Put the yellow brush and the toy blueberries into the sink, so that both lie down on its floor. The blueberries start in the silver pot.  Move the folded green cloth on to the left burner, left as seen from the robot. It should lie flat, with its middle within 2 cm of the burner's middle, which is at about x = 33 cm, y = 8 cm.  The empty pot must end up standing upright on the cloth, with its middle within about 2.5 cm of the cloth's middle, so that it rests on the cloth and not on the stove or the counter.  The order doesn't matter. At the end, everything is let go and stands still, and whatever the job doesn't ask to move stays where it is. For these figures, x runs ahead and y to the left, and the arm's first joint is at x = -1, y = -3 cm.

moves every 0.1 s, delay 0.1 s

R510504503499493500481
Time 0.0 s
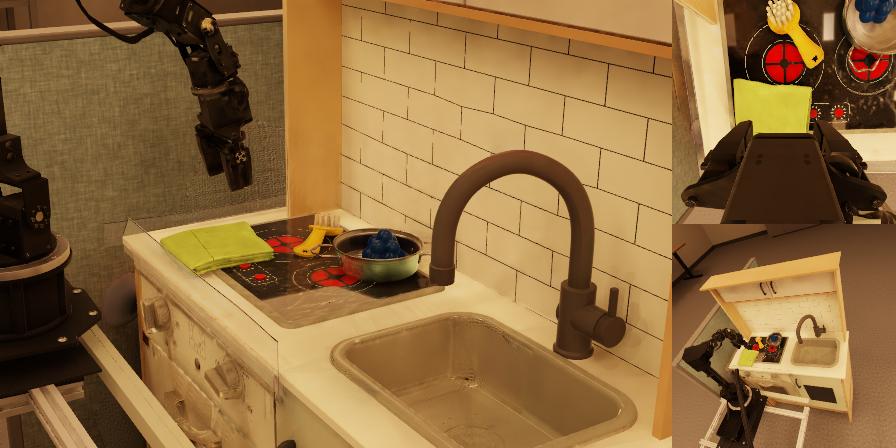C519 R472581517516598512452497588056

R518508505497485501481
R523511506497484502490
R523512505497485502500
R523511506498485502500
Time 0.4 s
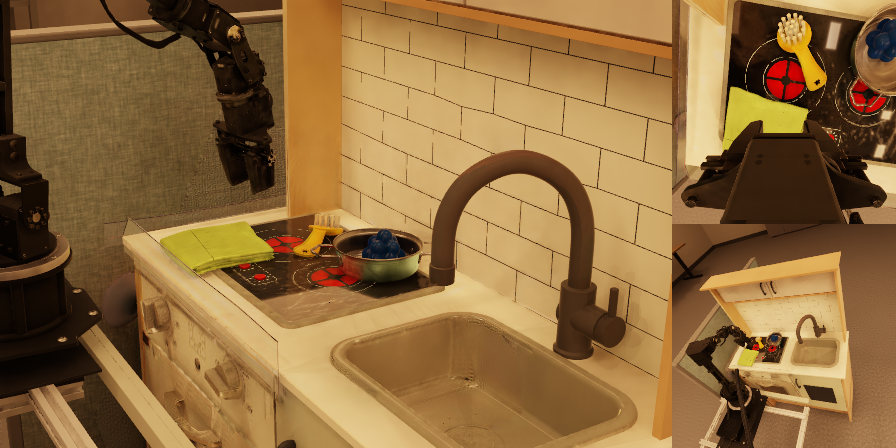C519 R479584519514598511434500575038

R523511506498484502500
R514507502498492502500
R511506502499493502500
R512506504499489502500
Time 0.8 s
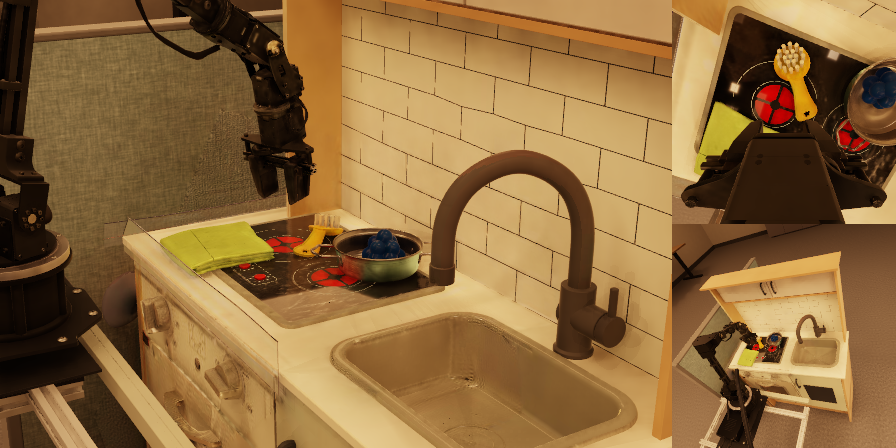C519 R487588522511599512421502561038

R514507503498490502500
R507504500499495502500
R505503501500496501500
R506502502499494501500
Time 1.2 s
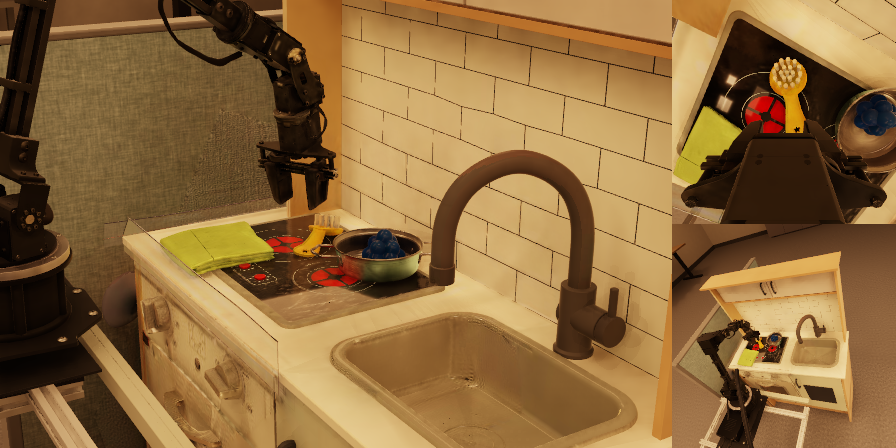C519 R492590523509599511414502551038

R506503502499495502500
R505503501500495502500
R505503501500495501500
R505502501499496501500
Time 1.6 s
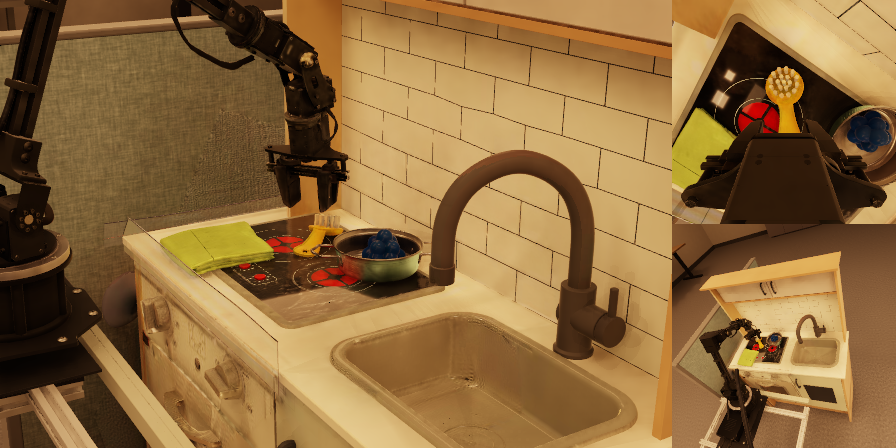C519 R494591524508599511410502544038

R504501501499496502500
R502500500
hold
hold
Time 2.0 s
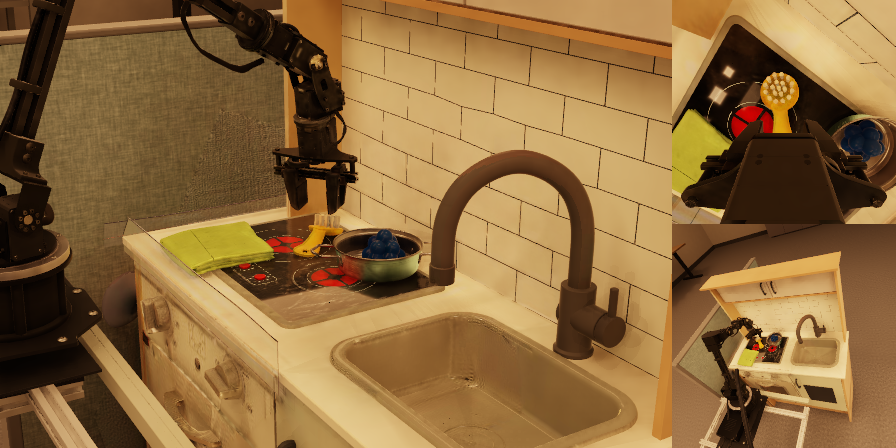C519 R496592525507599511408502540038

hold
hold
hold
hold
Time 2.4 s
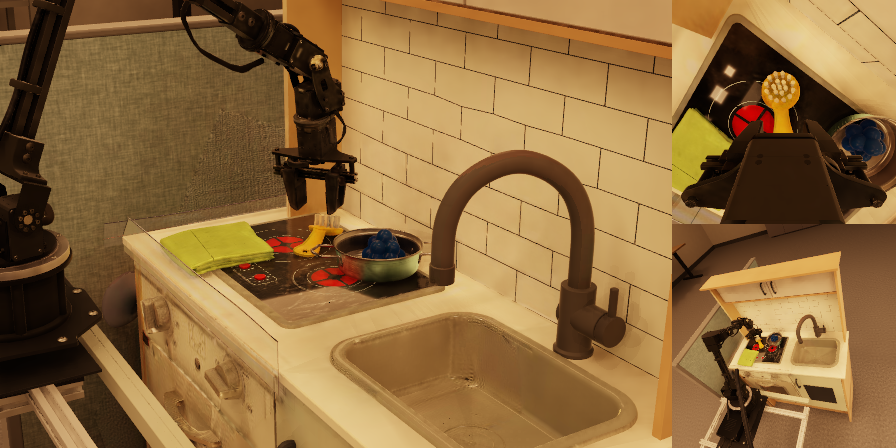C519 R496592525506599511408501540038

hold
R499510499500496499500
R498521498500492500500
R498526498500495500500
R497528497
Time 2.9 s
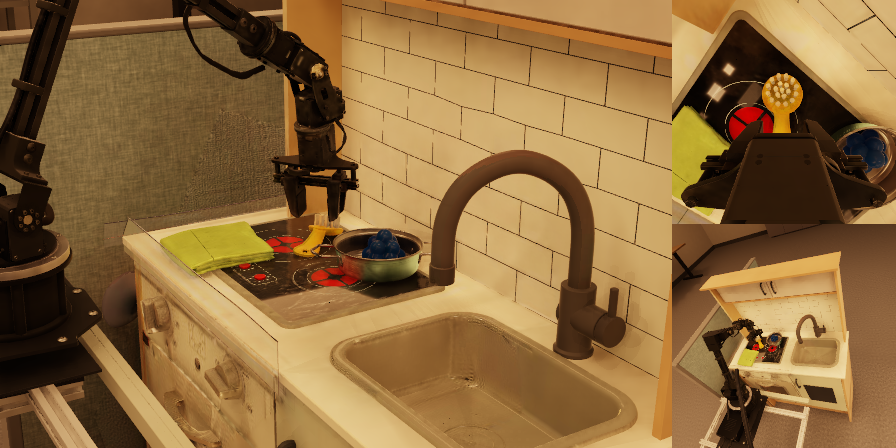C519 R496596525506599512406502533038

R498522498
R499517498
R499510499500500500462
R498505499500500500462
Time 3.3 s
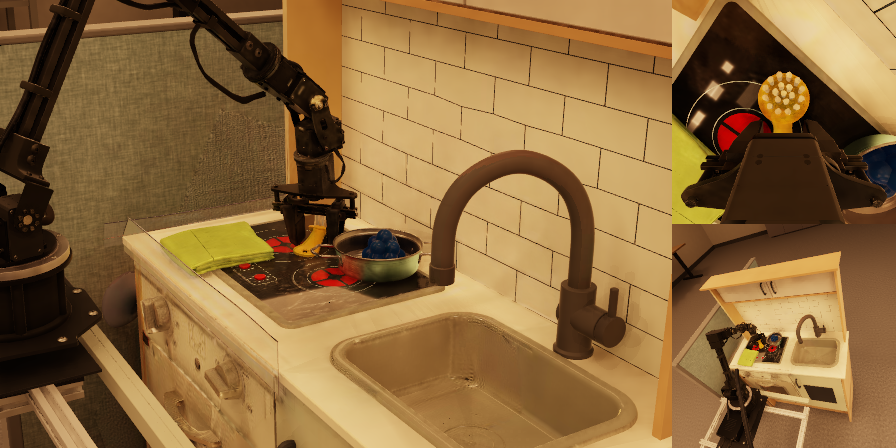C519 R496603525506599512406501533031

R499504498499500500476
R499504498499500500480
R499504498500500500480
R499504498500500500480
R499496499
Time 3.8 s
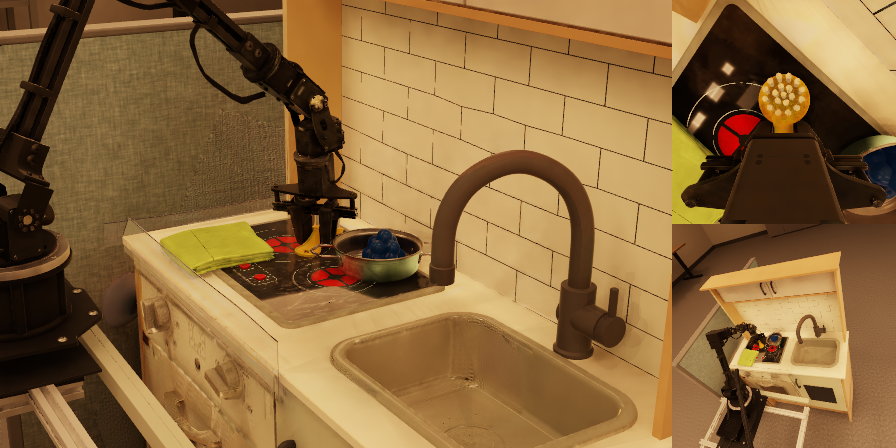C519 R496603525506599512406502533020

R500488500
R501480500
R503474501
R504470502
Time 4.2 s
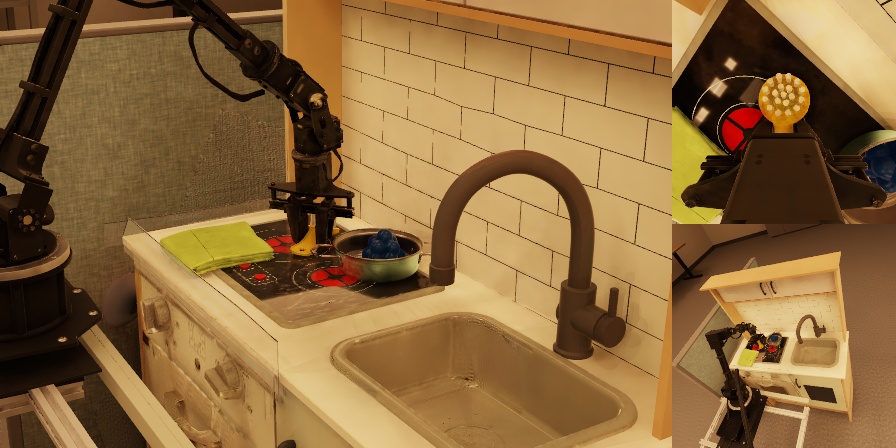C519 R494601524503599510406499533020

R504469503
R503479502
R504489502
R502494501
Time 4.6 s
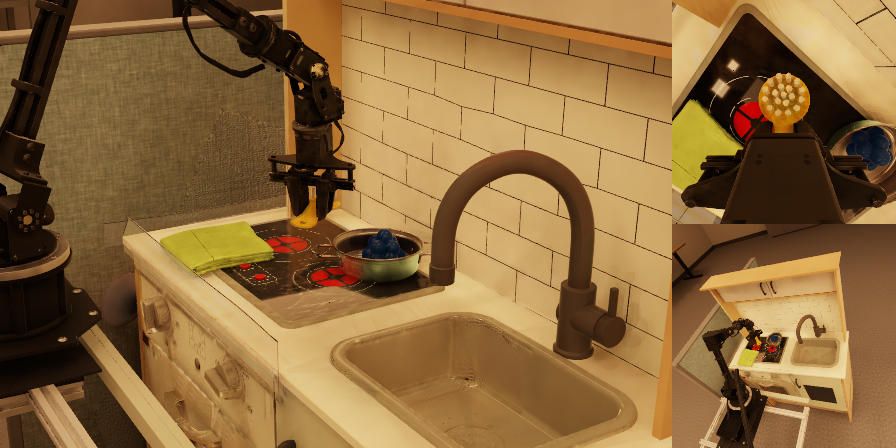C519 R495594525503599511405499533020

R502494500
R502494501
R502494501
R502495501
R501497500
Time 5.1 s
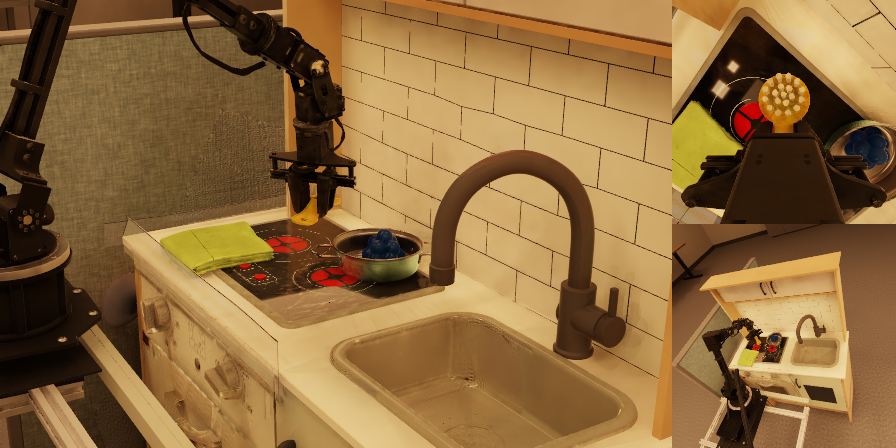C519 R495593525503599512406499533020

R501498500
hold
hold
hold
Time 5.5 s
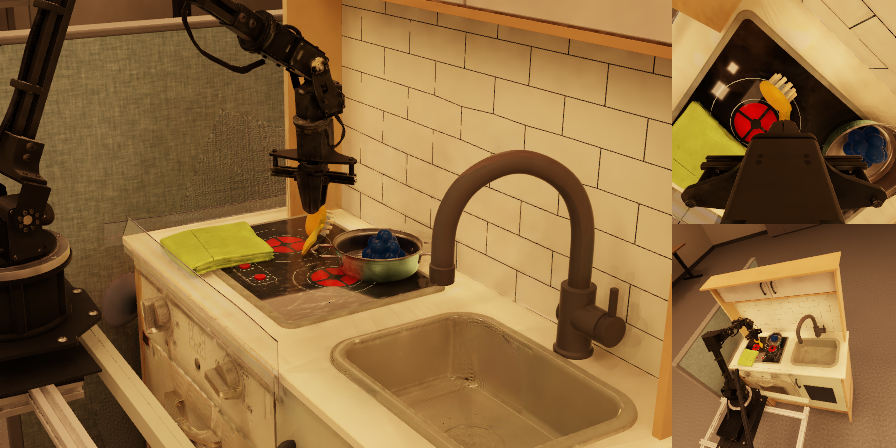C519 R495592525504599512406500533000

hold
R500500500
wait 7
R500500500500500500537
R500500500500500500537
R500500500500500500526
R500500500500500500507
hold
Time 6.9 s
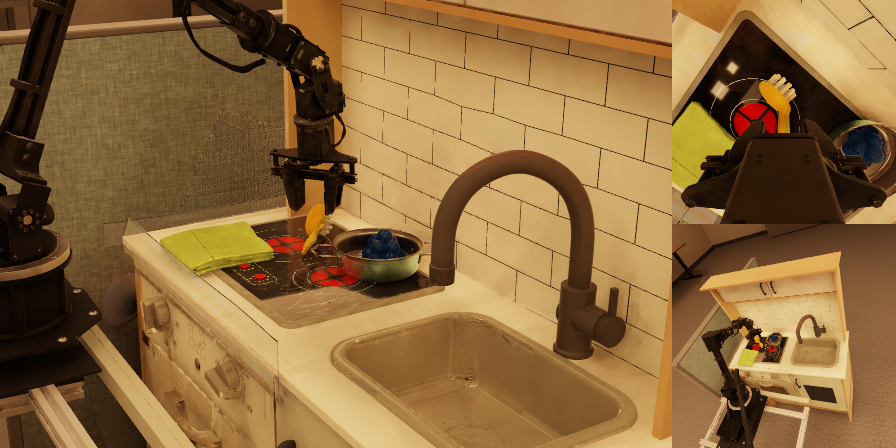C519 R495592525504599512406500533035

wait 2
R498510497500497500500
R497520494500494500500
R497524495500495500500
R497525496
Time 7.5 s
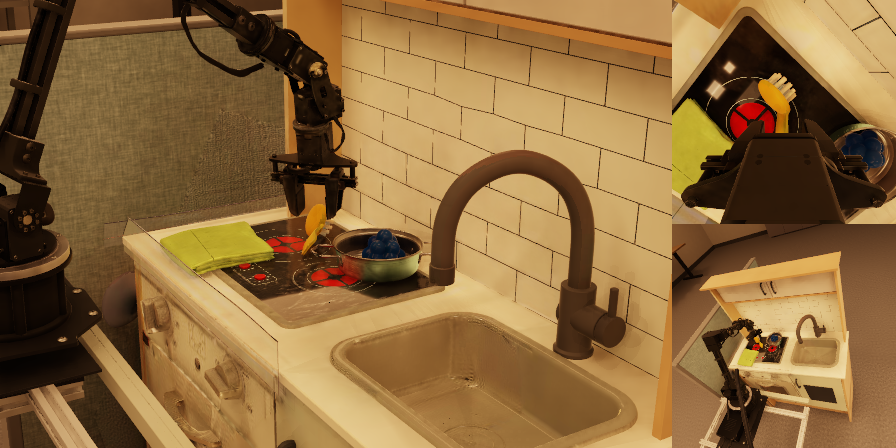C519 R496594524506599513404502529036

R497522497
R498518498
R498510499500500501464
R499505500500501501464
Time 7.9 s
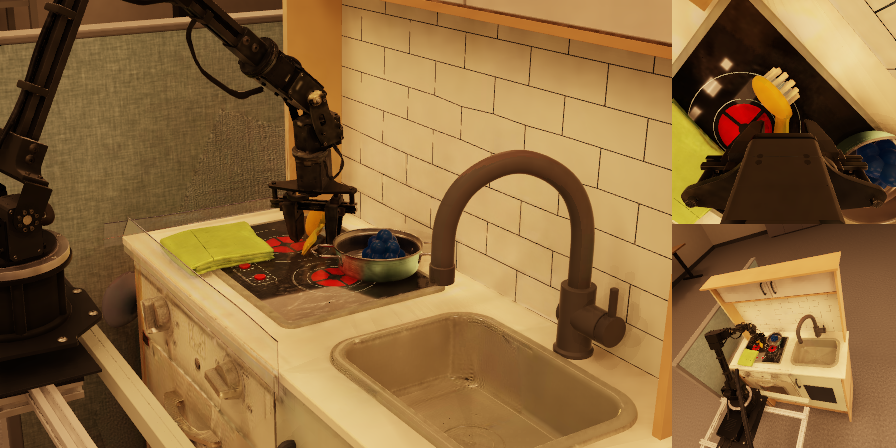C519 R495601523506599512404502528028

R499503499501500501478
R499504500
R499504499
R498503499
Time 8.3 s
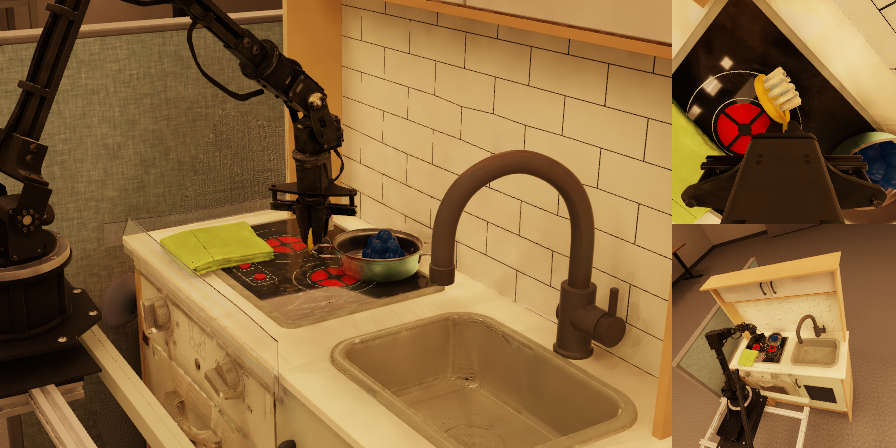C519 R495602523505599512404502527004

R500495500
R500487501
R502479501
R502475501
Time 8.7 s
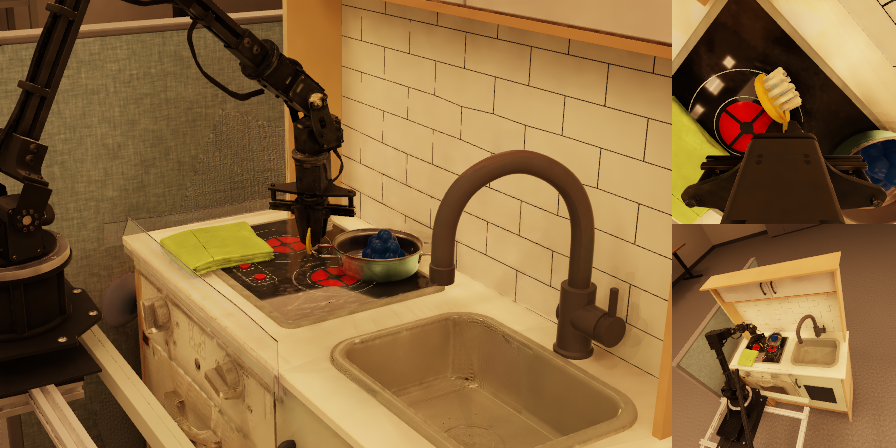C519 R494601523503599511404500527004

R504472503
R503473502
R502482501
R502491501
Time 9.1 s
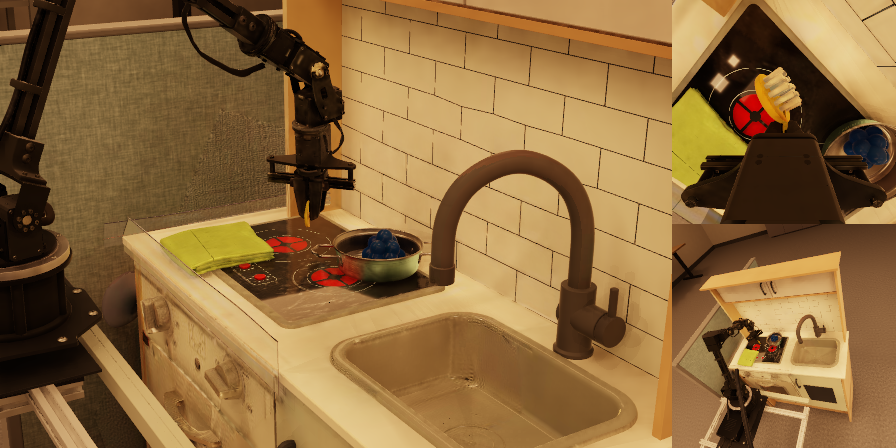C519 R494593523502599511404499527004

R502496501
R502496501
R501496501
R501497501
R501497501
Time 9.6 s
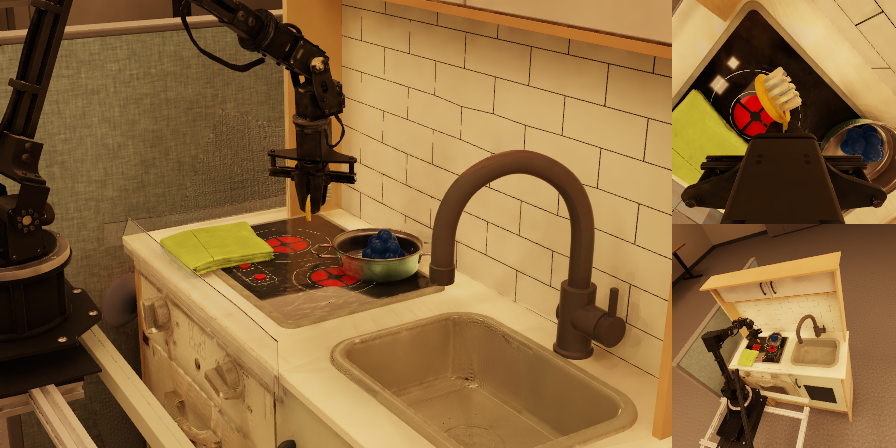C519 R495592523503599512404499527004

R501497500
hold
hold
hold
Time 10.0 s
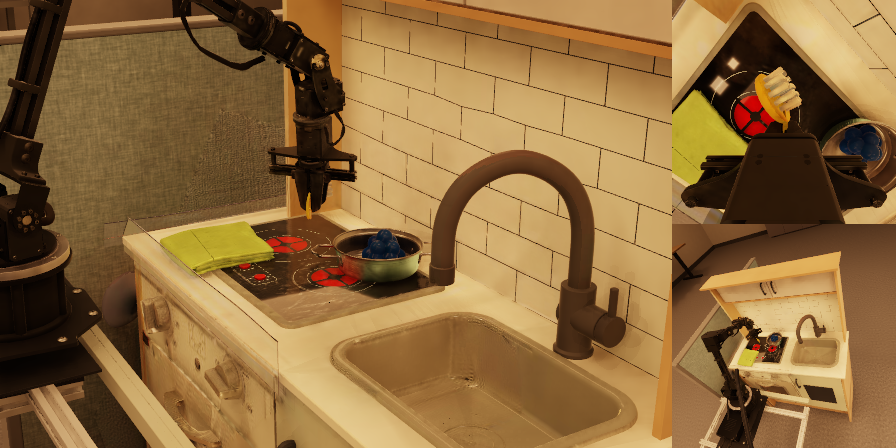C519 R495591524503599512404499527004

hold
R500501487
R500502474500501500496
R503501464
R505500463500501499496
R505498463
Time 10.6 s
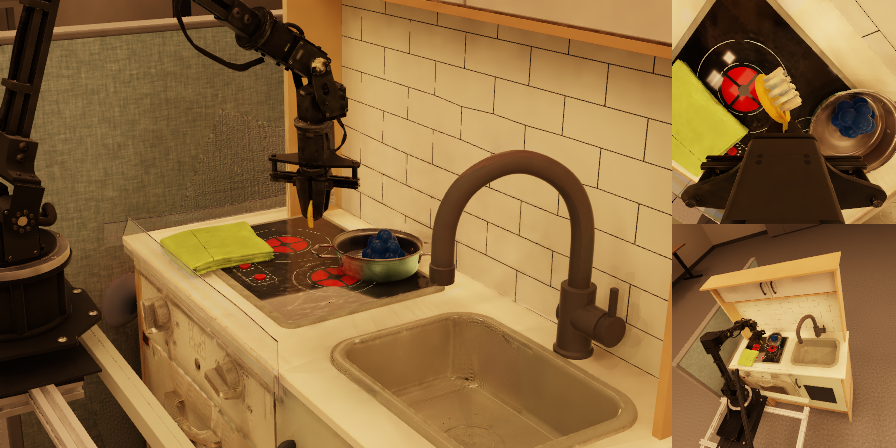C519 R496591513503599511404500528004

R504498463501502499496
R503498464501503499496
R503499464
R502499464
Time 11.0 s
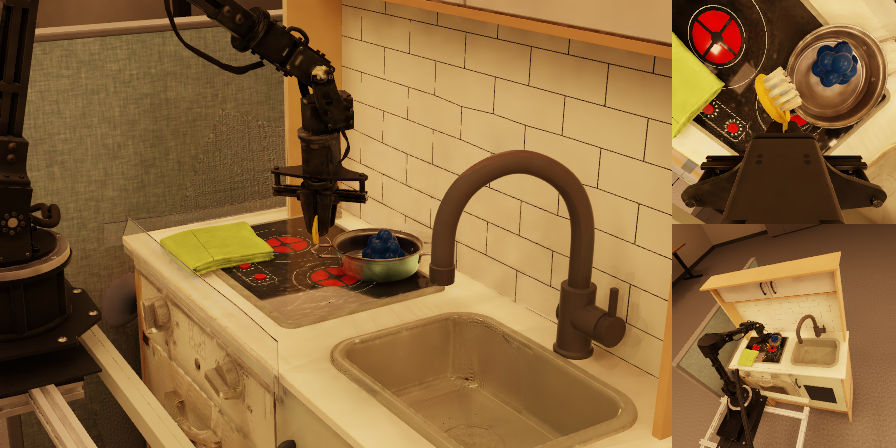C519 R498590498504599510404501529004

R502500463
R503500463501503499496
R503500463500503499496
R503500463
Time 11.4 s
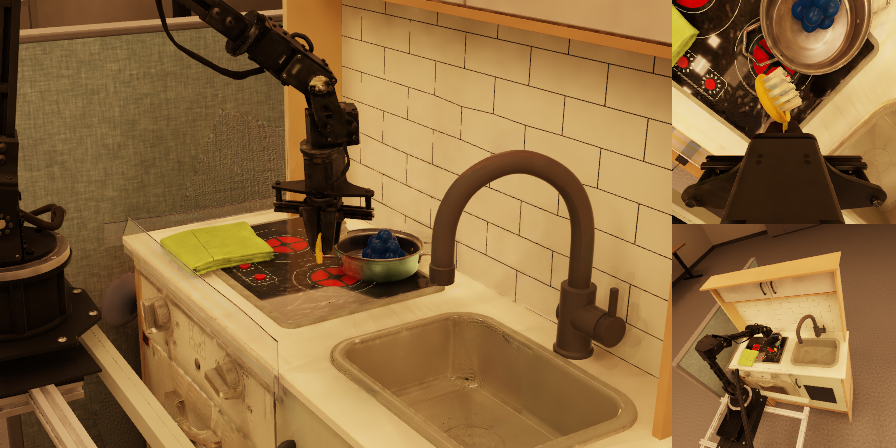C519 R499589484505599510405502530004

R503501463501502500496
R505502463501503500496
R508502464500503500496
R508503465
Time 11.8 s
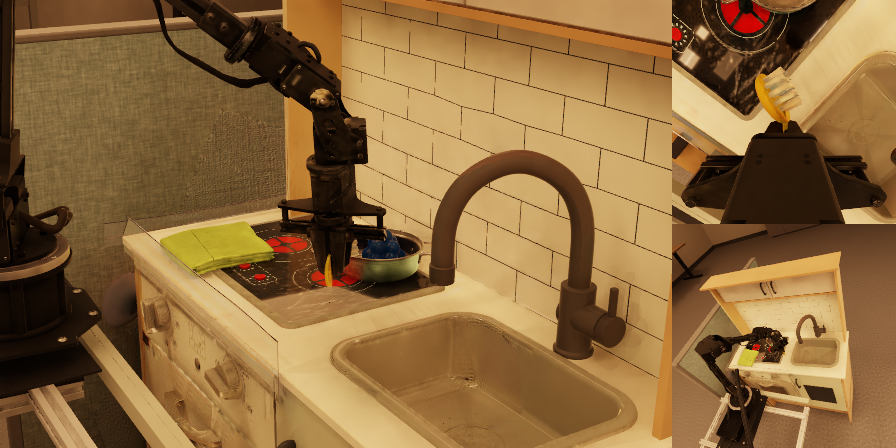C519 R501589469507599509405503531004

R508505465501503501496
R511505464501503501496
R511506465
R513507467501502501496
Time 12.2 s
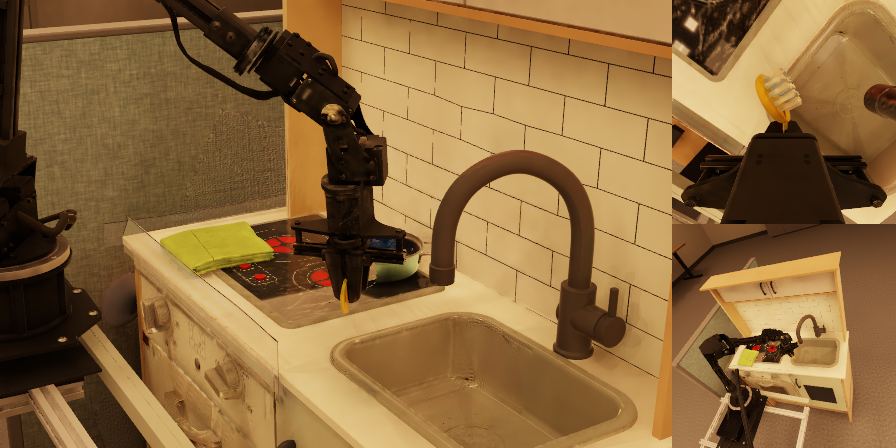C519 R505589455507599509405504532004

R514507468501503501496
R517509469
R519510471501502501496
R521514475
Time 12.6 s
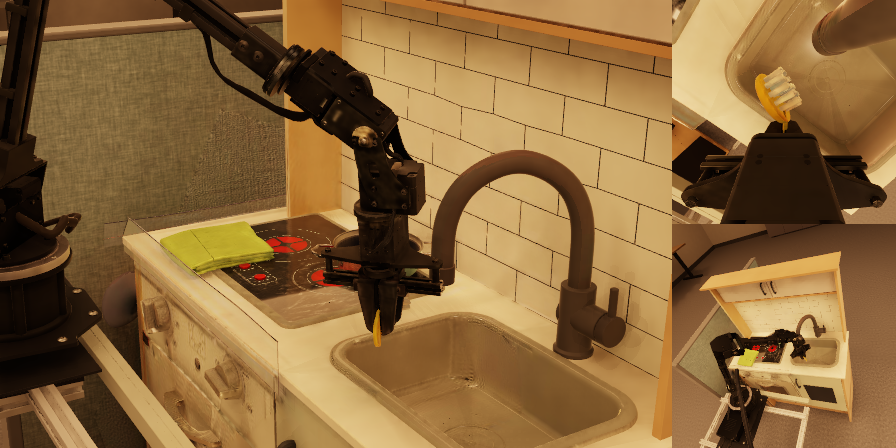C519 R513591442507599508406504535004

R524515478501502500496
R525520486501502501496
R527523492501502502496
R526526501
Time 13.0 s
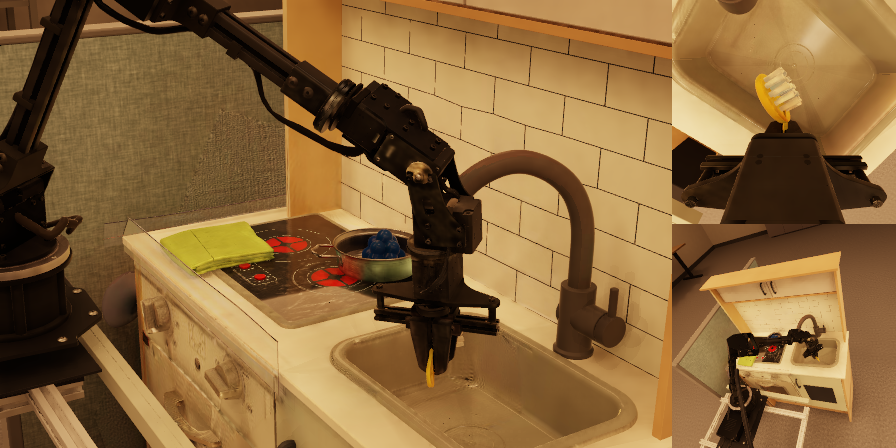C519 R523595434508599508407504537004

R523529507501502502496
R512520506
R508520509
R509522509
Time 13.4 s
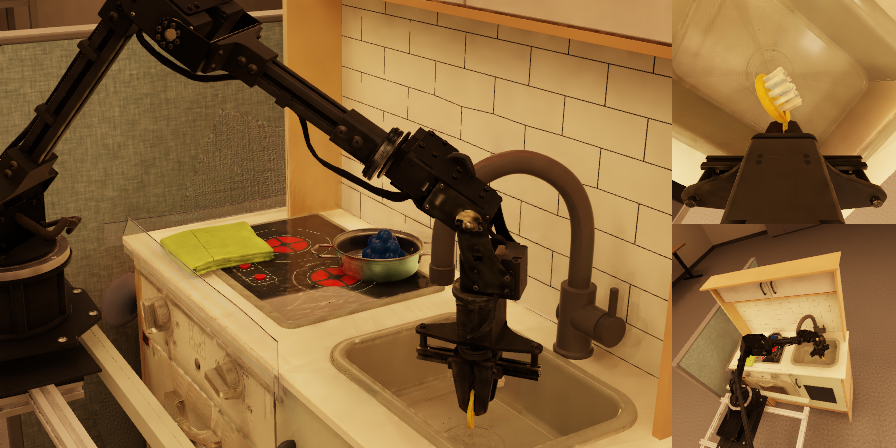C519 R531604433507599509409502541004

R508523508501500501496
R505517507
R504514505
R504513504
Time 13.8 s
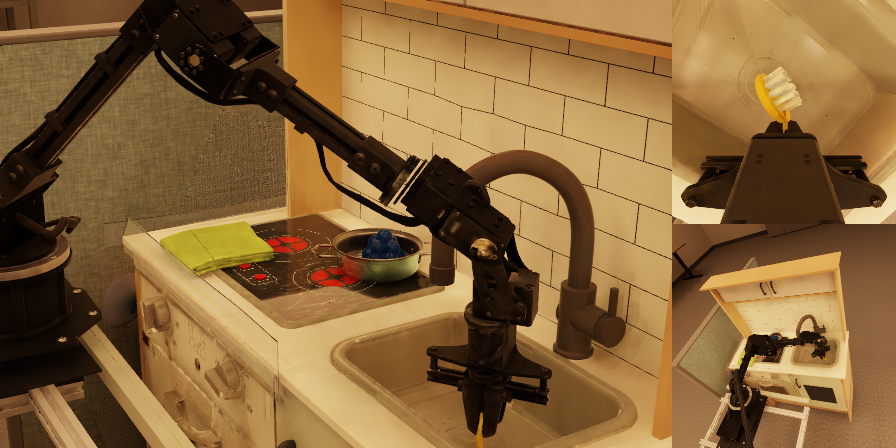C519 R533610435505599509409501541004

R502514505501501500496
R502512505
R502511505
R502511505
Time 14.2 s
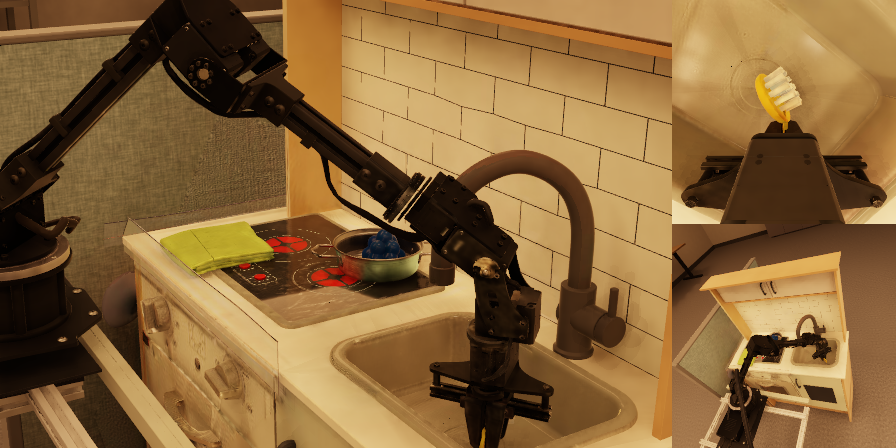C519 R533613435505599509409500542004

R502510505
R502509505
R502507505501500500531
R502504504500500499531
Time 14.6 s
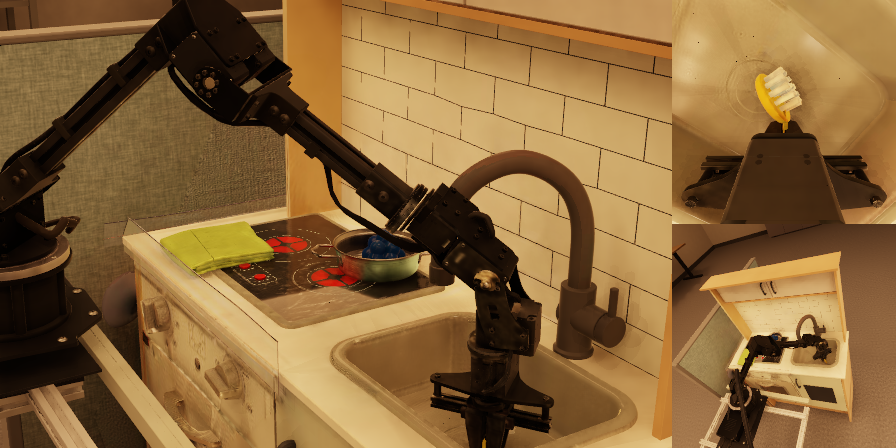C519 R534616435505599509409500542008

R501503504500500499522
R500503504501500500505
R501503504
R500503504
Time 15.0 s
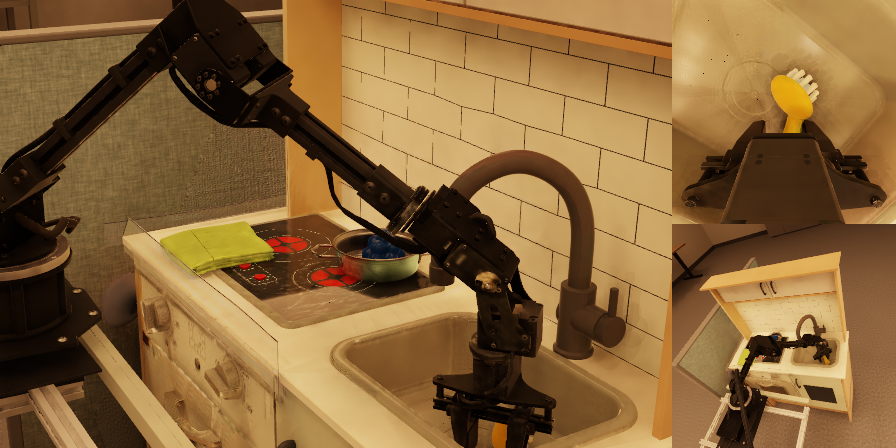C519 R534616435505599509409501542034

R499503503
R499503502
R501501501
hold
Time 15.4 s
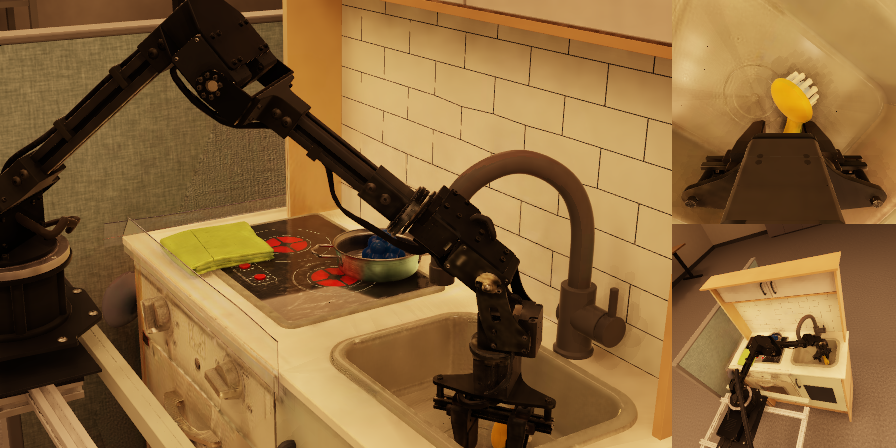C519 R534617436505599510409501542034

hold
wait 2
R497488502
R492476505500501500500
R488468503
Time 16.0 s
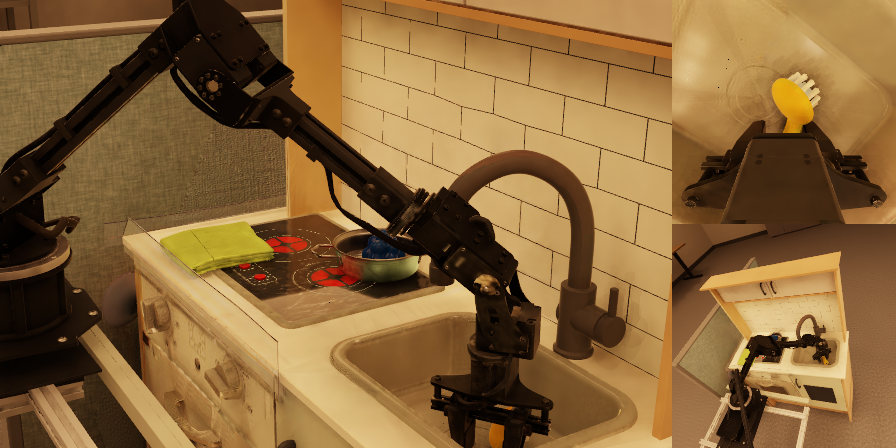C519 R533616437505599510409500542034

R488464498499501498500
R482467495
R477470493
R474473498499501499517
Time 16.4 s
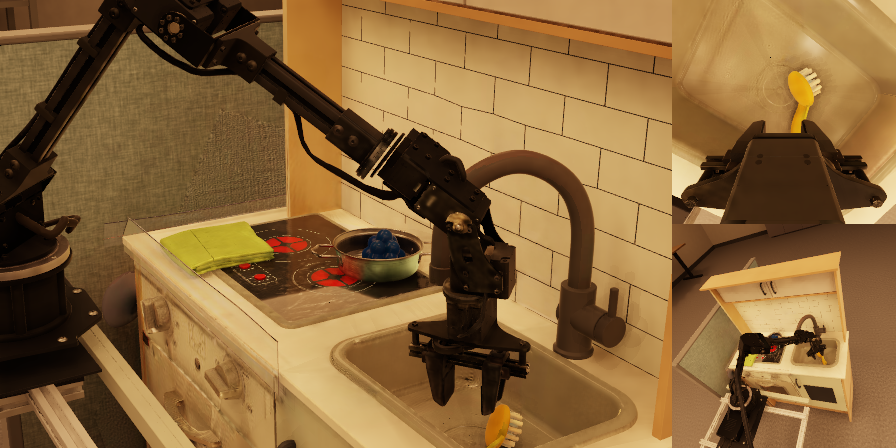C519 R528604438507599510410502543034

R472476503499501498517
R473481511499500499509
R476484518
R477487521
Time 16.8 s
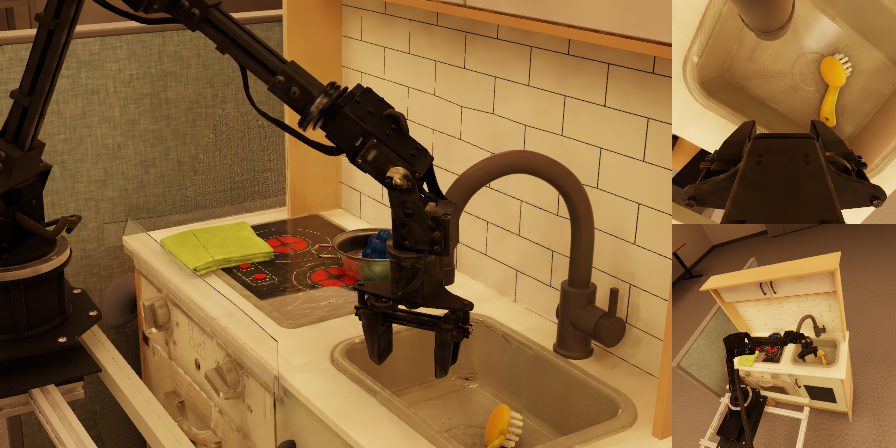C519 R516596440506599510411501545050

R478488525499499498500
R480490527
R481492529
R486492532499498499500
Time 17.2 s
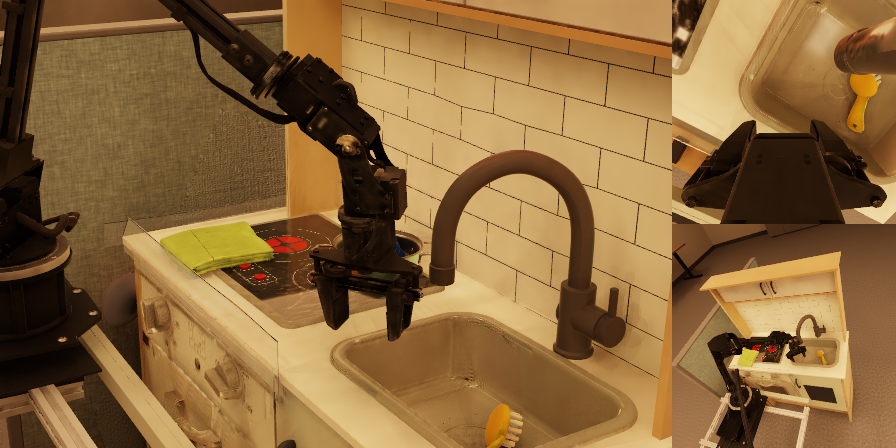C519 R507593450507599509411503545050

R489493533498497499500
R493494534498497498500
R496494535498496499500
R500496534498495499500
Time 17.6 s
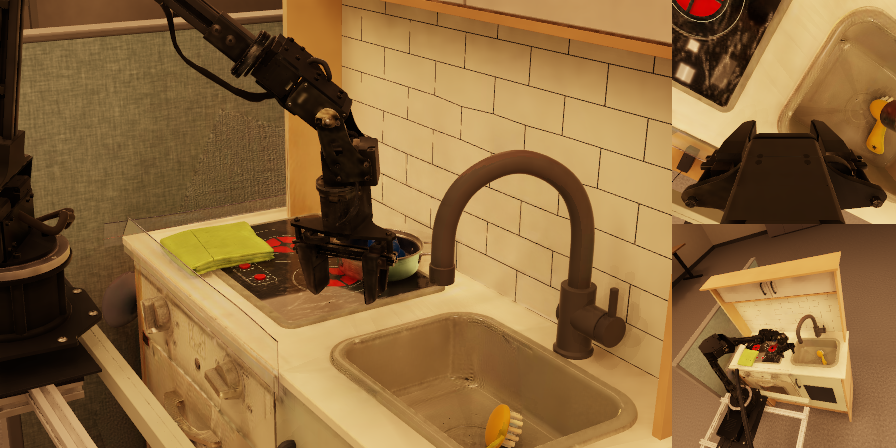C519 R504591465508599510411503546050

R503498534498495499500
R505499533497496499500
R508498534498496499500
R509500534498495500500
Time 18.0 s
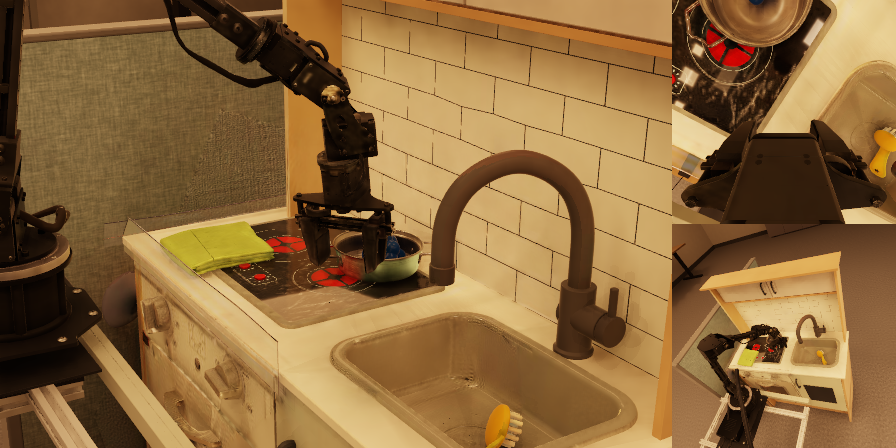C519 R505590479510599509410505544050

R511500532497495500500
R510501532497495500500
R509502532498496500500
R505501519498497500500
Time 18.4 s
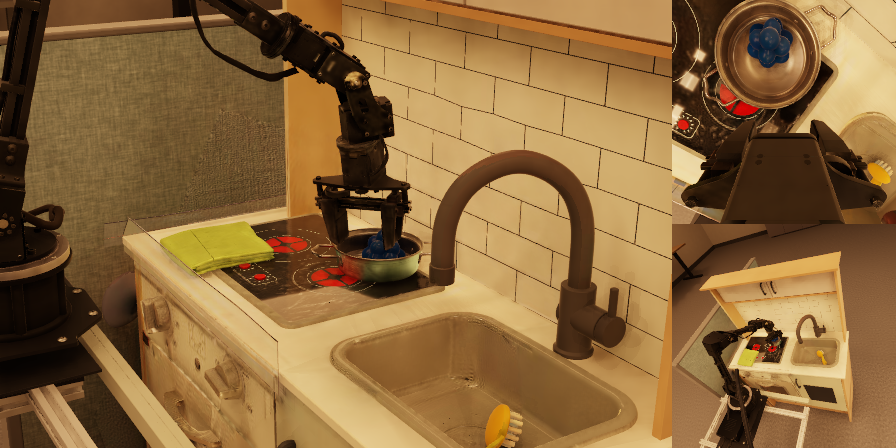C519 R509590493511599509409506540050

R504501516497497500500
R506500518497497500500
R506500519498496500500
R503501511498498501500
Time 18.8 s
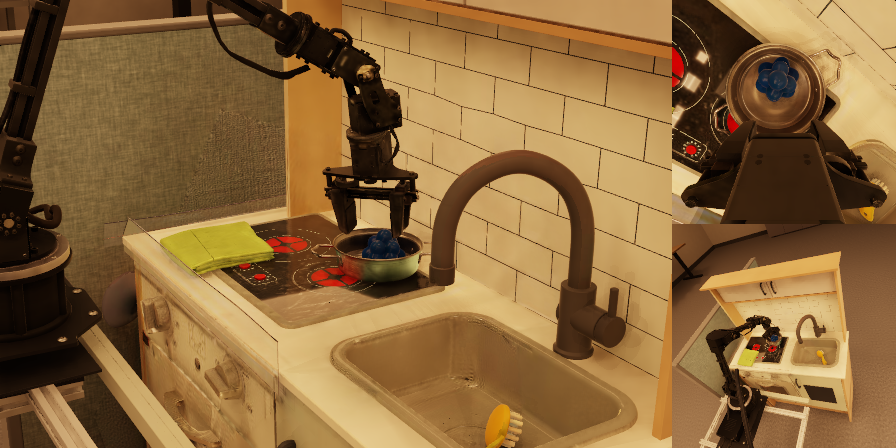C519 R512590501510599508408507537050

R502501507
R503500507498498500500
R503500508498498500500
R502500507498498500500
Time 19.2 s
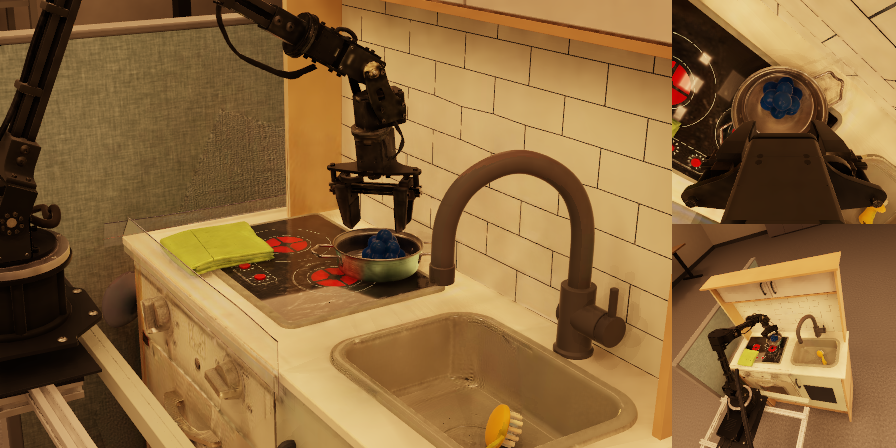C519 R513590505510599508407506537050

R502500505497498500500
R502500504497498500500
R502499505
R502499504
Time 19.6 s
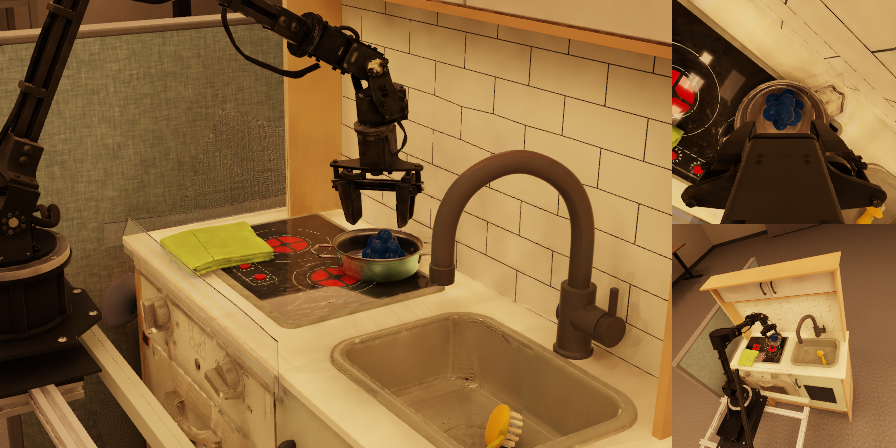C519 R513590509509599508407506535050

R502499502
hold
R500500498
R500500497
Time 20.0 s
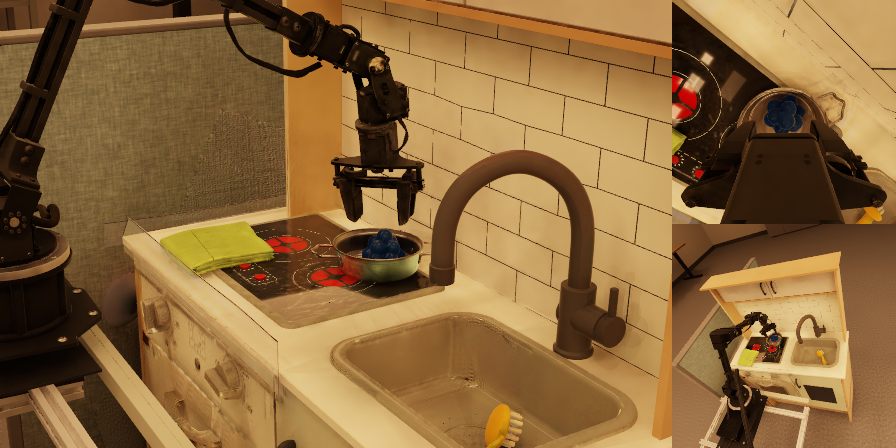C519 R513590510509599508406506535050

R501499497
hold
hold
hold
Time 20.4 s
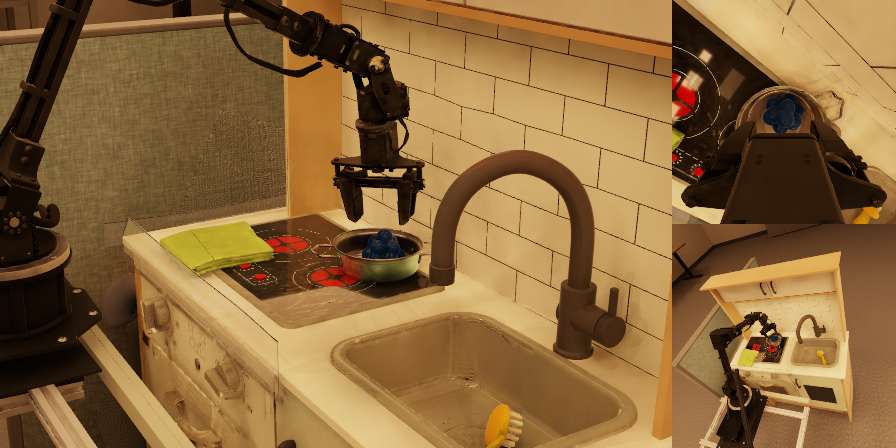C519 R514590509510599506406507534050

hold
R499511499500501500500
R498522499500503500500
R499526500
R497527499
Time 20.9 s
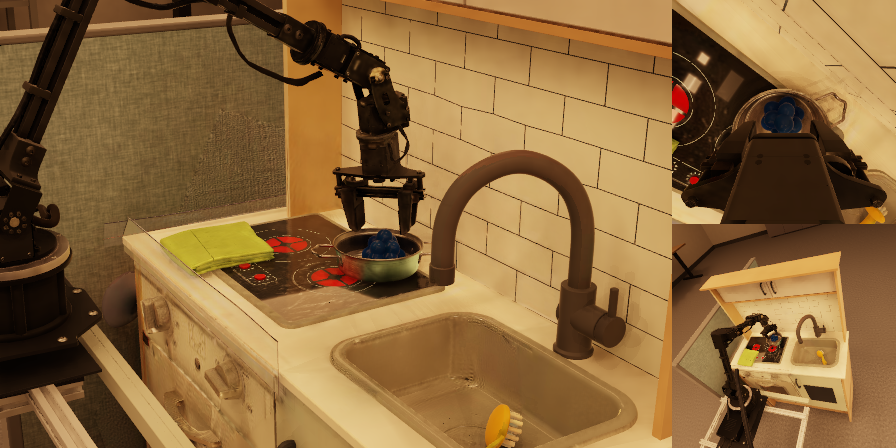C519 R514594510510599506407507536050

R499521499
R498517499
R499509500500499500474
R499504500500500500474
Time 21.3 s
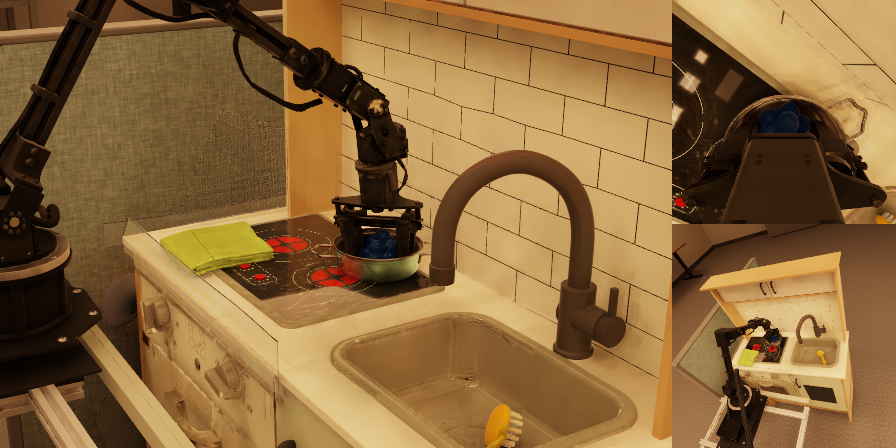C519 R514601509510599506407507537048

R499502500501500500480
R500502500501500500480
R499502500500500500480
R500494501
R501486501
R502478501
R501475501
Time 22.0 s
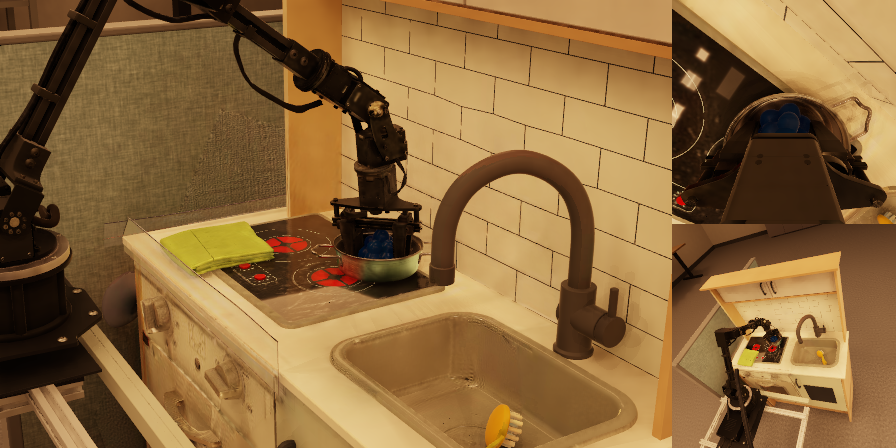C519 R513601509508600504407506536046

R504471502
R503472502
R503482502
R503490501
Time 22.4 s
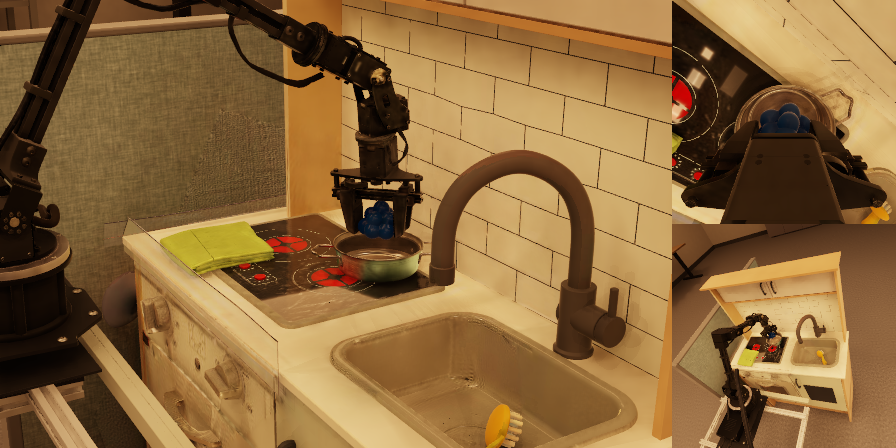C519 R513593509508600505407505536046

R501496500
R501496500
R501496500
R501496500
R501496500
R500498501
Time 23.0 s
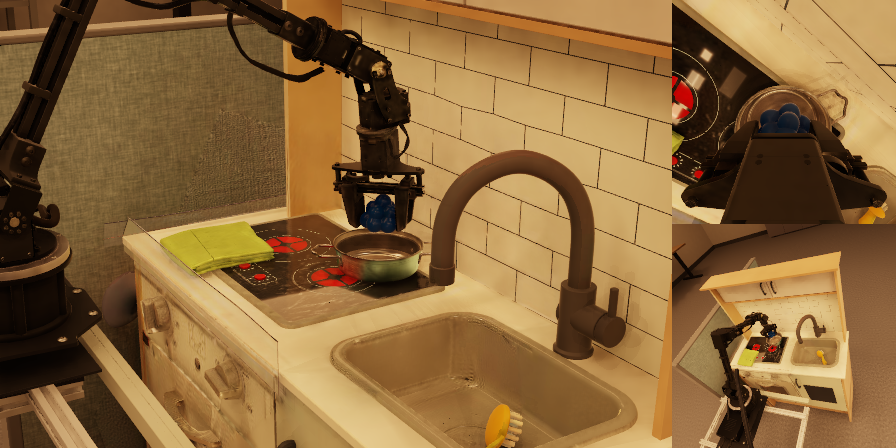C519 R513591509508600505407506536046

hold
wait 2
R498501488501503500490
R496502476502505499490
R494502468503508499490
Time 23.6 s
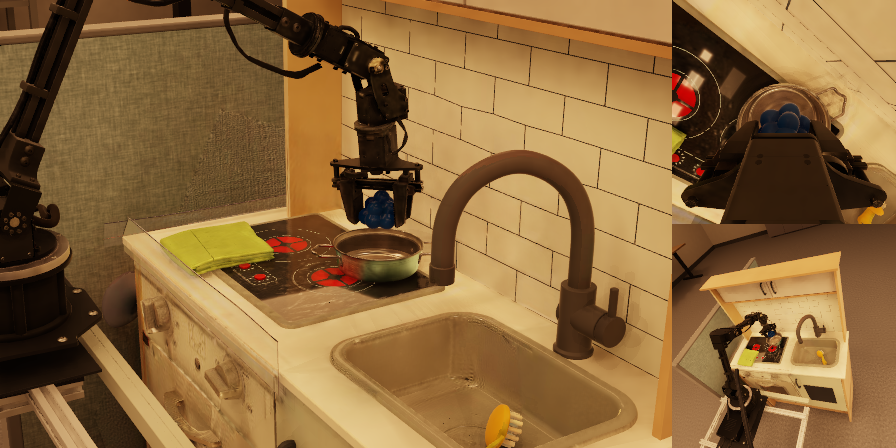C519 R513590508509599505407507537046

R495502463504511499490
R495502463504511499490
R494502465504512499490
R493502465505513499490
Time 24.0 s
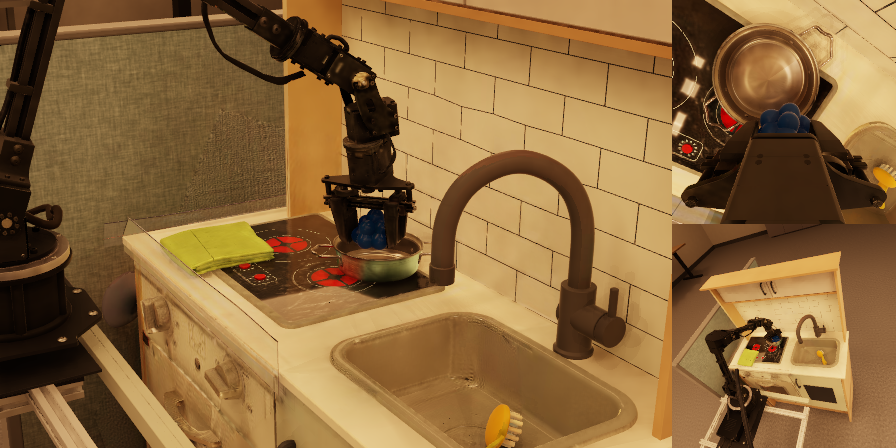C519 R511591494512599507413507548046

R492502465505513500490
R493502464505513500490
R493502465505513499490
R495502464505513499490
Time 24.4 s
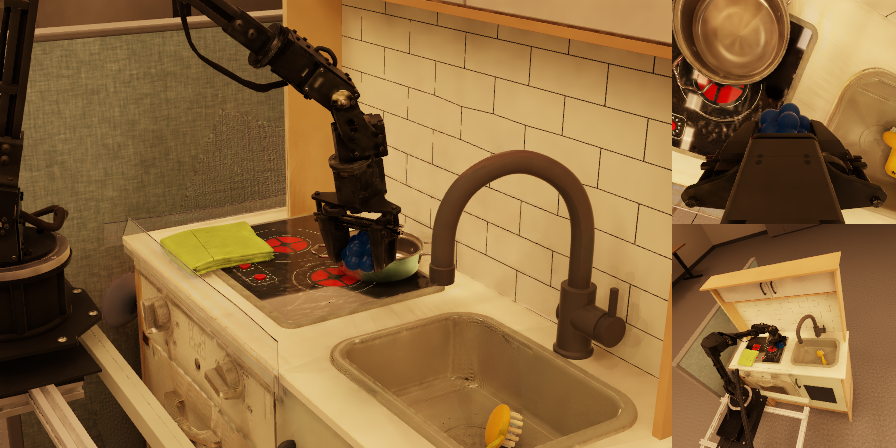C519 R508592481514598510422505562046

R496503464505512500490
R499506463505513500490
R502507463504512500490
R505507464504511501490
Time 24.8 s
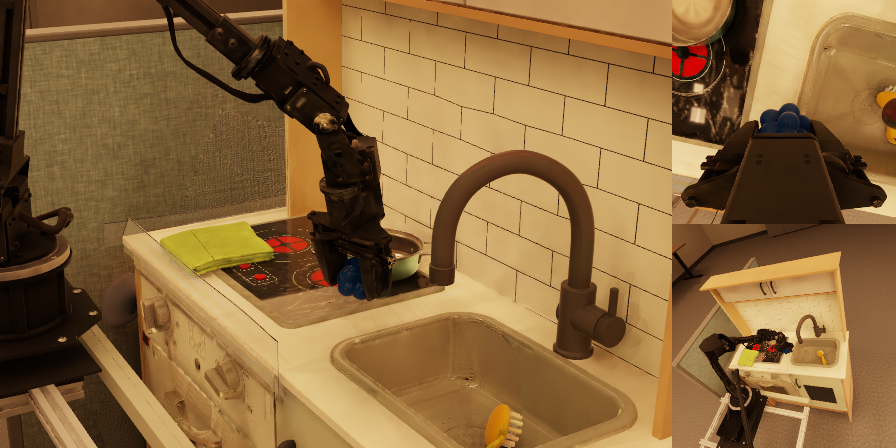C519 R507592467516598514431501572046

R508509466504511501490
R512511467504511501490
R515512468504510500490
R516516472504508501490
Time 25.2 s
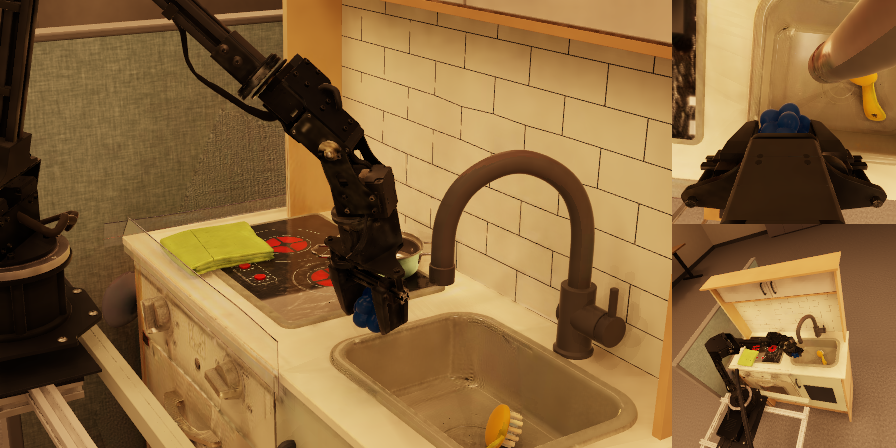C519 R511594454519597515441499580046

R518519474505507501490
R519524482505506501490
R517528489504505501490
R509520495502503501490
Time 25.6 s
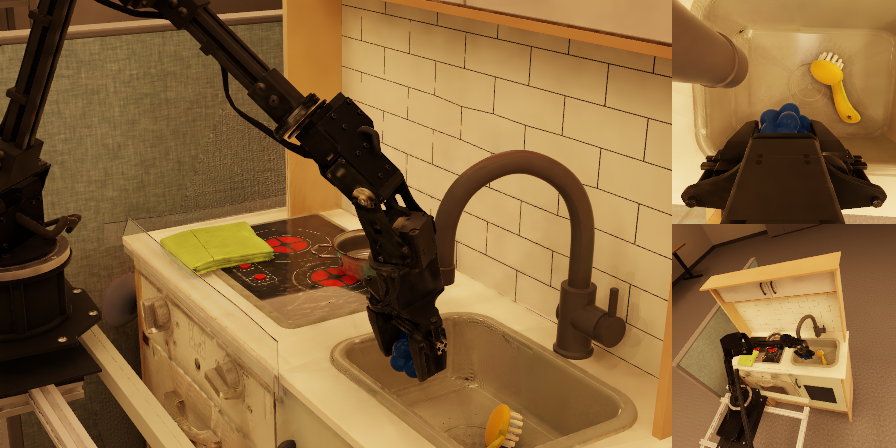C519 R519601446520596518447495584046

R506519500501501500490
R508520503
R507521505502500499490
R503515503
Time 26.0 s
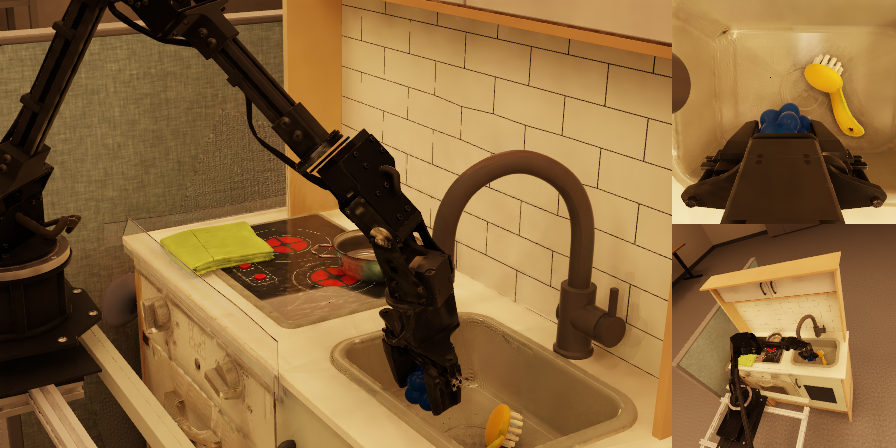C519 R522608445520596519447494585046

R503512503
R503512503500500499490
R502512503
R501511503501500499490
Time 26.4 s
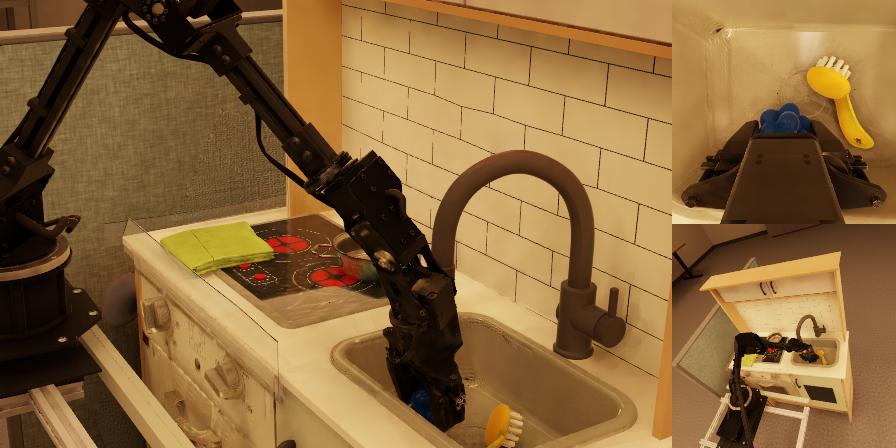C519 R522613446520596520447494584046

R502510502
R501510502501500499490
R501510502
R501508502
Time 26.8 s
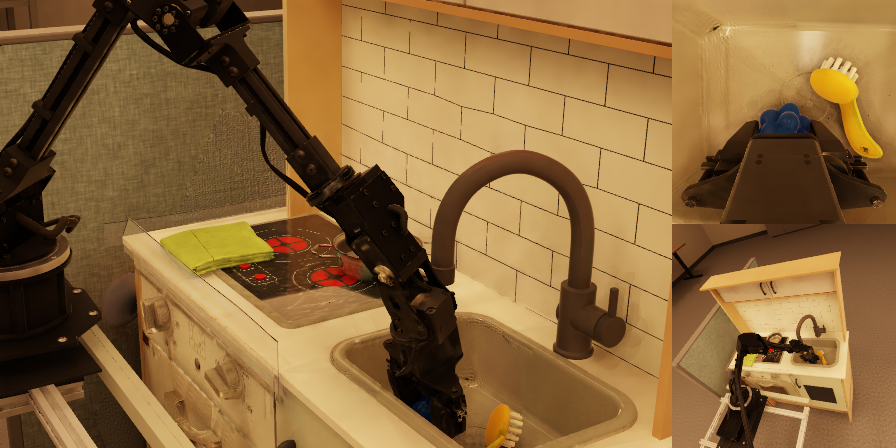C519 R523615447521596521446494584046

R500506502500500500514
R501503501500500499511
R501502501501500499508
R501502501
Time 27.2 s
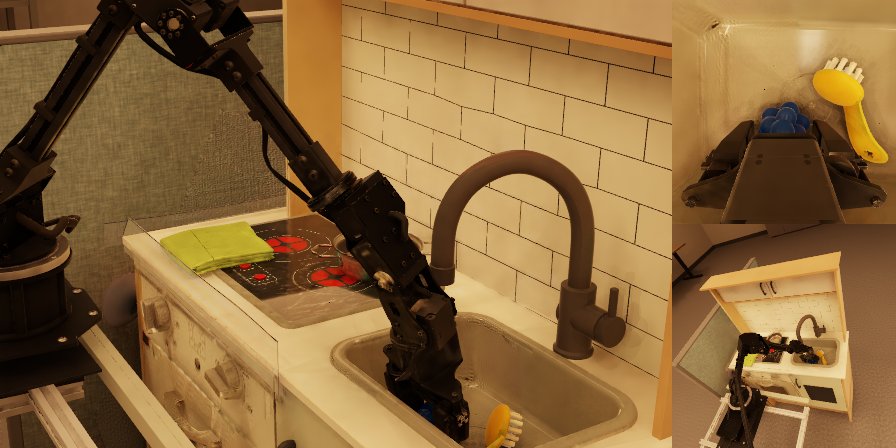C519 R523617447521596521445494583054

R500503500
R500502500
hold
hold
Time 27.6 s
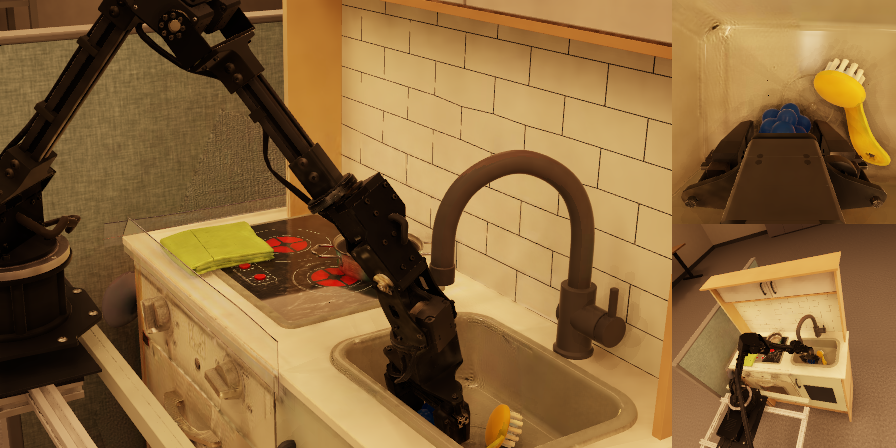C519 R523617447521595521445494583055

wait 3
R497489496499499500500
R494478492499497500500
R490471492498496500500
R488466491497494500500
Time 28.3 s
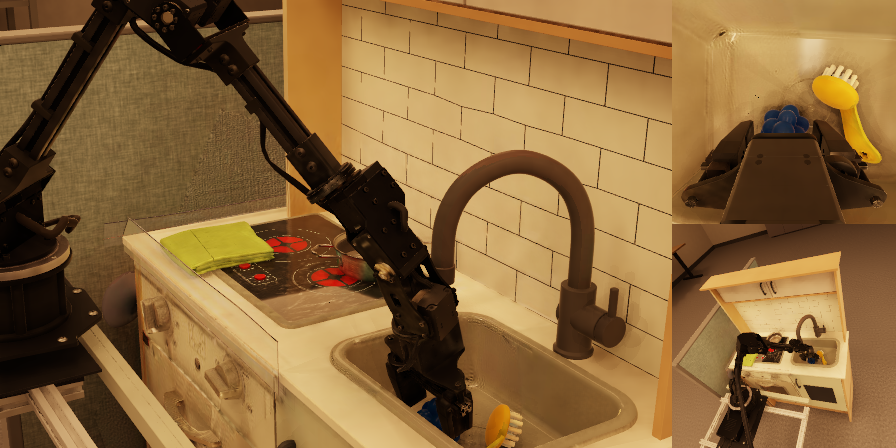C519 R523613447522595522443495582055

R484468498497493500500
R483470505496492499500
R480474512496490500478
R478478518496489500478
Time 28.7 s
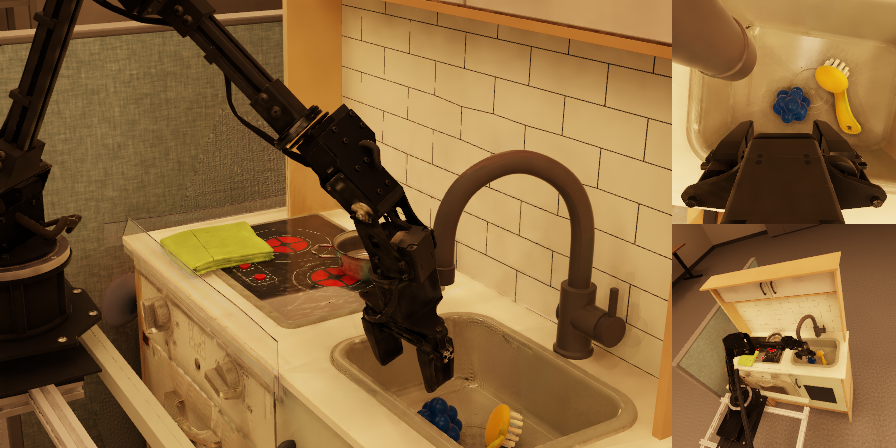C519 R518601446521596520437498577050

R478483524495487500488
R479486527495486500500
R480489530495486500500
R481492531495486500500
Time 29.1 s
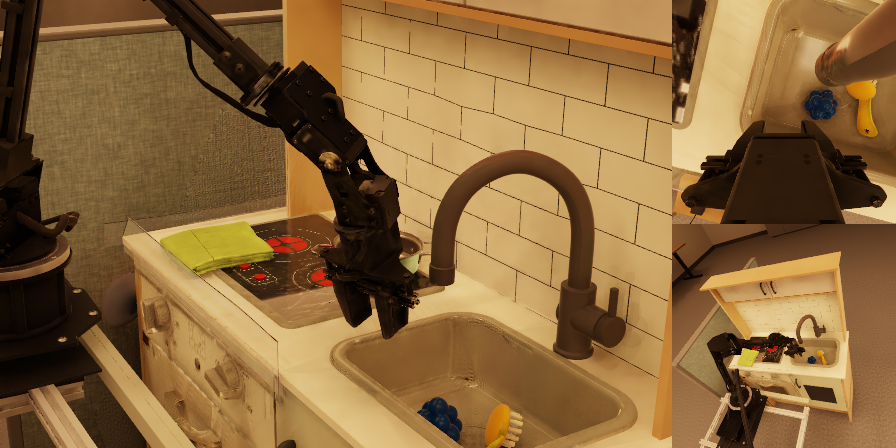C519 R510595455519597518425502566034

R482495531495487500500
R481496531495487501500
R482497531495486500500
R483497531495485500500
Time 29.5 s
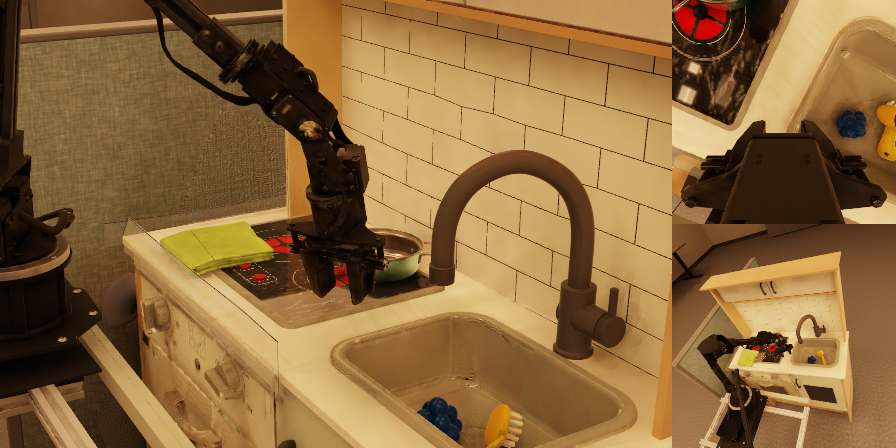C519 R503593468514598516414504551034

R482499531495485500500
R483499531495485500500
R483499531495485501500
R483499531495484501500
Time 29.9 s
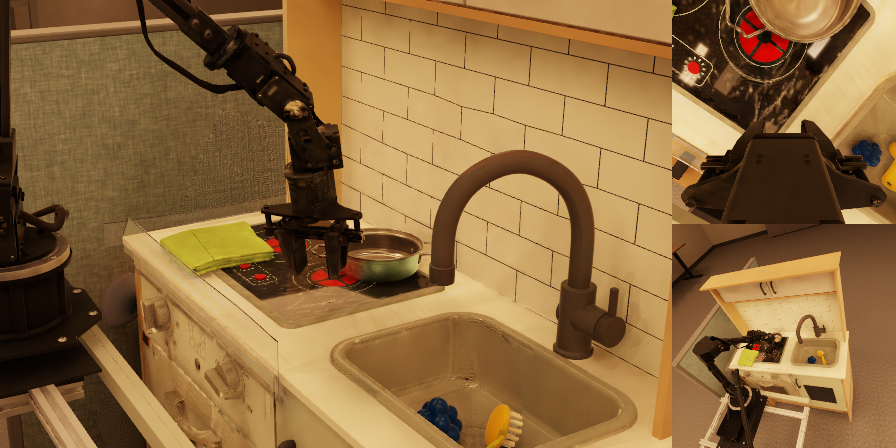C519 R496593481511599512406507534034

R483500532495483500500
R484501532495483501500
R483501532495483502500
R484499531495482501500
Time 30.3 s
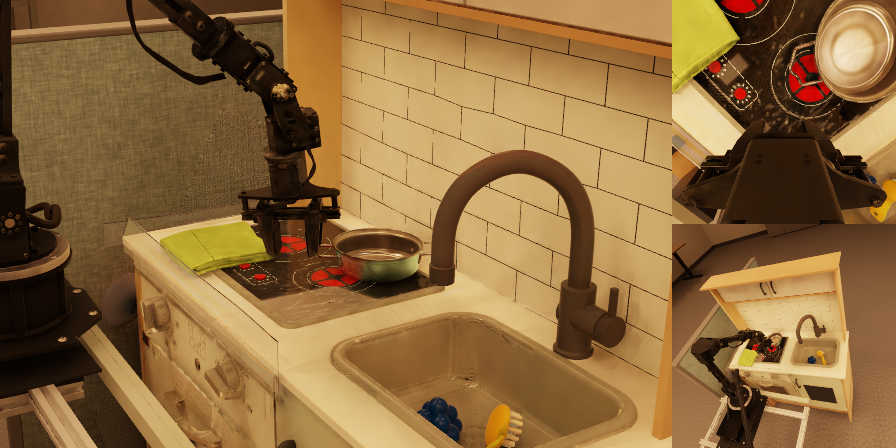C519 R490592494509599510401508512034

R484501530495482501500
R485501531495483501500
R485501531495484502500
R486501531496484502500
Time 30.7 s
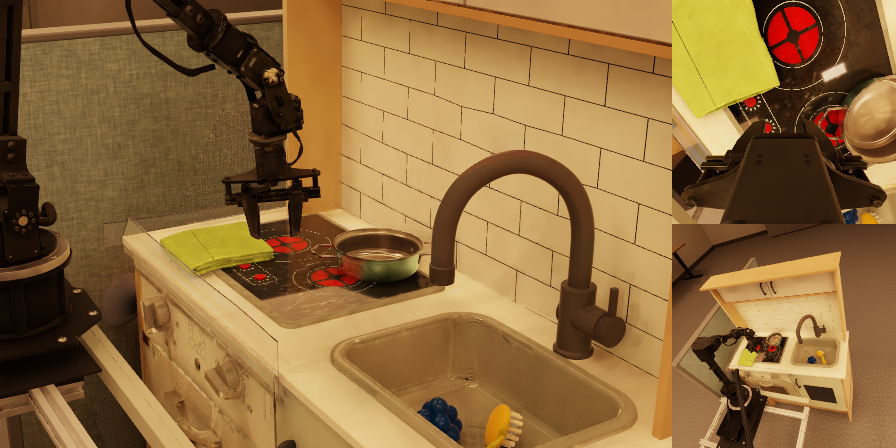C519 R484592507505600507401506489034

R491501518497490501500
R492502515497491500500
R492501517497490500500
R492500518497489500500
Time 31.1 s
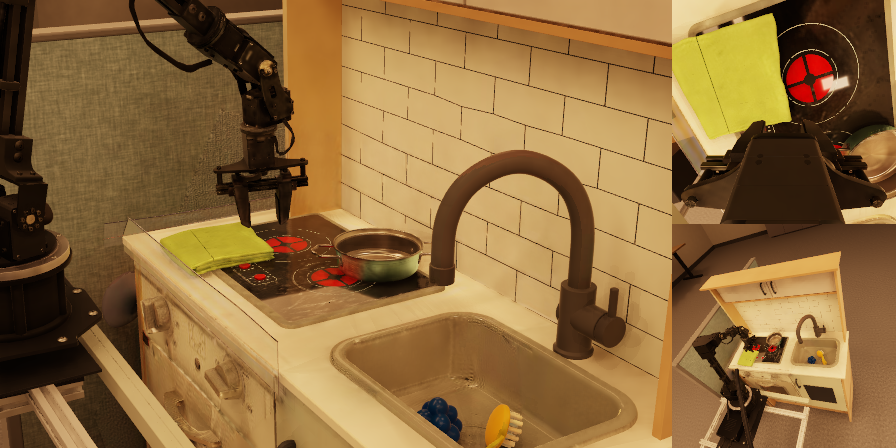C519 R481592516503600505403504477034

R494501510497492500500
R495501507497494500500
R496500507497494500500
R496500508498493500500
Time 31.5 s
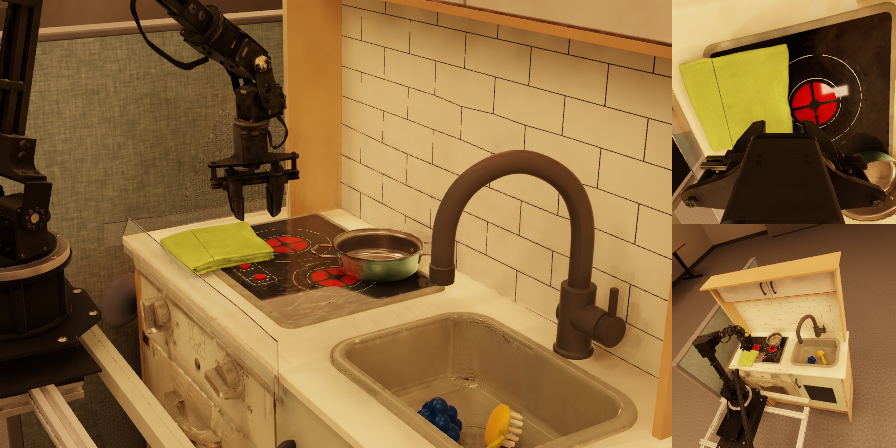C519 R478592521502600504405503468034

R497500506498494500500
R496501505498495500500
R496500505498495500500
R496500505498495500500
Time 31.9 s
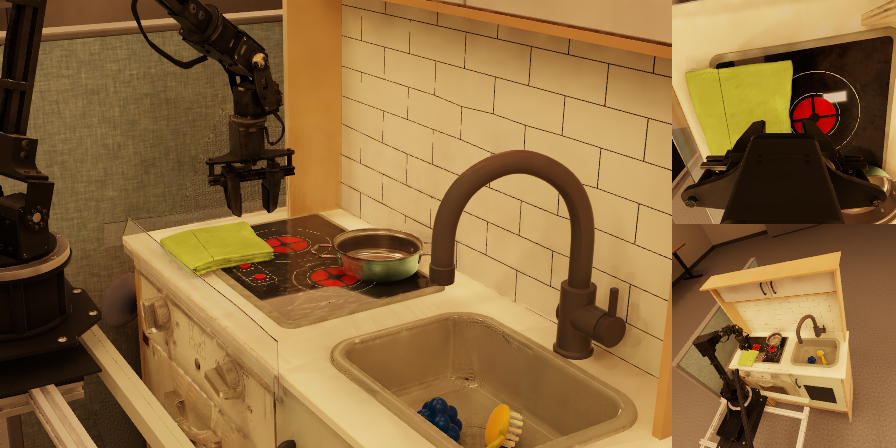C519 R477593524501600503407502462034

R497500505498496500500
R498500502498497500500
R499500499
R500500498
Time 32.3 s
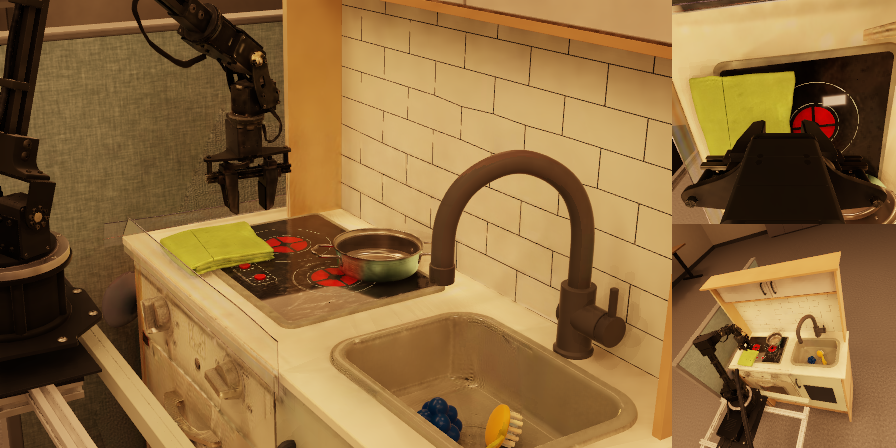C519 R476593526500600503409501459034

hold
R500500498
R500508498
R500517497
R500520497
R499518497
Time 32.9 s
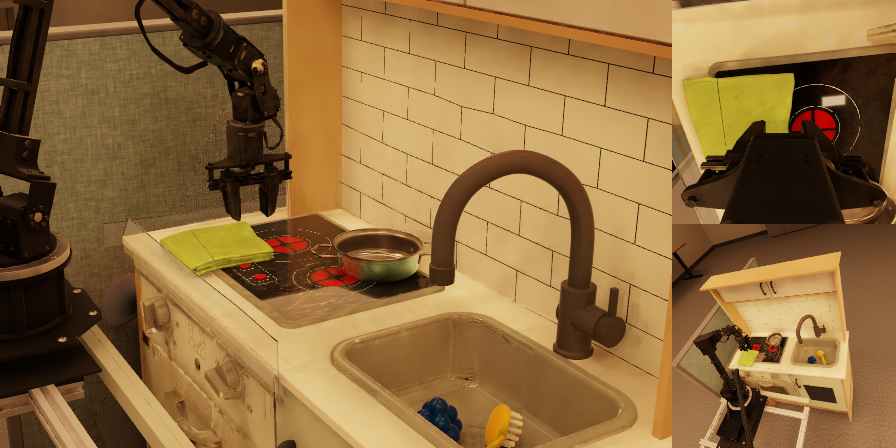C519 R477596526501600502409501458034

R499511497
R499509497
R500509499
R500507498499500500466
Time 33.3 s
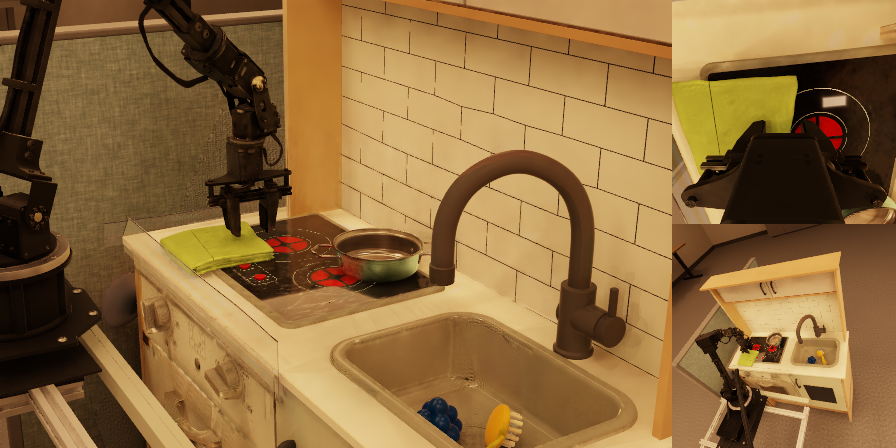C519 R476600526501600502409501458034

R500504498499500500466
R500503498500500500481
R500503498500500500492
R500502498500500500492
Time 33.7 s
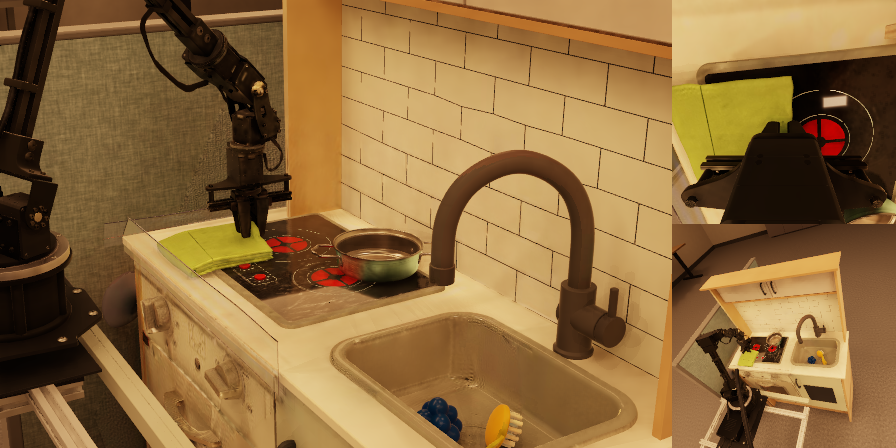C519 R476601526501600502409501458009

R500502498500500500492
R502494500
R504486502
R503488502
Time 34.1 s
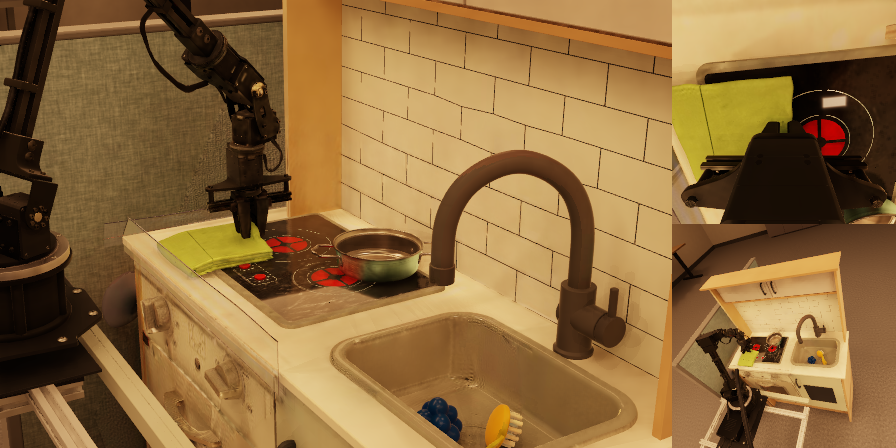C519 R476601526500600501409500458009

R502494502
R502495501
R501496501
R502496501
R502496501
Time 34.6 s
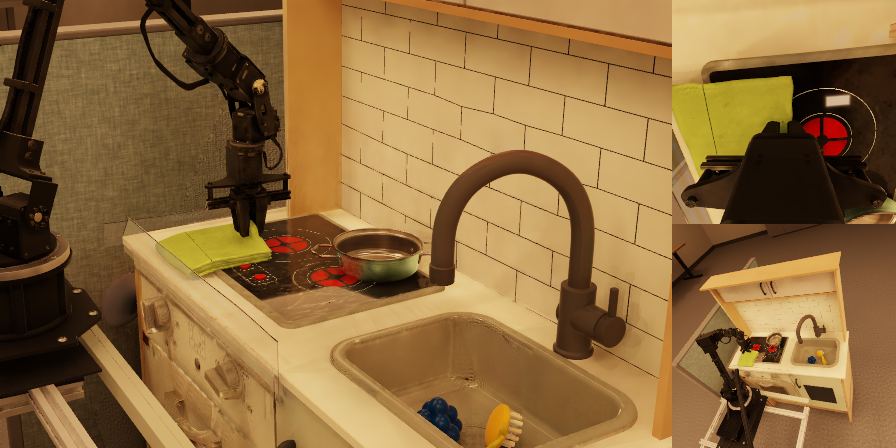C519 R476600525499600500409499457009

R501498500
R500498501
hold
hold
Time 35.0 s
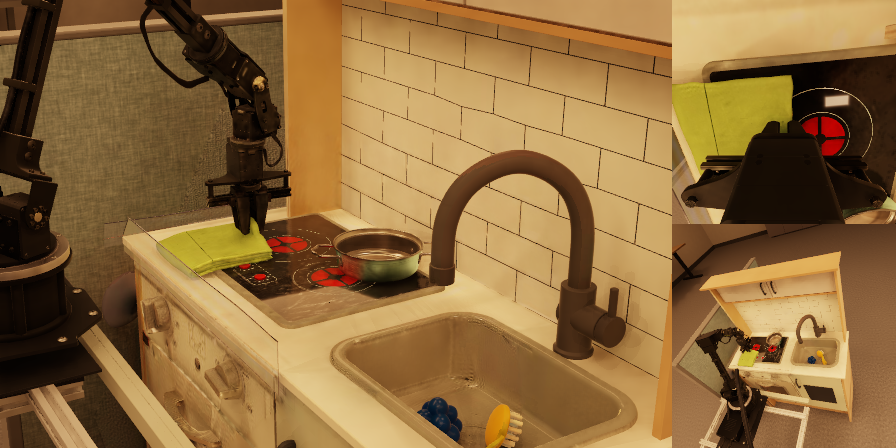C519 R476600526500600500410500457009

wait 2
R508502501
R517502503
R525503505
R528505504
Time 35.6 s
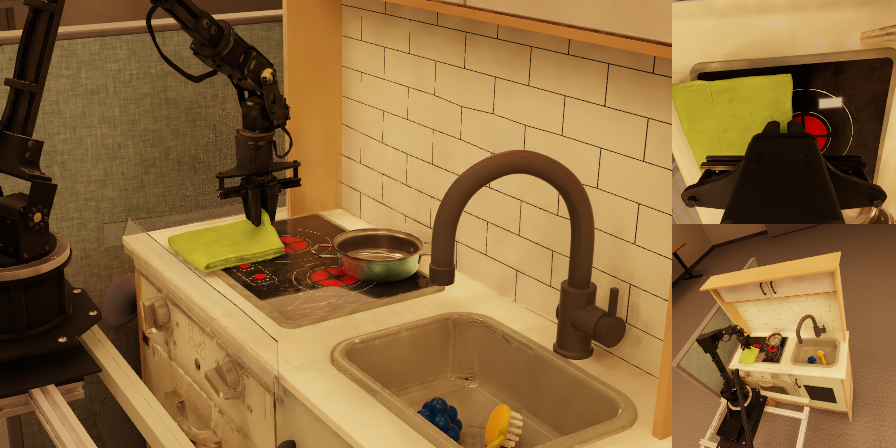C519 R480598528501600503410502456009

R518505501
R515505501
R517504503
R518505503
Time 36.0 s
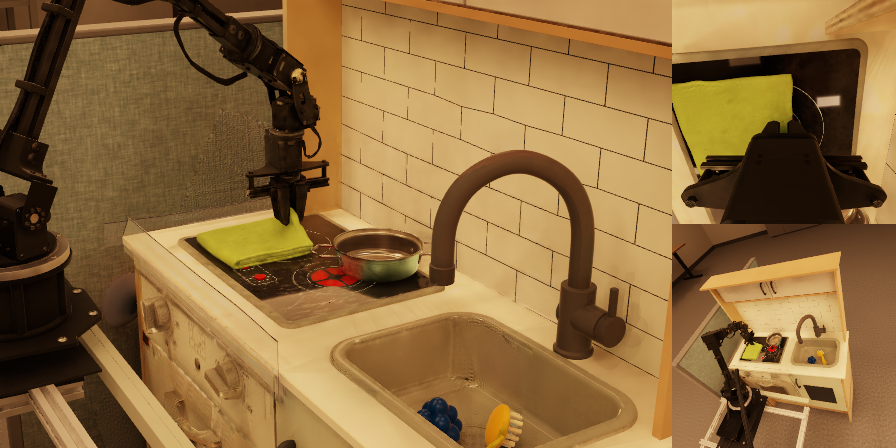C519 R488598530501600502410502456009

R512505500
R509505499
R509503501
R509503501
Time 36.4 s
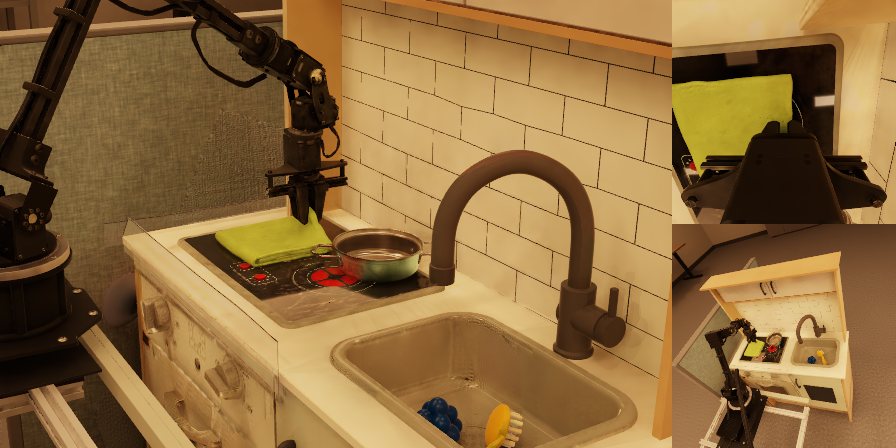C519 R493598532501600502410502457009

R508504499
R507504499
R508504500
R508504500
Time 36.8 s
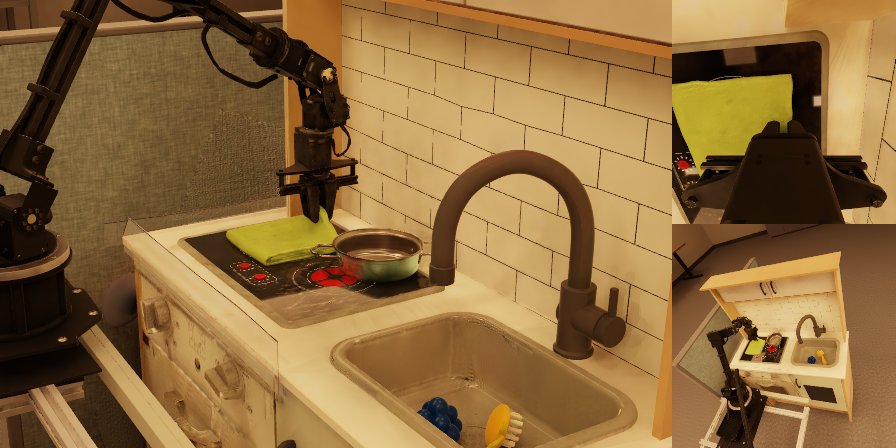C519 R496598533501600503410502457009

R504504499498500500514
R502503498499500500513
R500503498499500500509
R500504498
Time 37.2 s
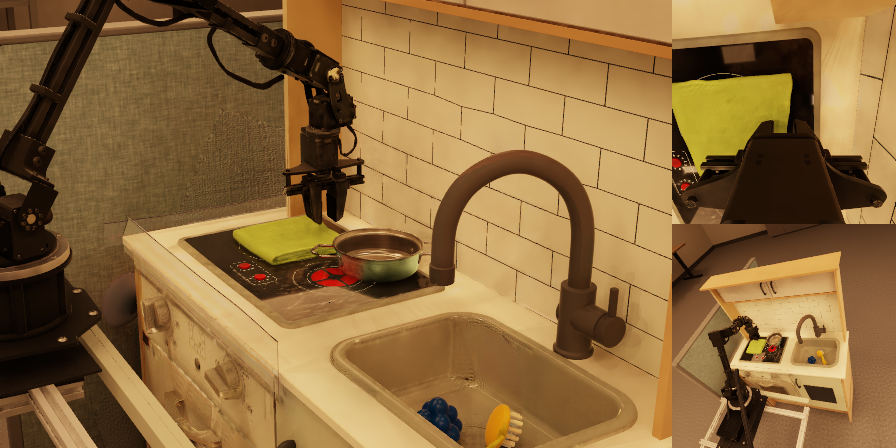C519 R498598533502600502410502456020

R501504498
R500504499
R500502499
R500502499
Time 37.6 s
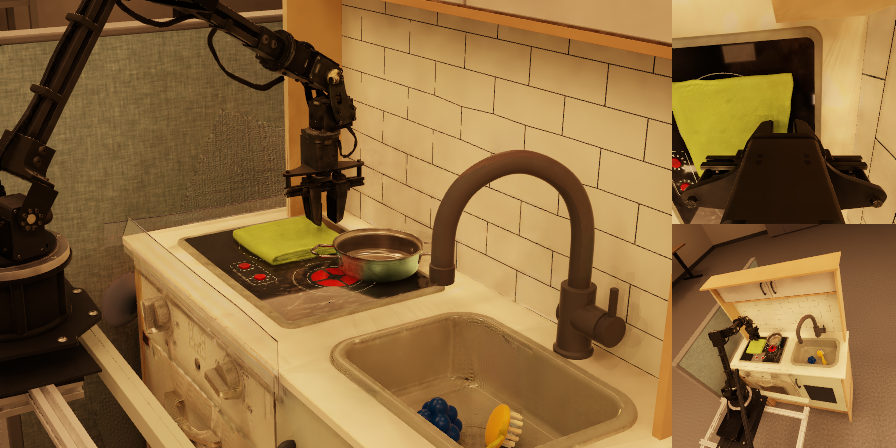C519 R498599533501600501410502456020

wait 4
R502496494500509500500
R504491489500516500500
R506488487501518500507
R506488486500519500507
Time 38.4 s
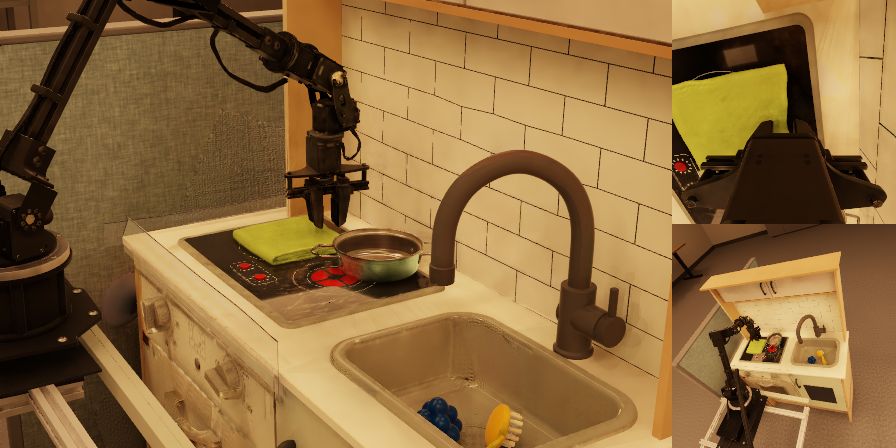C519 R499599530501600501405501469021

R505489487500519500500
R504490487500518499500
R504490486500518500500
R505490487501518500500
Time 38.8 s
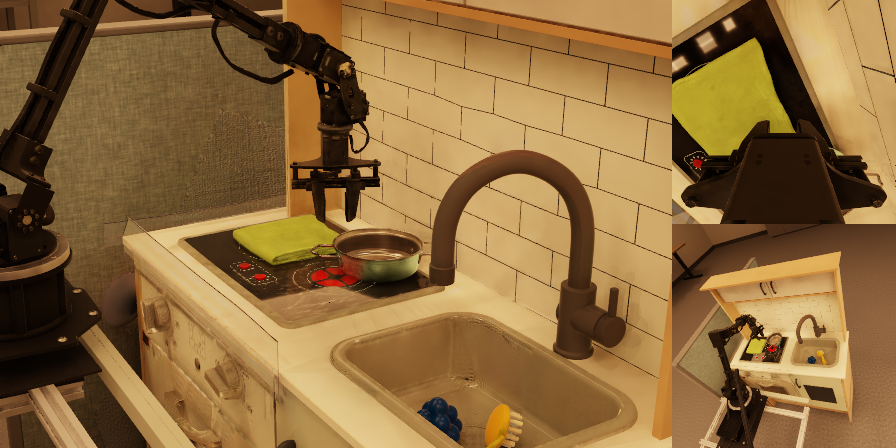C519 R501595525501600500400501496026

R505492486500519500500
R504493486500519500500
R505494487500518500500
R505494486500518500500
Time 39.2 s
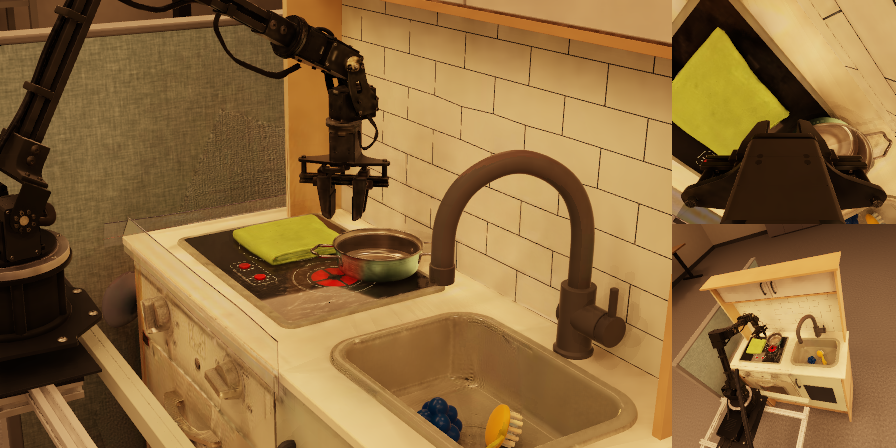C519 R504593520501600500403501523026

R505495486500518500500
R505496486500518500500
R506496486500519500500
R505497486500519500500
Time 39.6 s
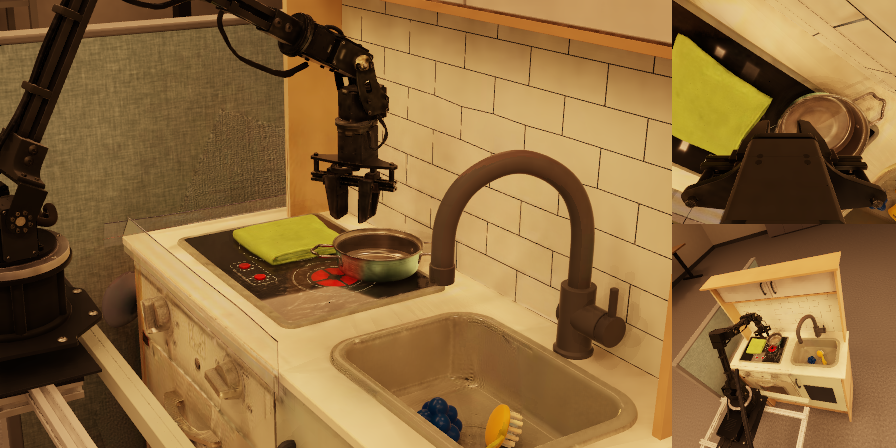C519 R506592515501600500412501548026

R505497486501518500500
R505497485501518500500
R506498486501519500500
R506498487501519500500
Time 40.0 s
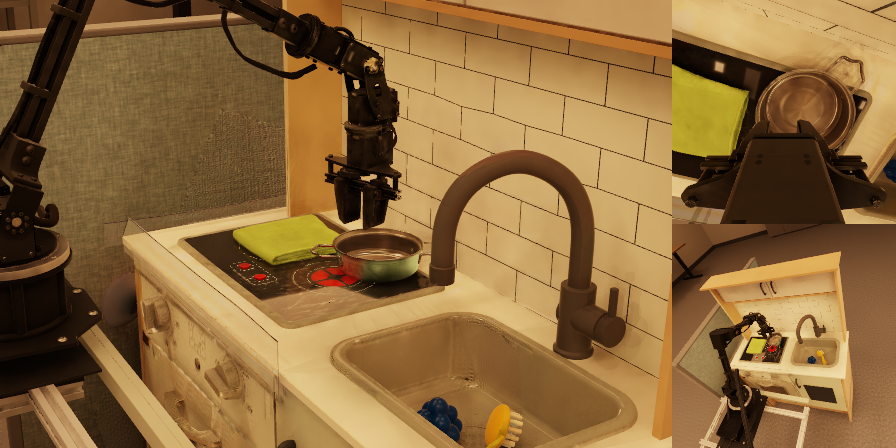C519 R509591509500600499428501570026

R505499487501519500500
R505498487501519500500
R505498487501518500500
R505499487501519500500
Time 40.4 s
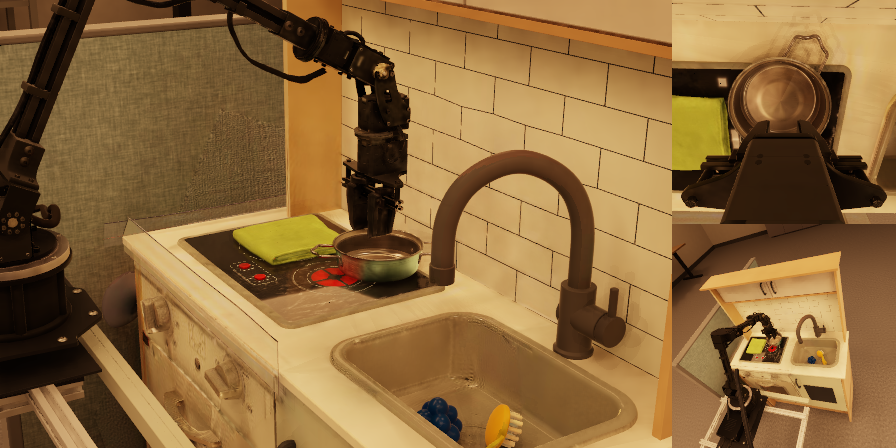C519 R511592503499600499450500586026

R505500488501517499500
R505499490501514499500
R503499493501512500500
R502499496501507499500
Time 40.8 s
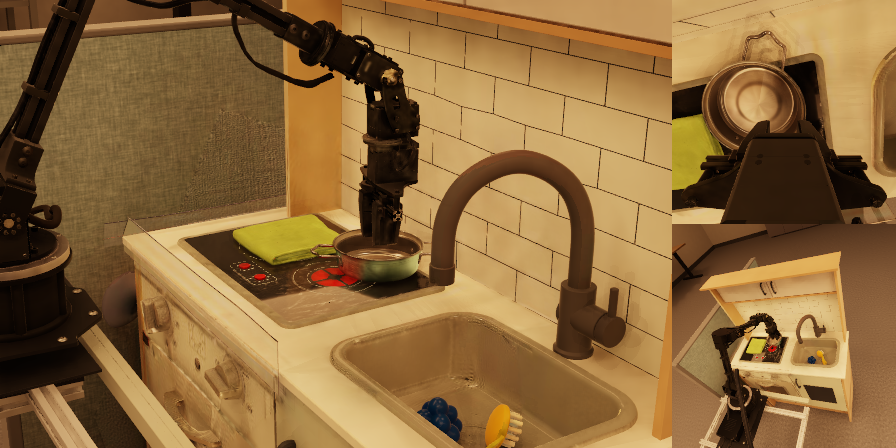C519 R513592498499600499470500596026

R502499496501506499500
R502499495501509500500
R503499494501510500500
R503499494501510500500
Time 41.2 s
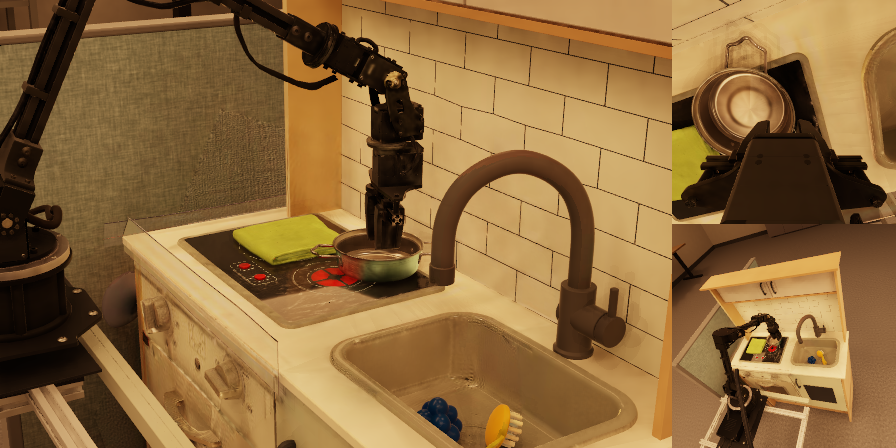C519 R514592496499600499481500598026

R501499497501506499500
hold
R500498501
R500498502
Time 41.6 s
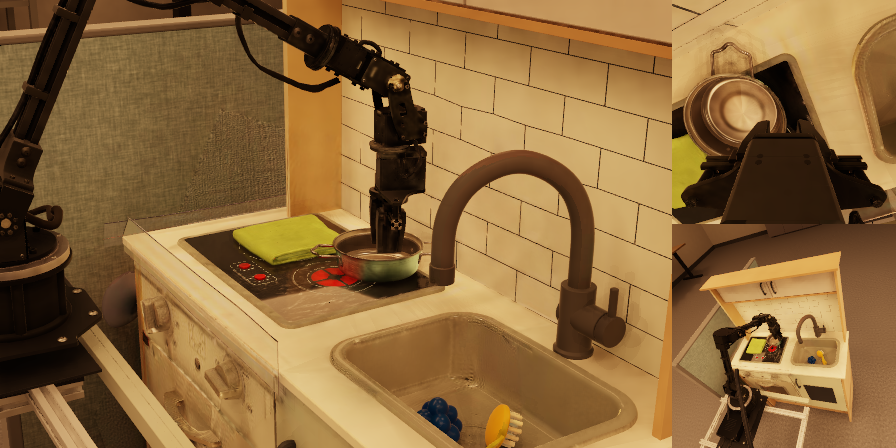C519 R514593495499600500487500599026

R500498502
R500498501
hold
hold
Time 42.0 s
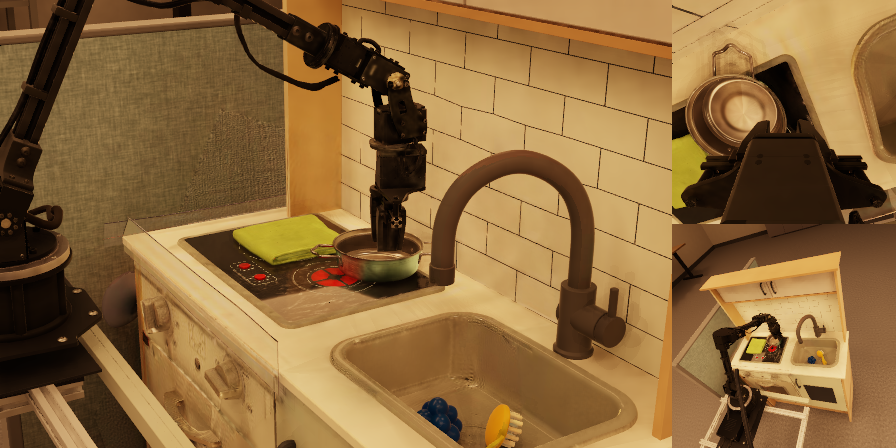C519 R514592495500600500488500599026

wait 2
R499509500
R499518500
R498521499
R498522499
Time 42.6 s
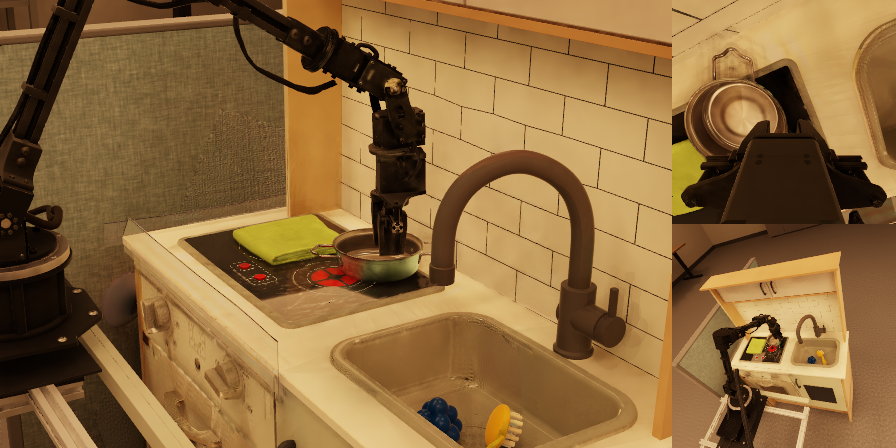C519 R515594495503600501488499599026

R498519499
R498515499
R499508499500500501473
R499504500500500501473
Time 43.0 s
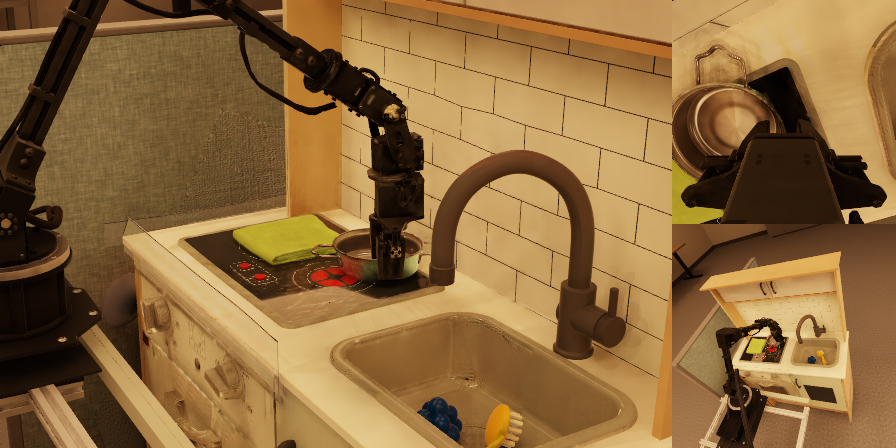C519 R514600495502600500488500599020

R499503500500500501487
R499503499499500501493
R499503499499500501493
R499503499500500502493
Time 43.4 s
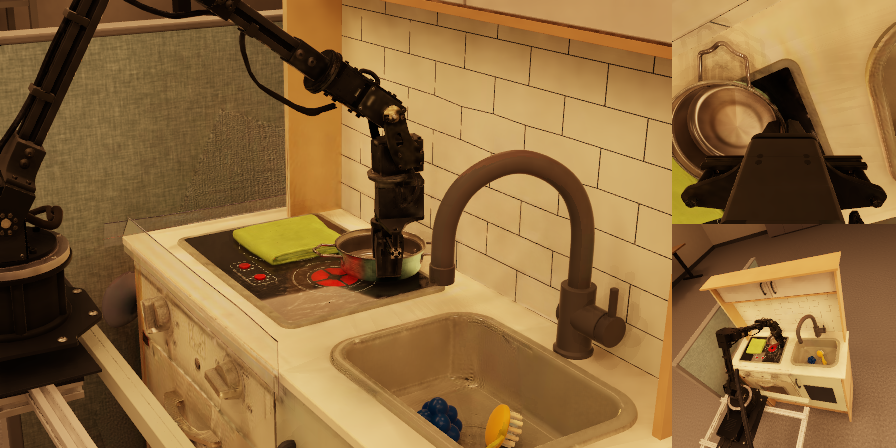C519 R515600495503600501487500599007

R500493500
R502483500
R502475500
R503471501
R504478501
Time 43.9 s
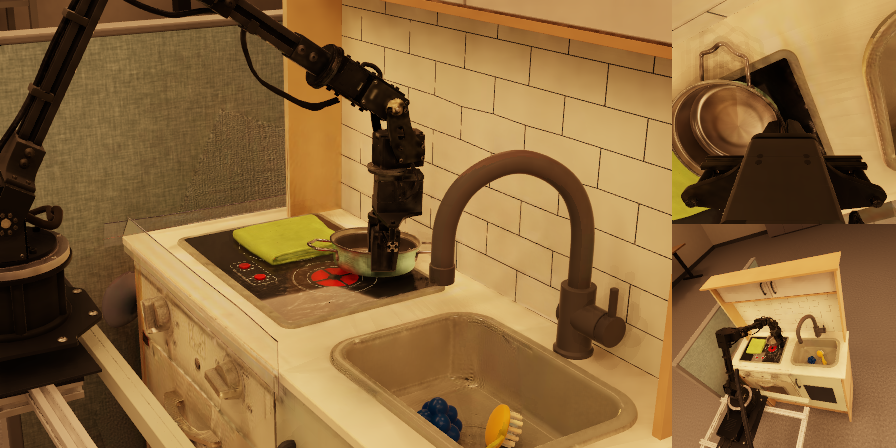C519 R513597494497600499488501599007

R504488501
R501494500
R502494500
R502495500
R502494501
R501495501
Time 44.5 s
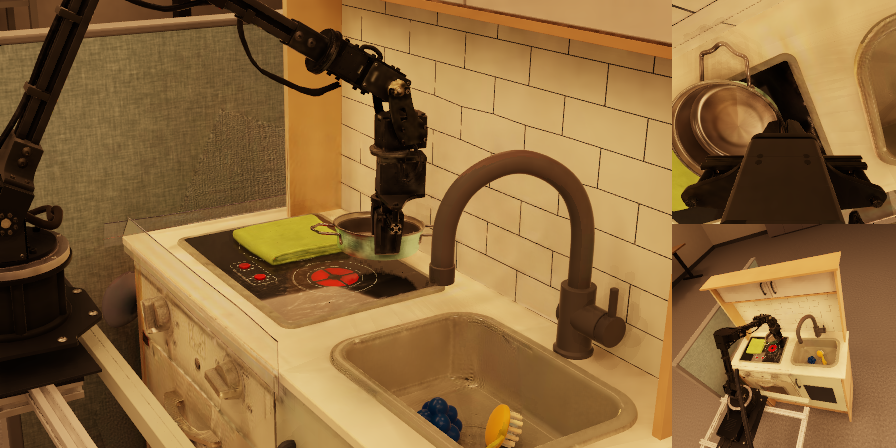C519 R514594495499600500488500599007

R501497500
hold
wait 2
R490501508
R480503517
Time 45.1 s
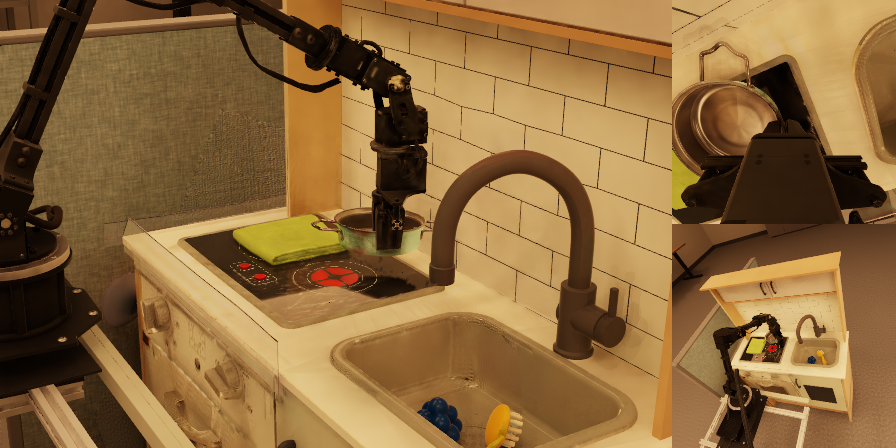C519 R514592495499600500488500599007

R474502521
R470503526
R471503525
R471504525
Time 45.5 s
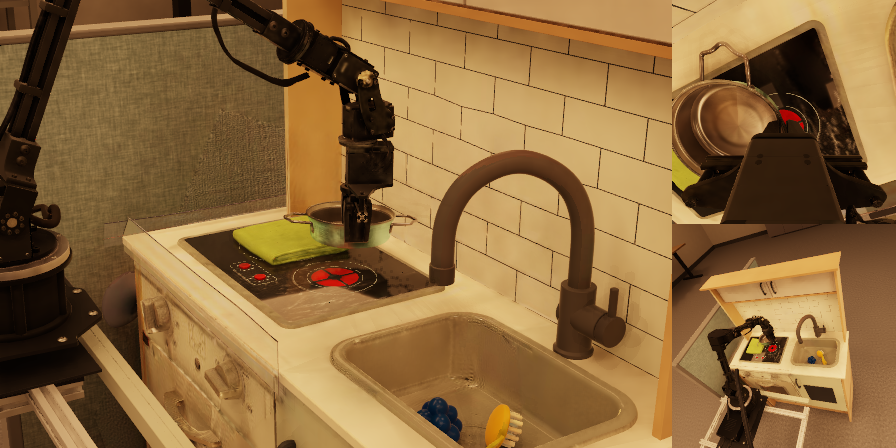C519 R505593502499600500490500600007

R481503516
R484504514
R483506514
R482506514
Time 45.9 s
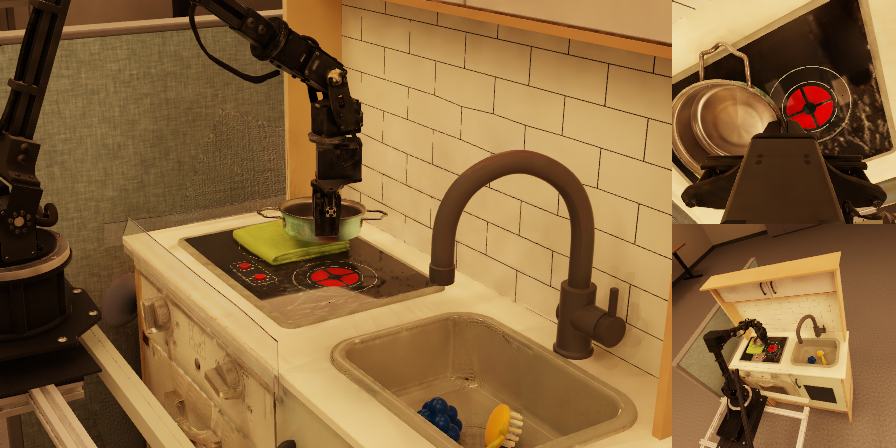C519 R497594508499600500490500600007

R487504511
R490504509
R491506507
R490506507
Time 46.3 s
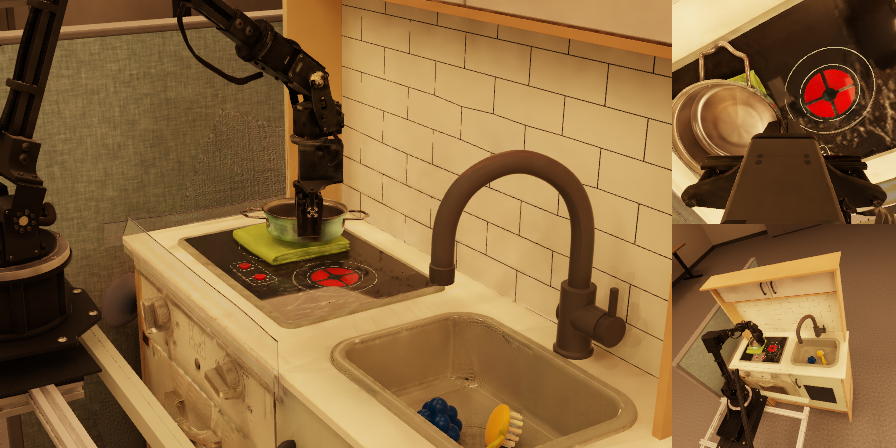C519 R493595512499600500489500599007

R491505506
R492505506
R492506505
R492506505
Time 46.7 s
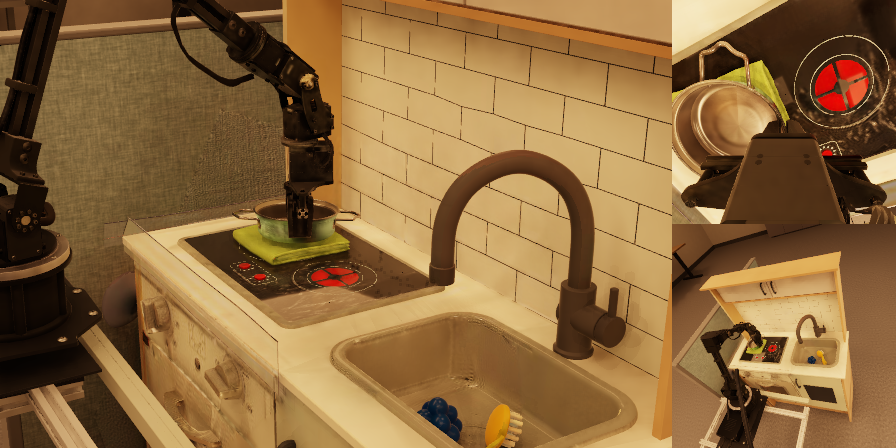C519 R491596514500600501489499599007

R493506504
R495505503499499500520
R496504502499499500520
R497503501500499500514
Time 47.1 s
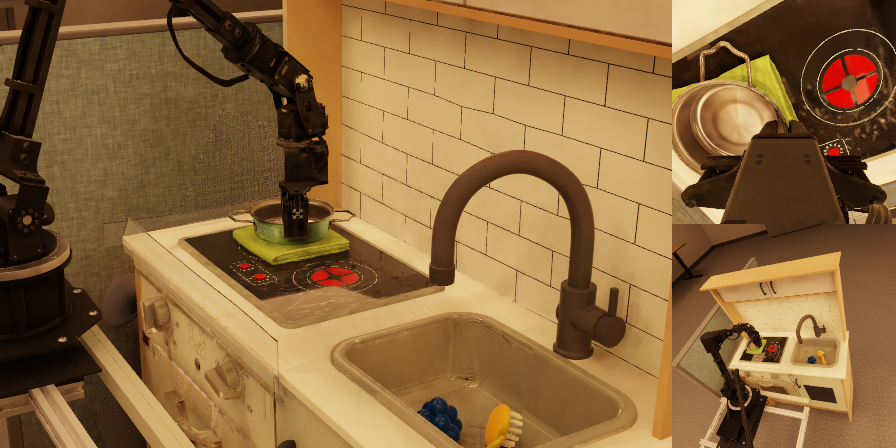C519 R490597515500600501490499599018

R497503501
R497503500
R498502500
hold
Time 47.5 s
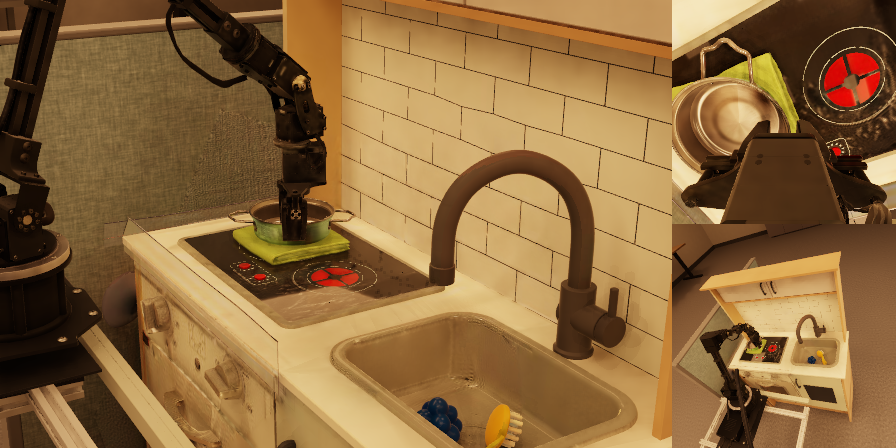C519 R489597515500600501489499599025

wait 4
R501488501
R502476502
R501468500500500500530
R501463499501500499530
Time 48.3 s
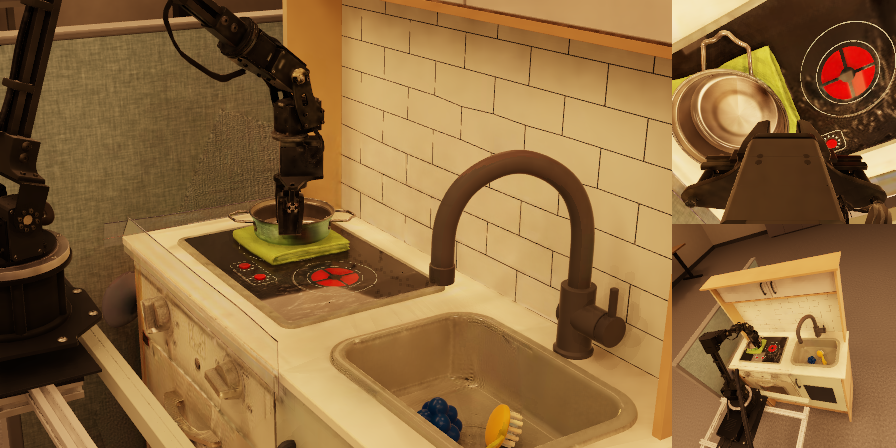C519 R488594515498600500489500599032

R496465490501500499517
R490469483
R489473481
R489477480
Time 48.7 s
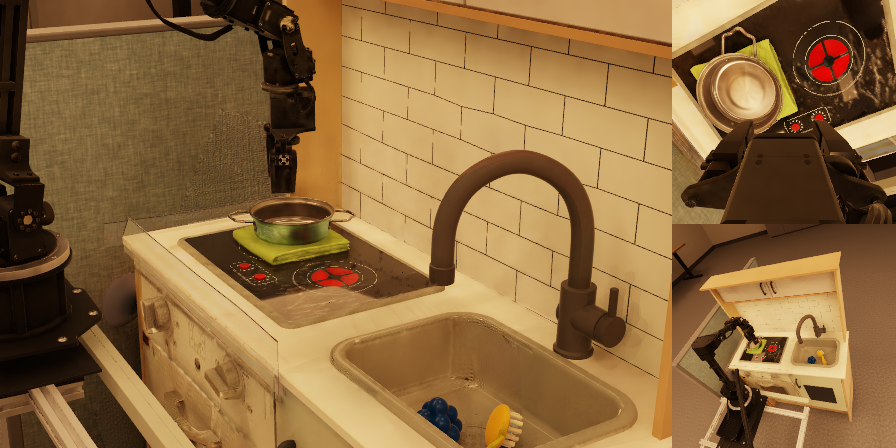C519 R485580512500600502489498599054

R494487488
R500495494
R501499496
R501499497
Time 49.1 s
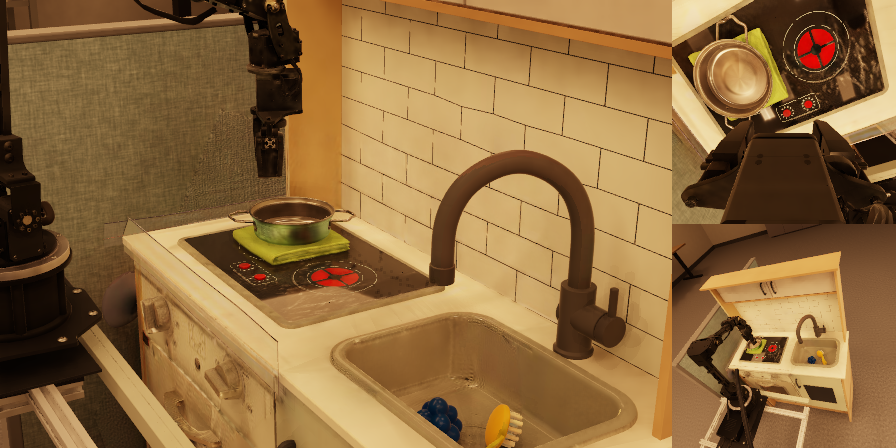C519 R483576509500600502489498599054

R501500497
R501500496
R501500497
hold
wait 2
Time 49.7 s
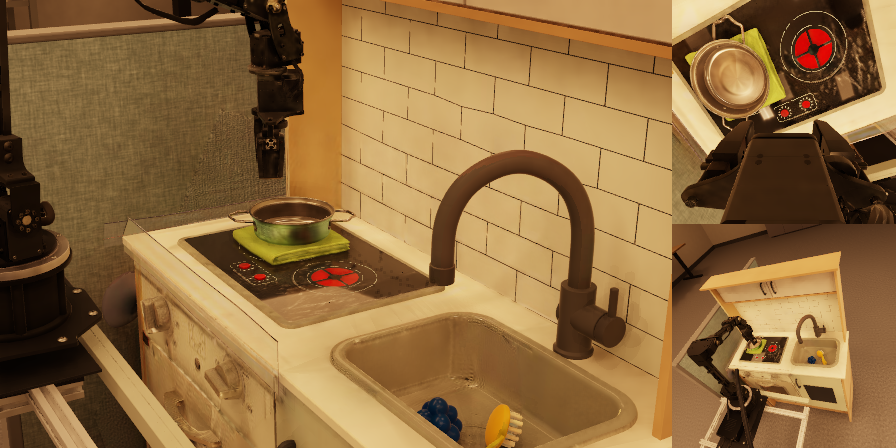C519 R483576508500600502489498599054

hold
hold
hold
hold
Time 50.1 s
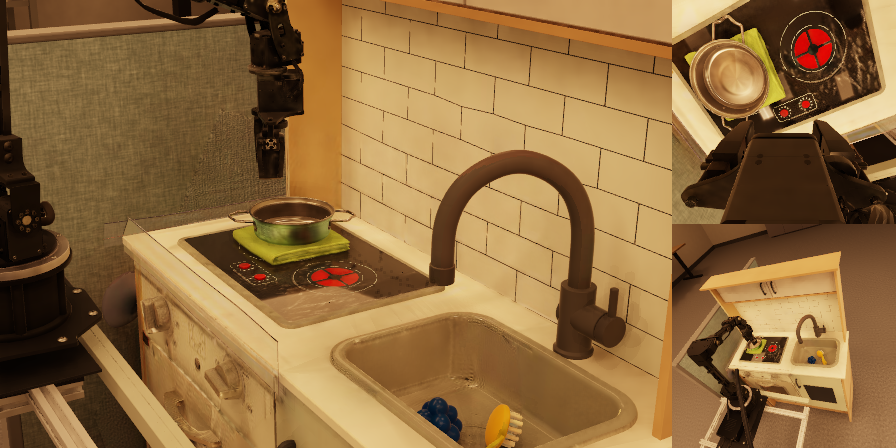C519 R483576508500600502489498599054

hold
hold
hold
hold
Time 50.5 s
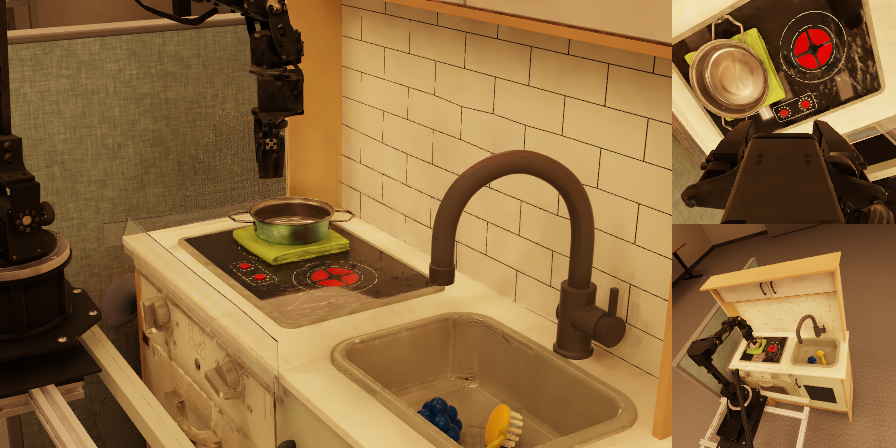C519 R483576508500600502489498599054

hold
hold
hold
hold
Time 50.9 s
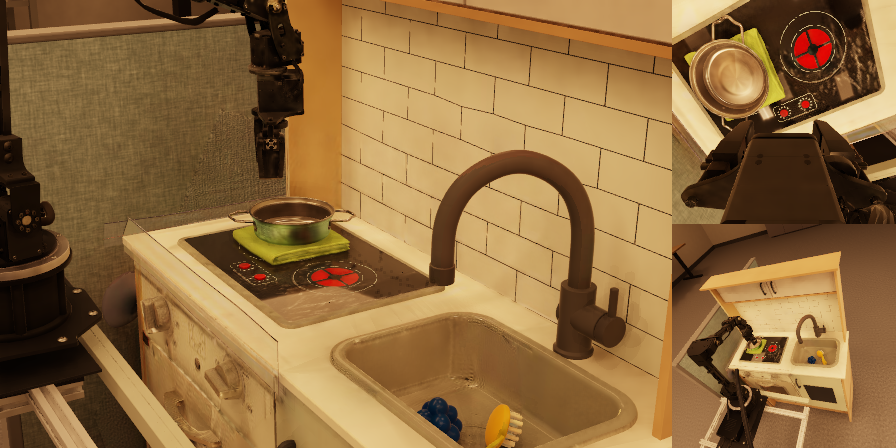C519 R483576508500600502489498599054

done
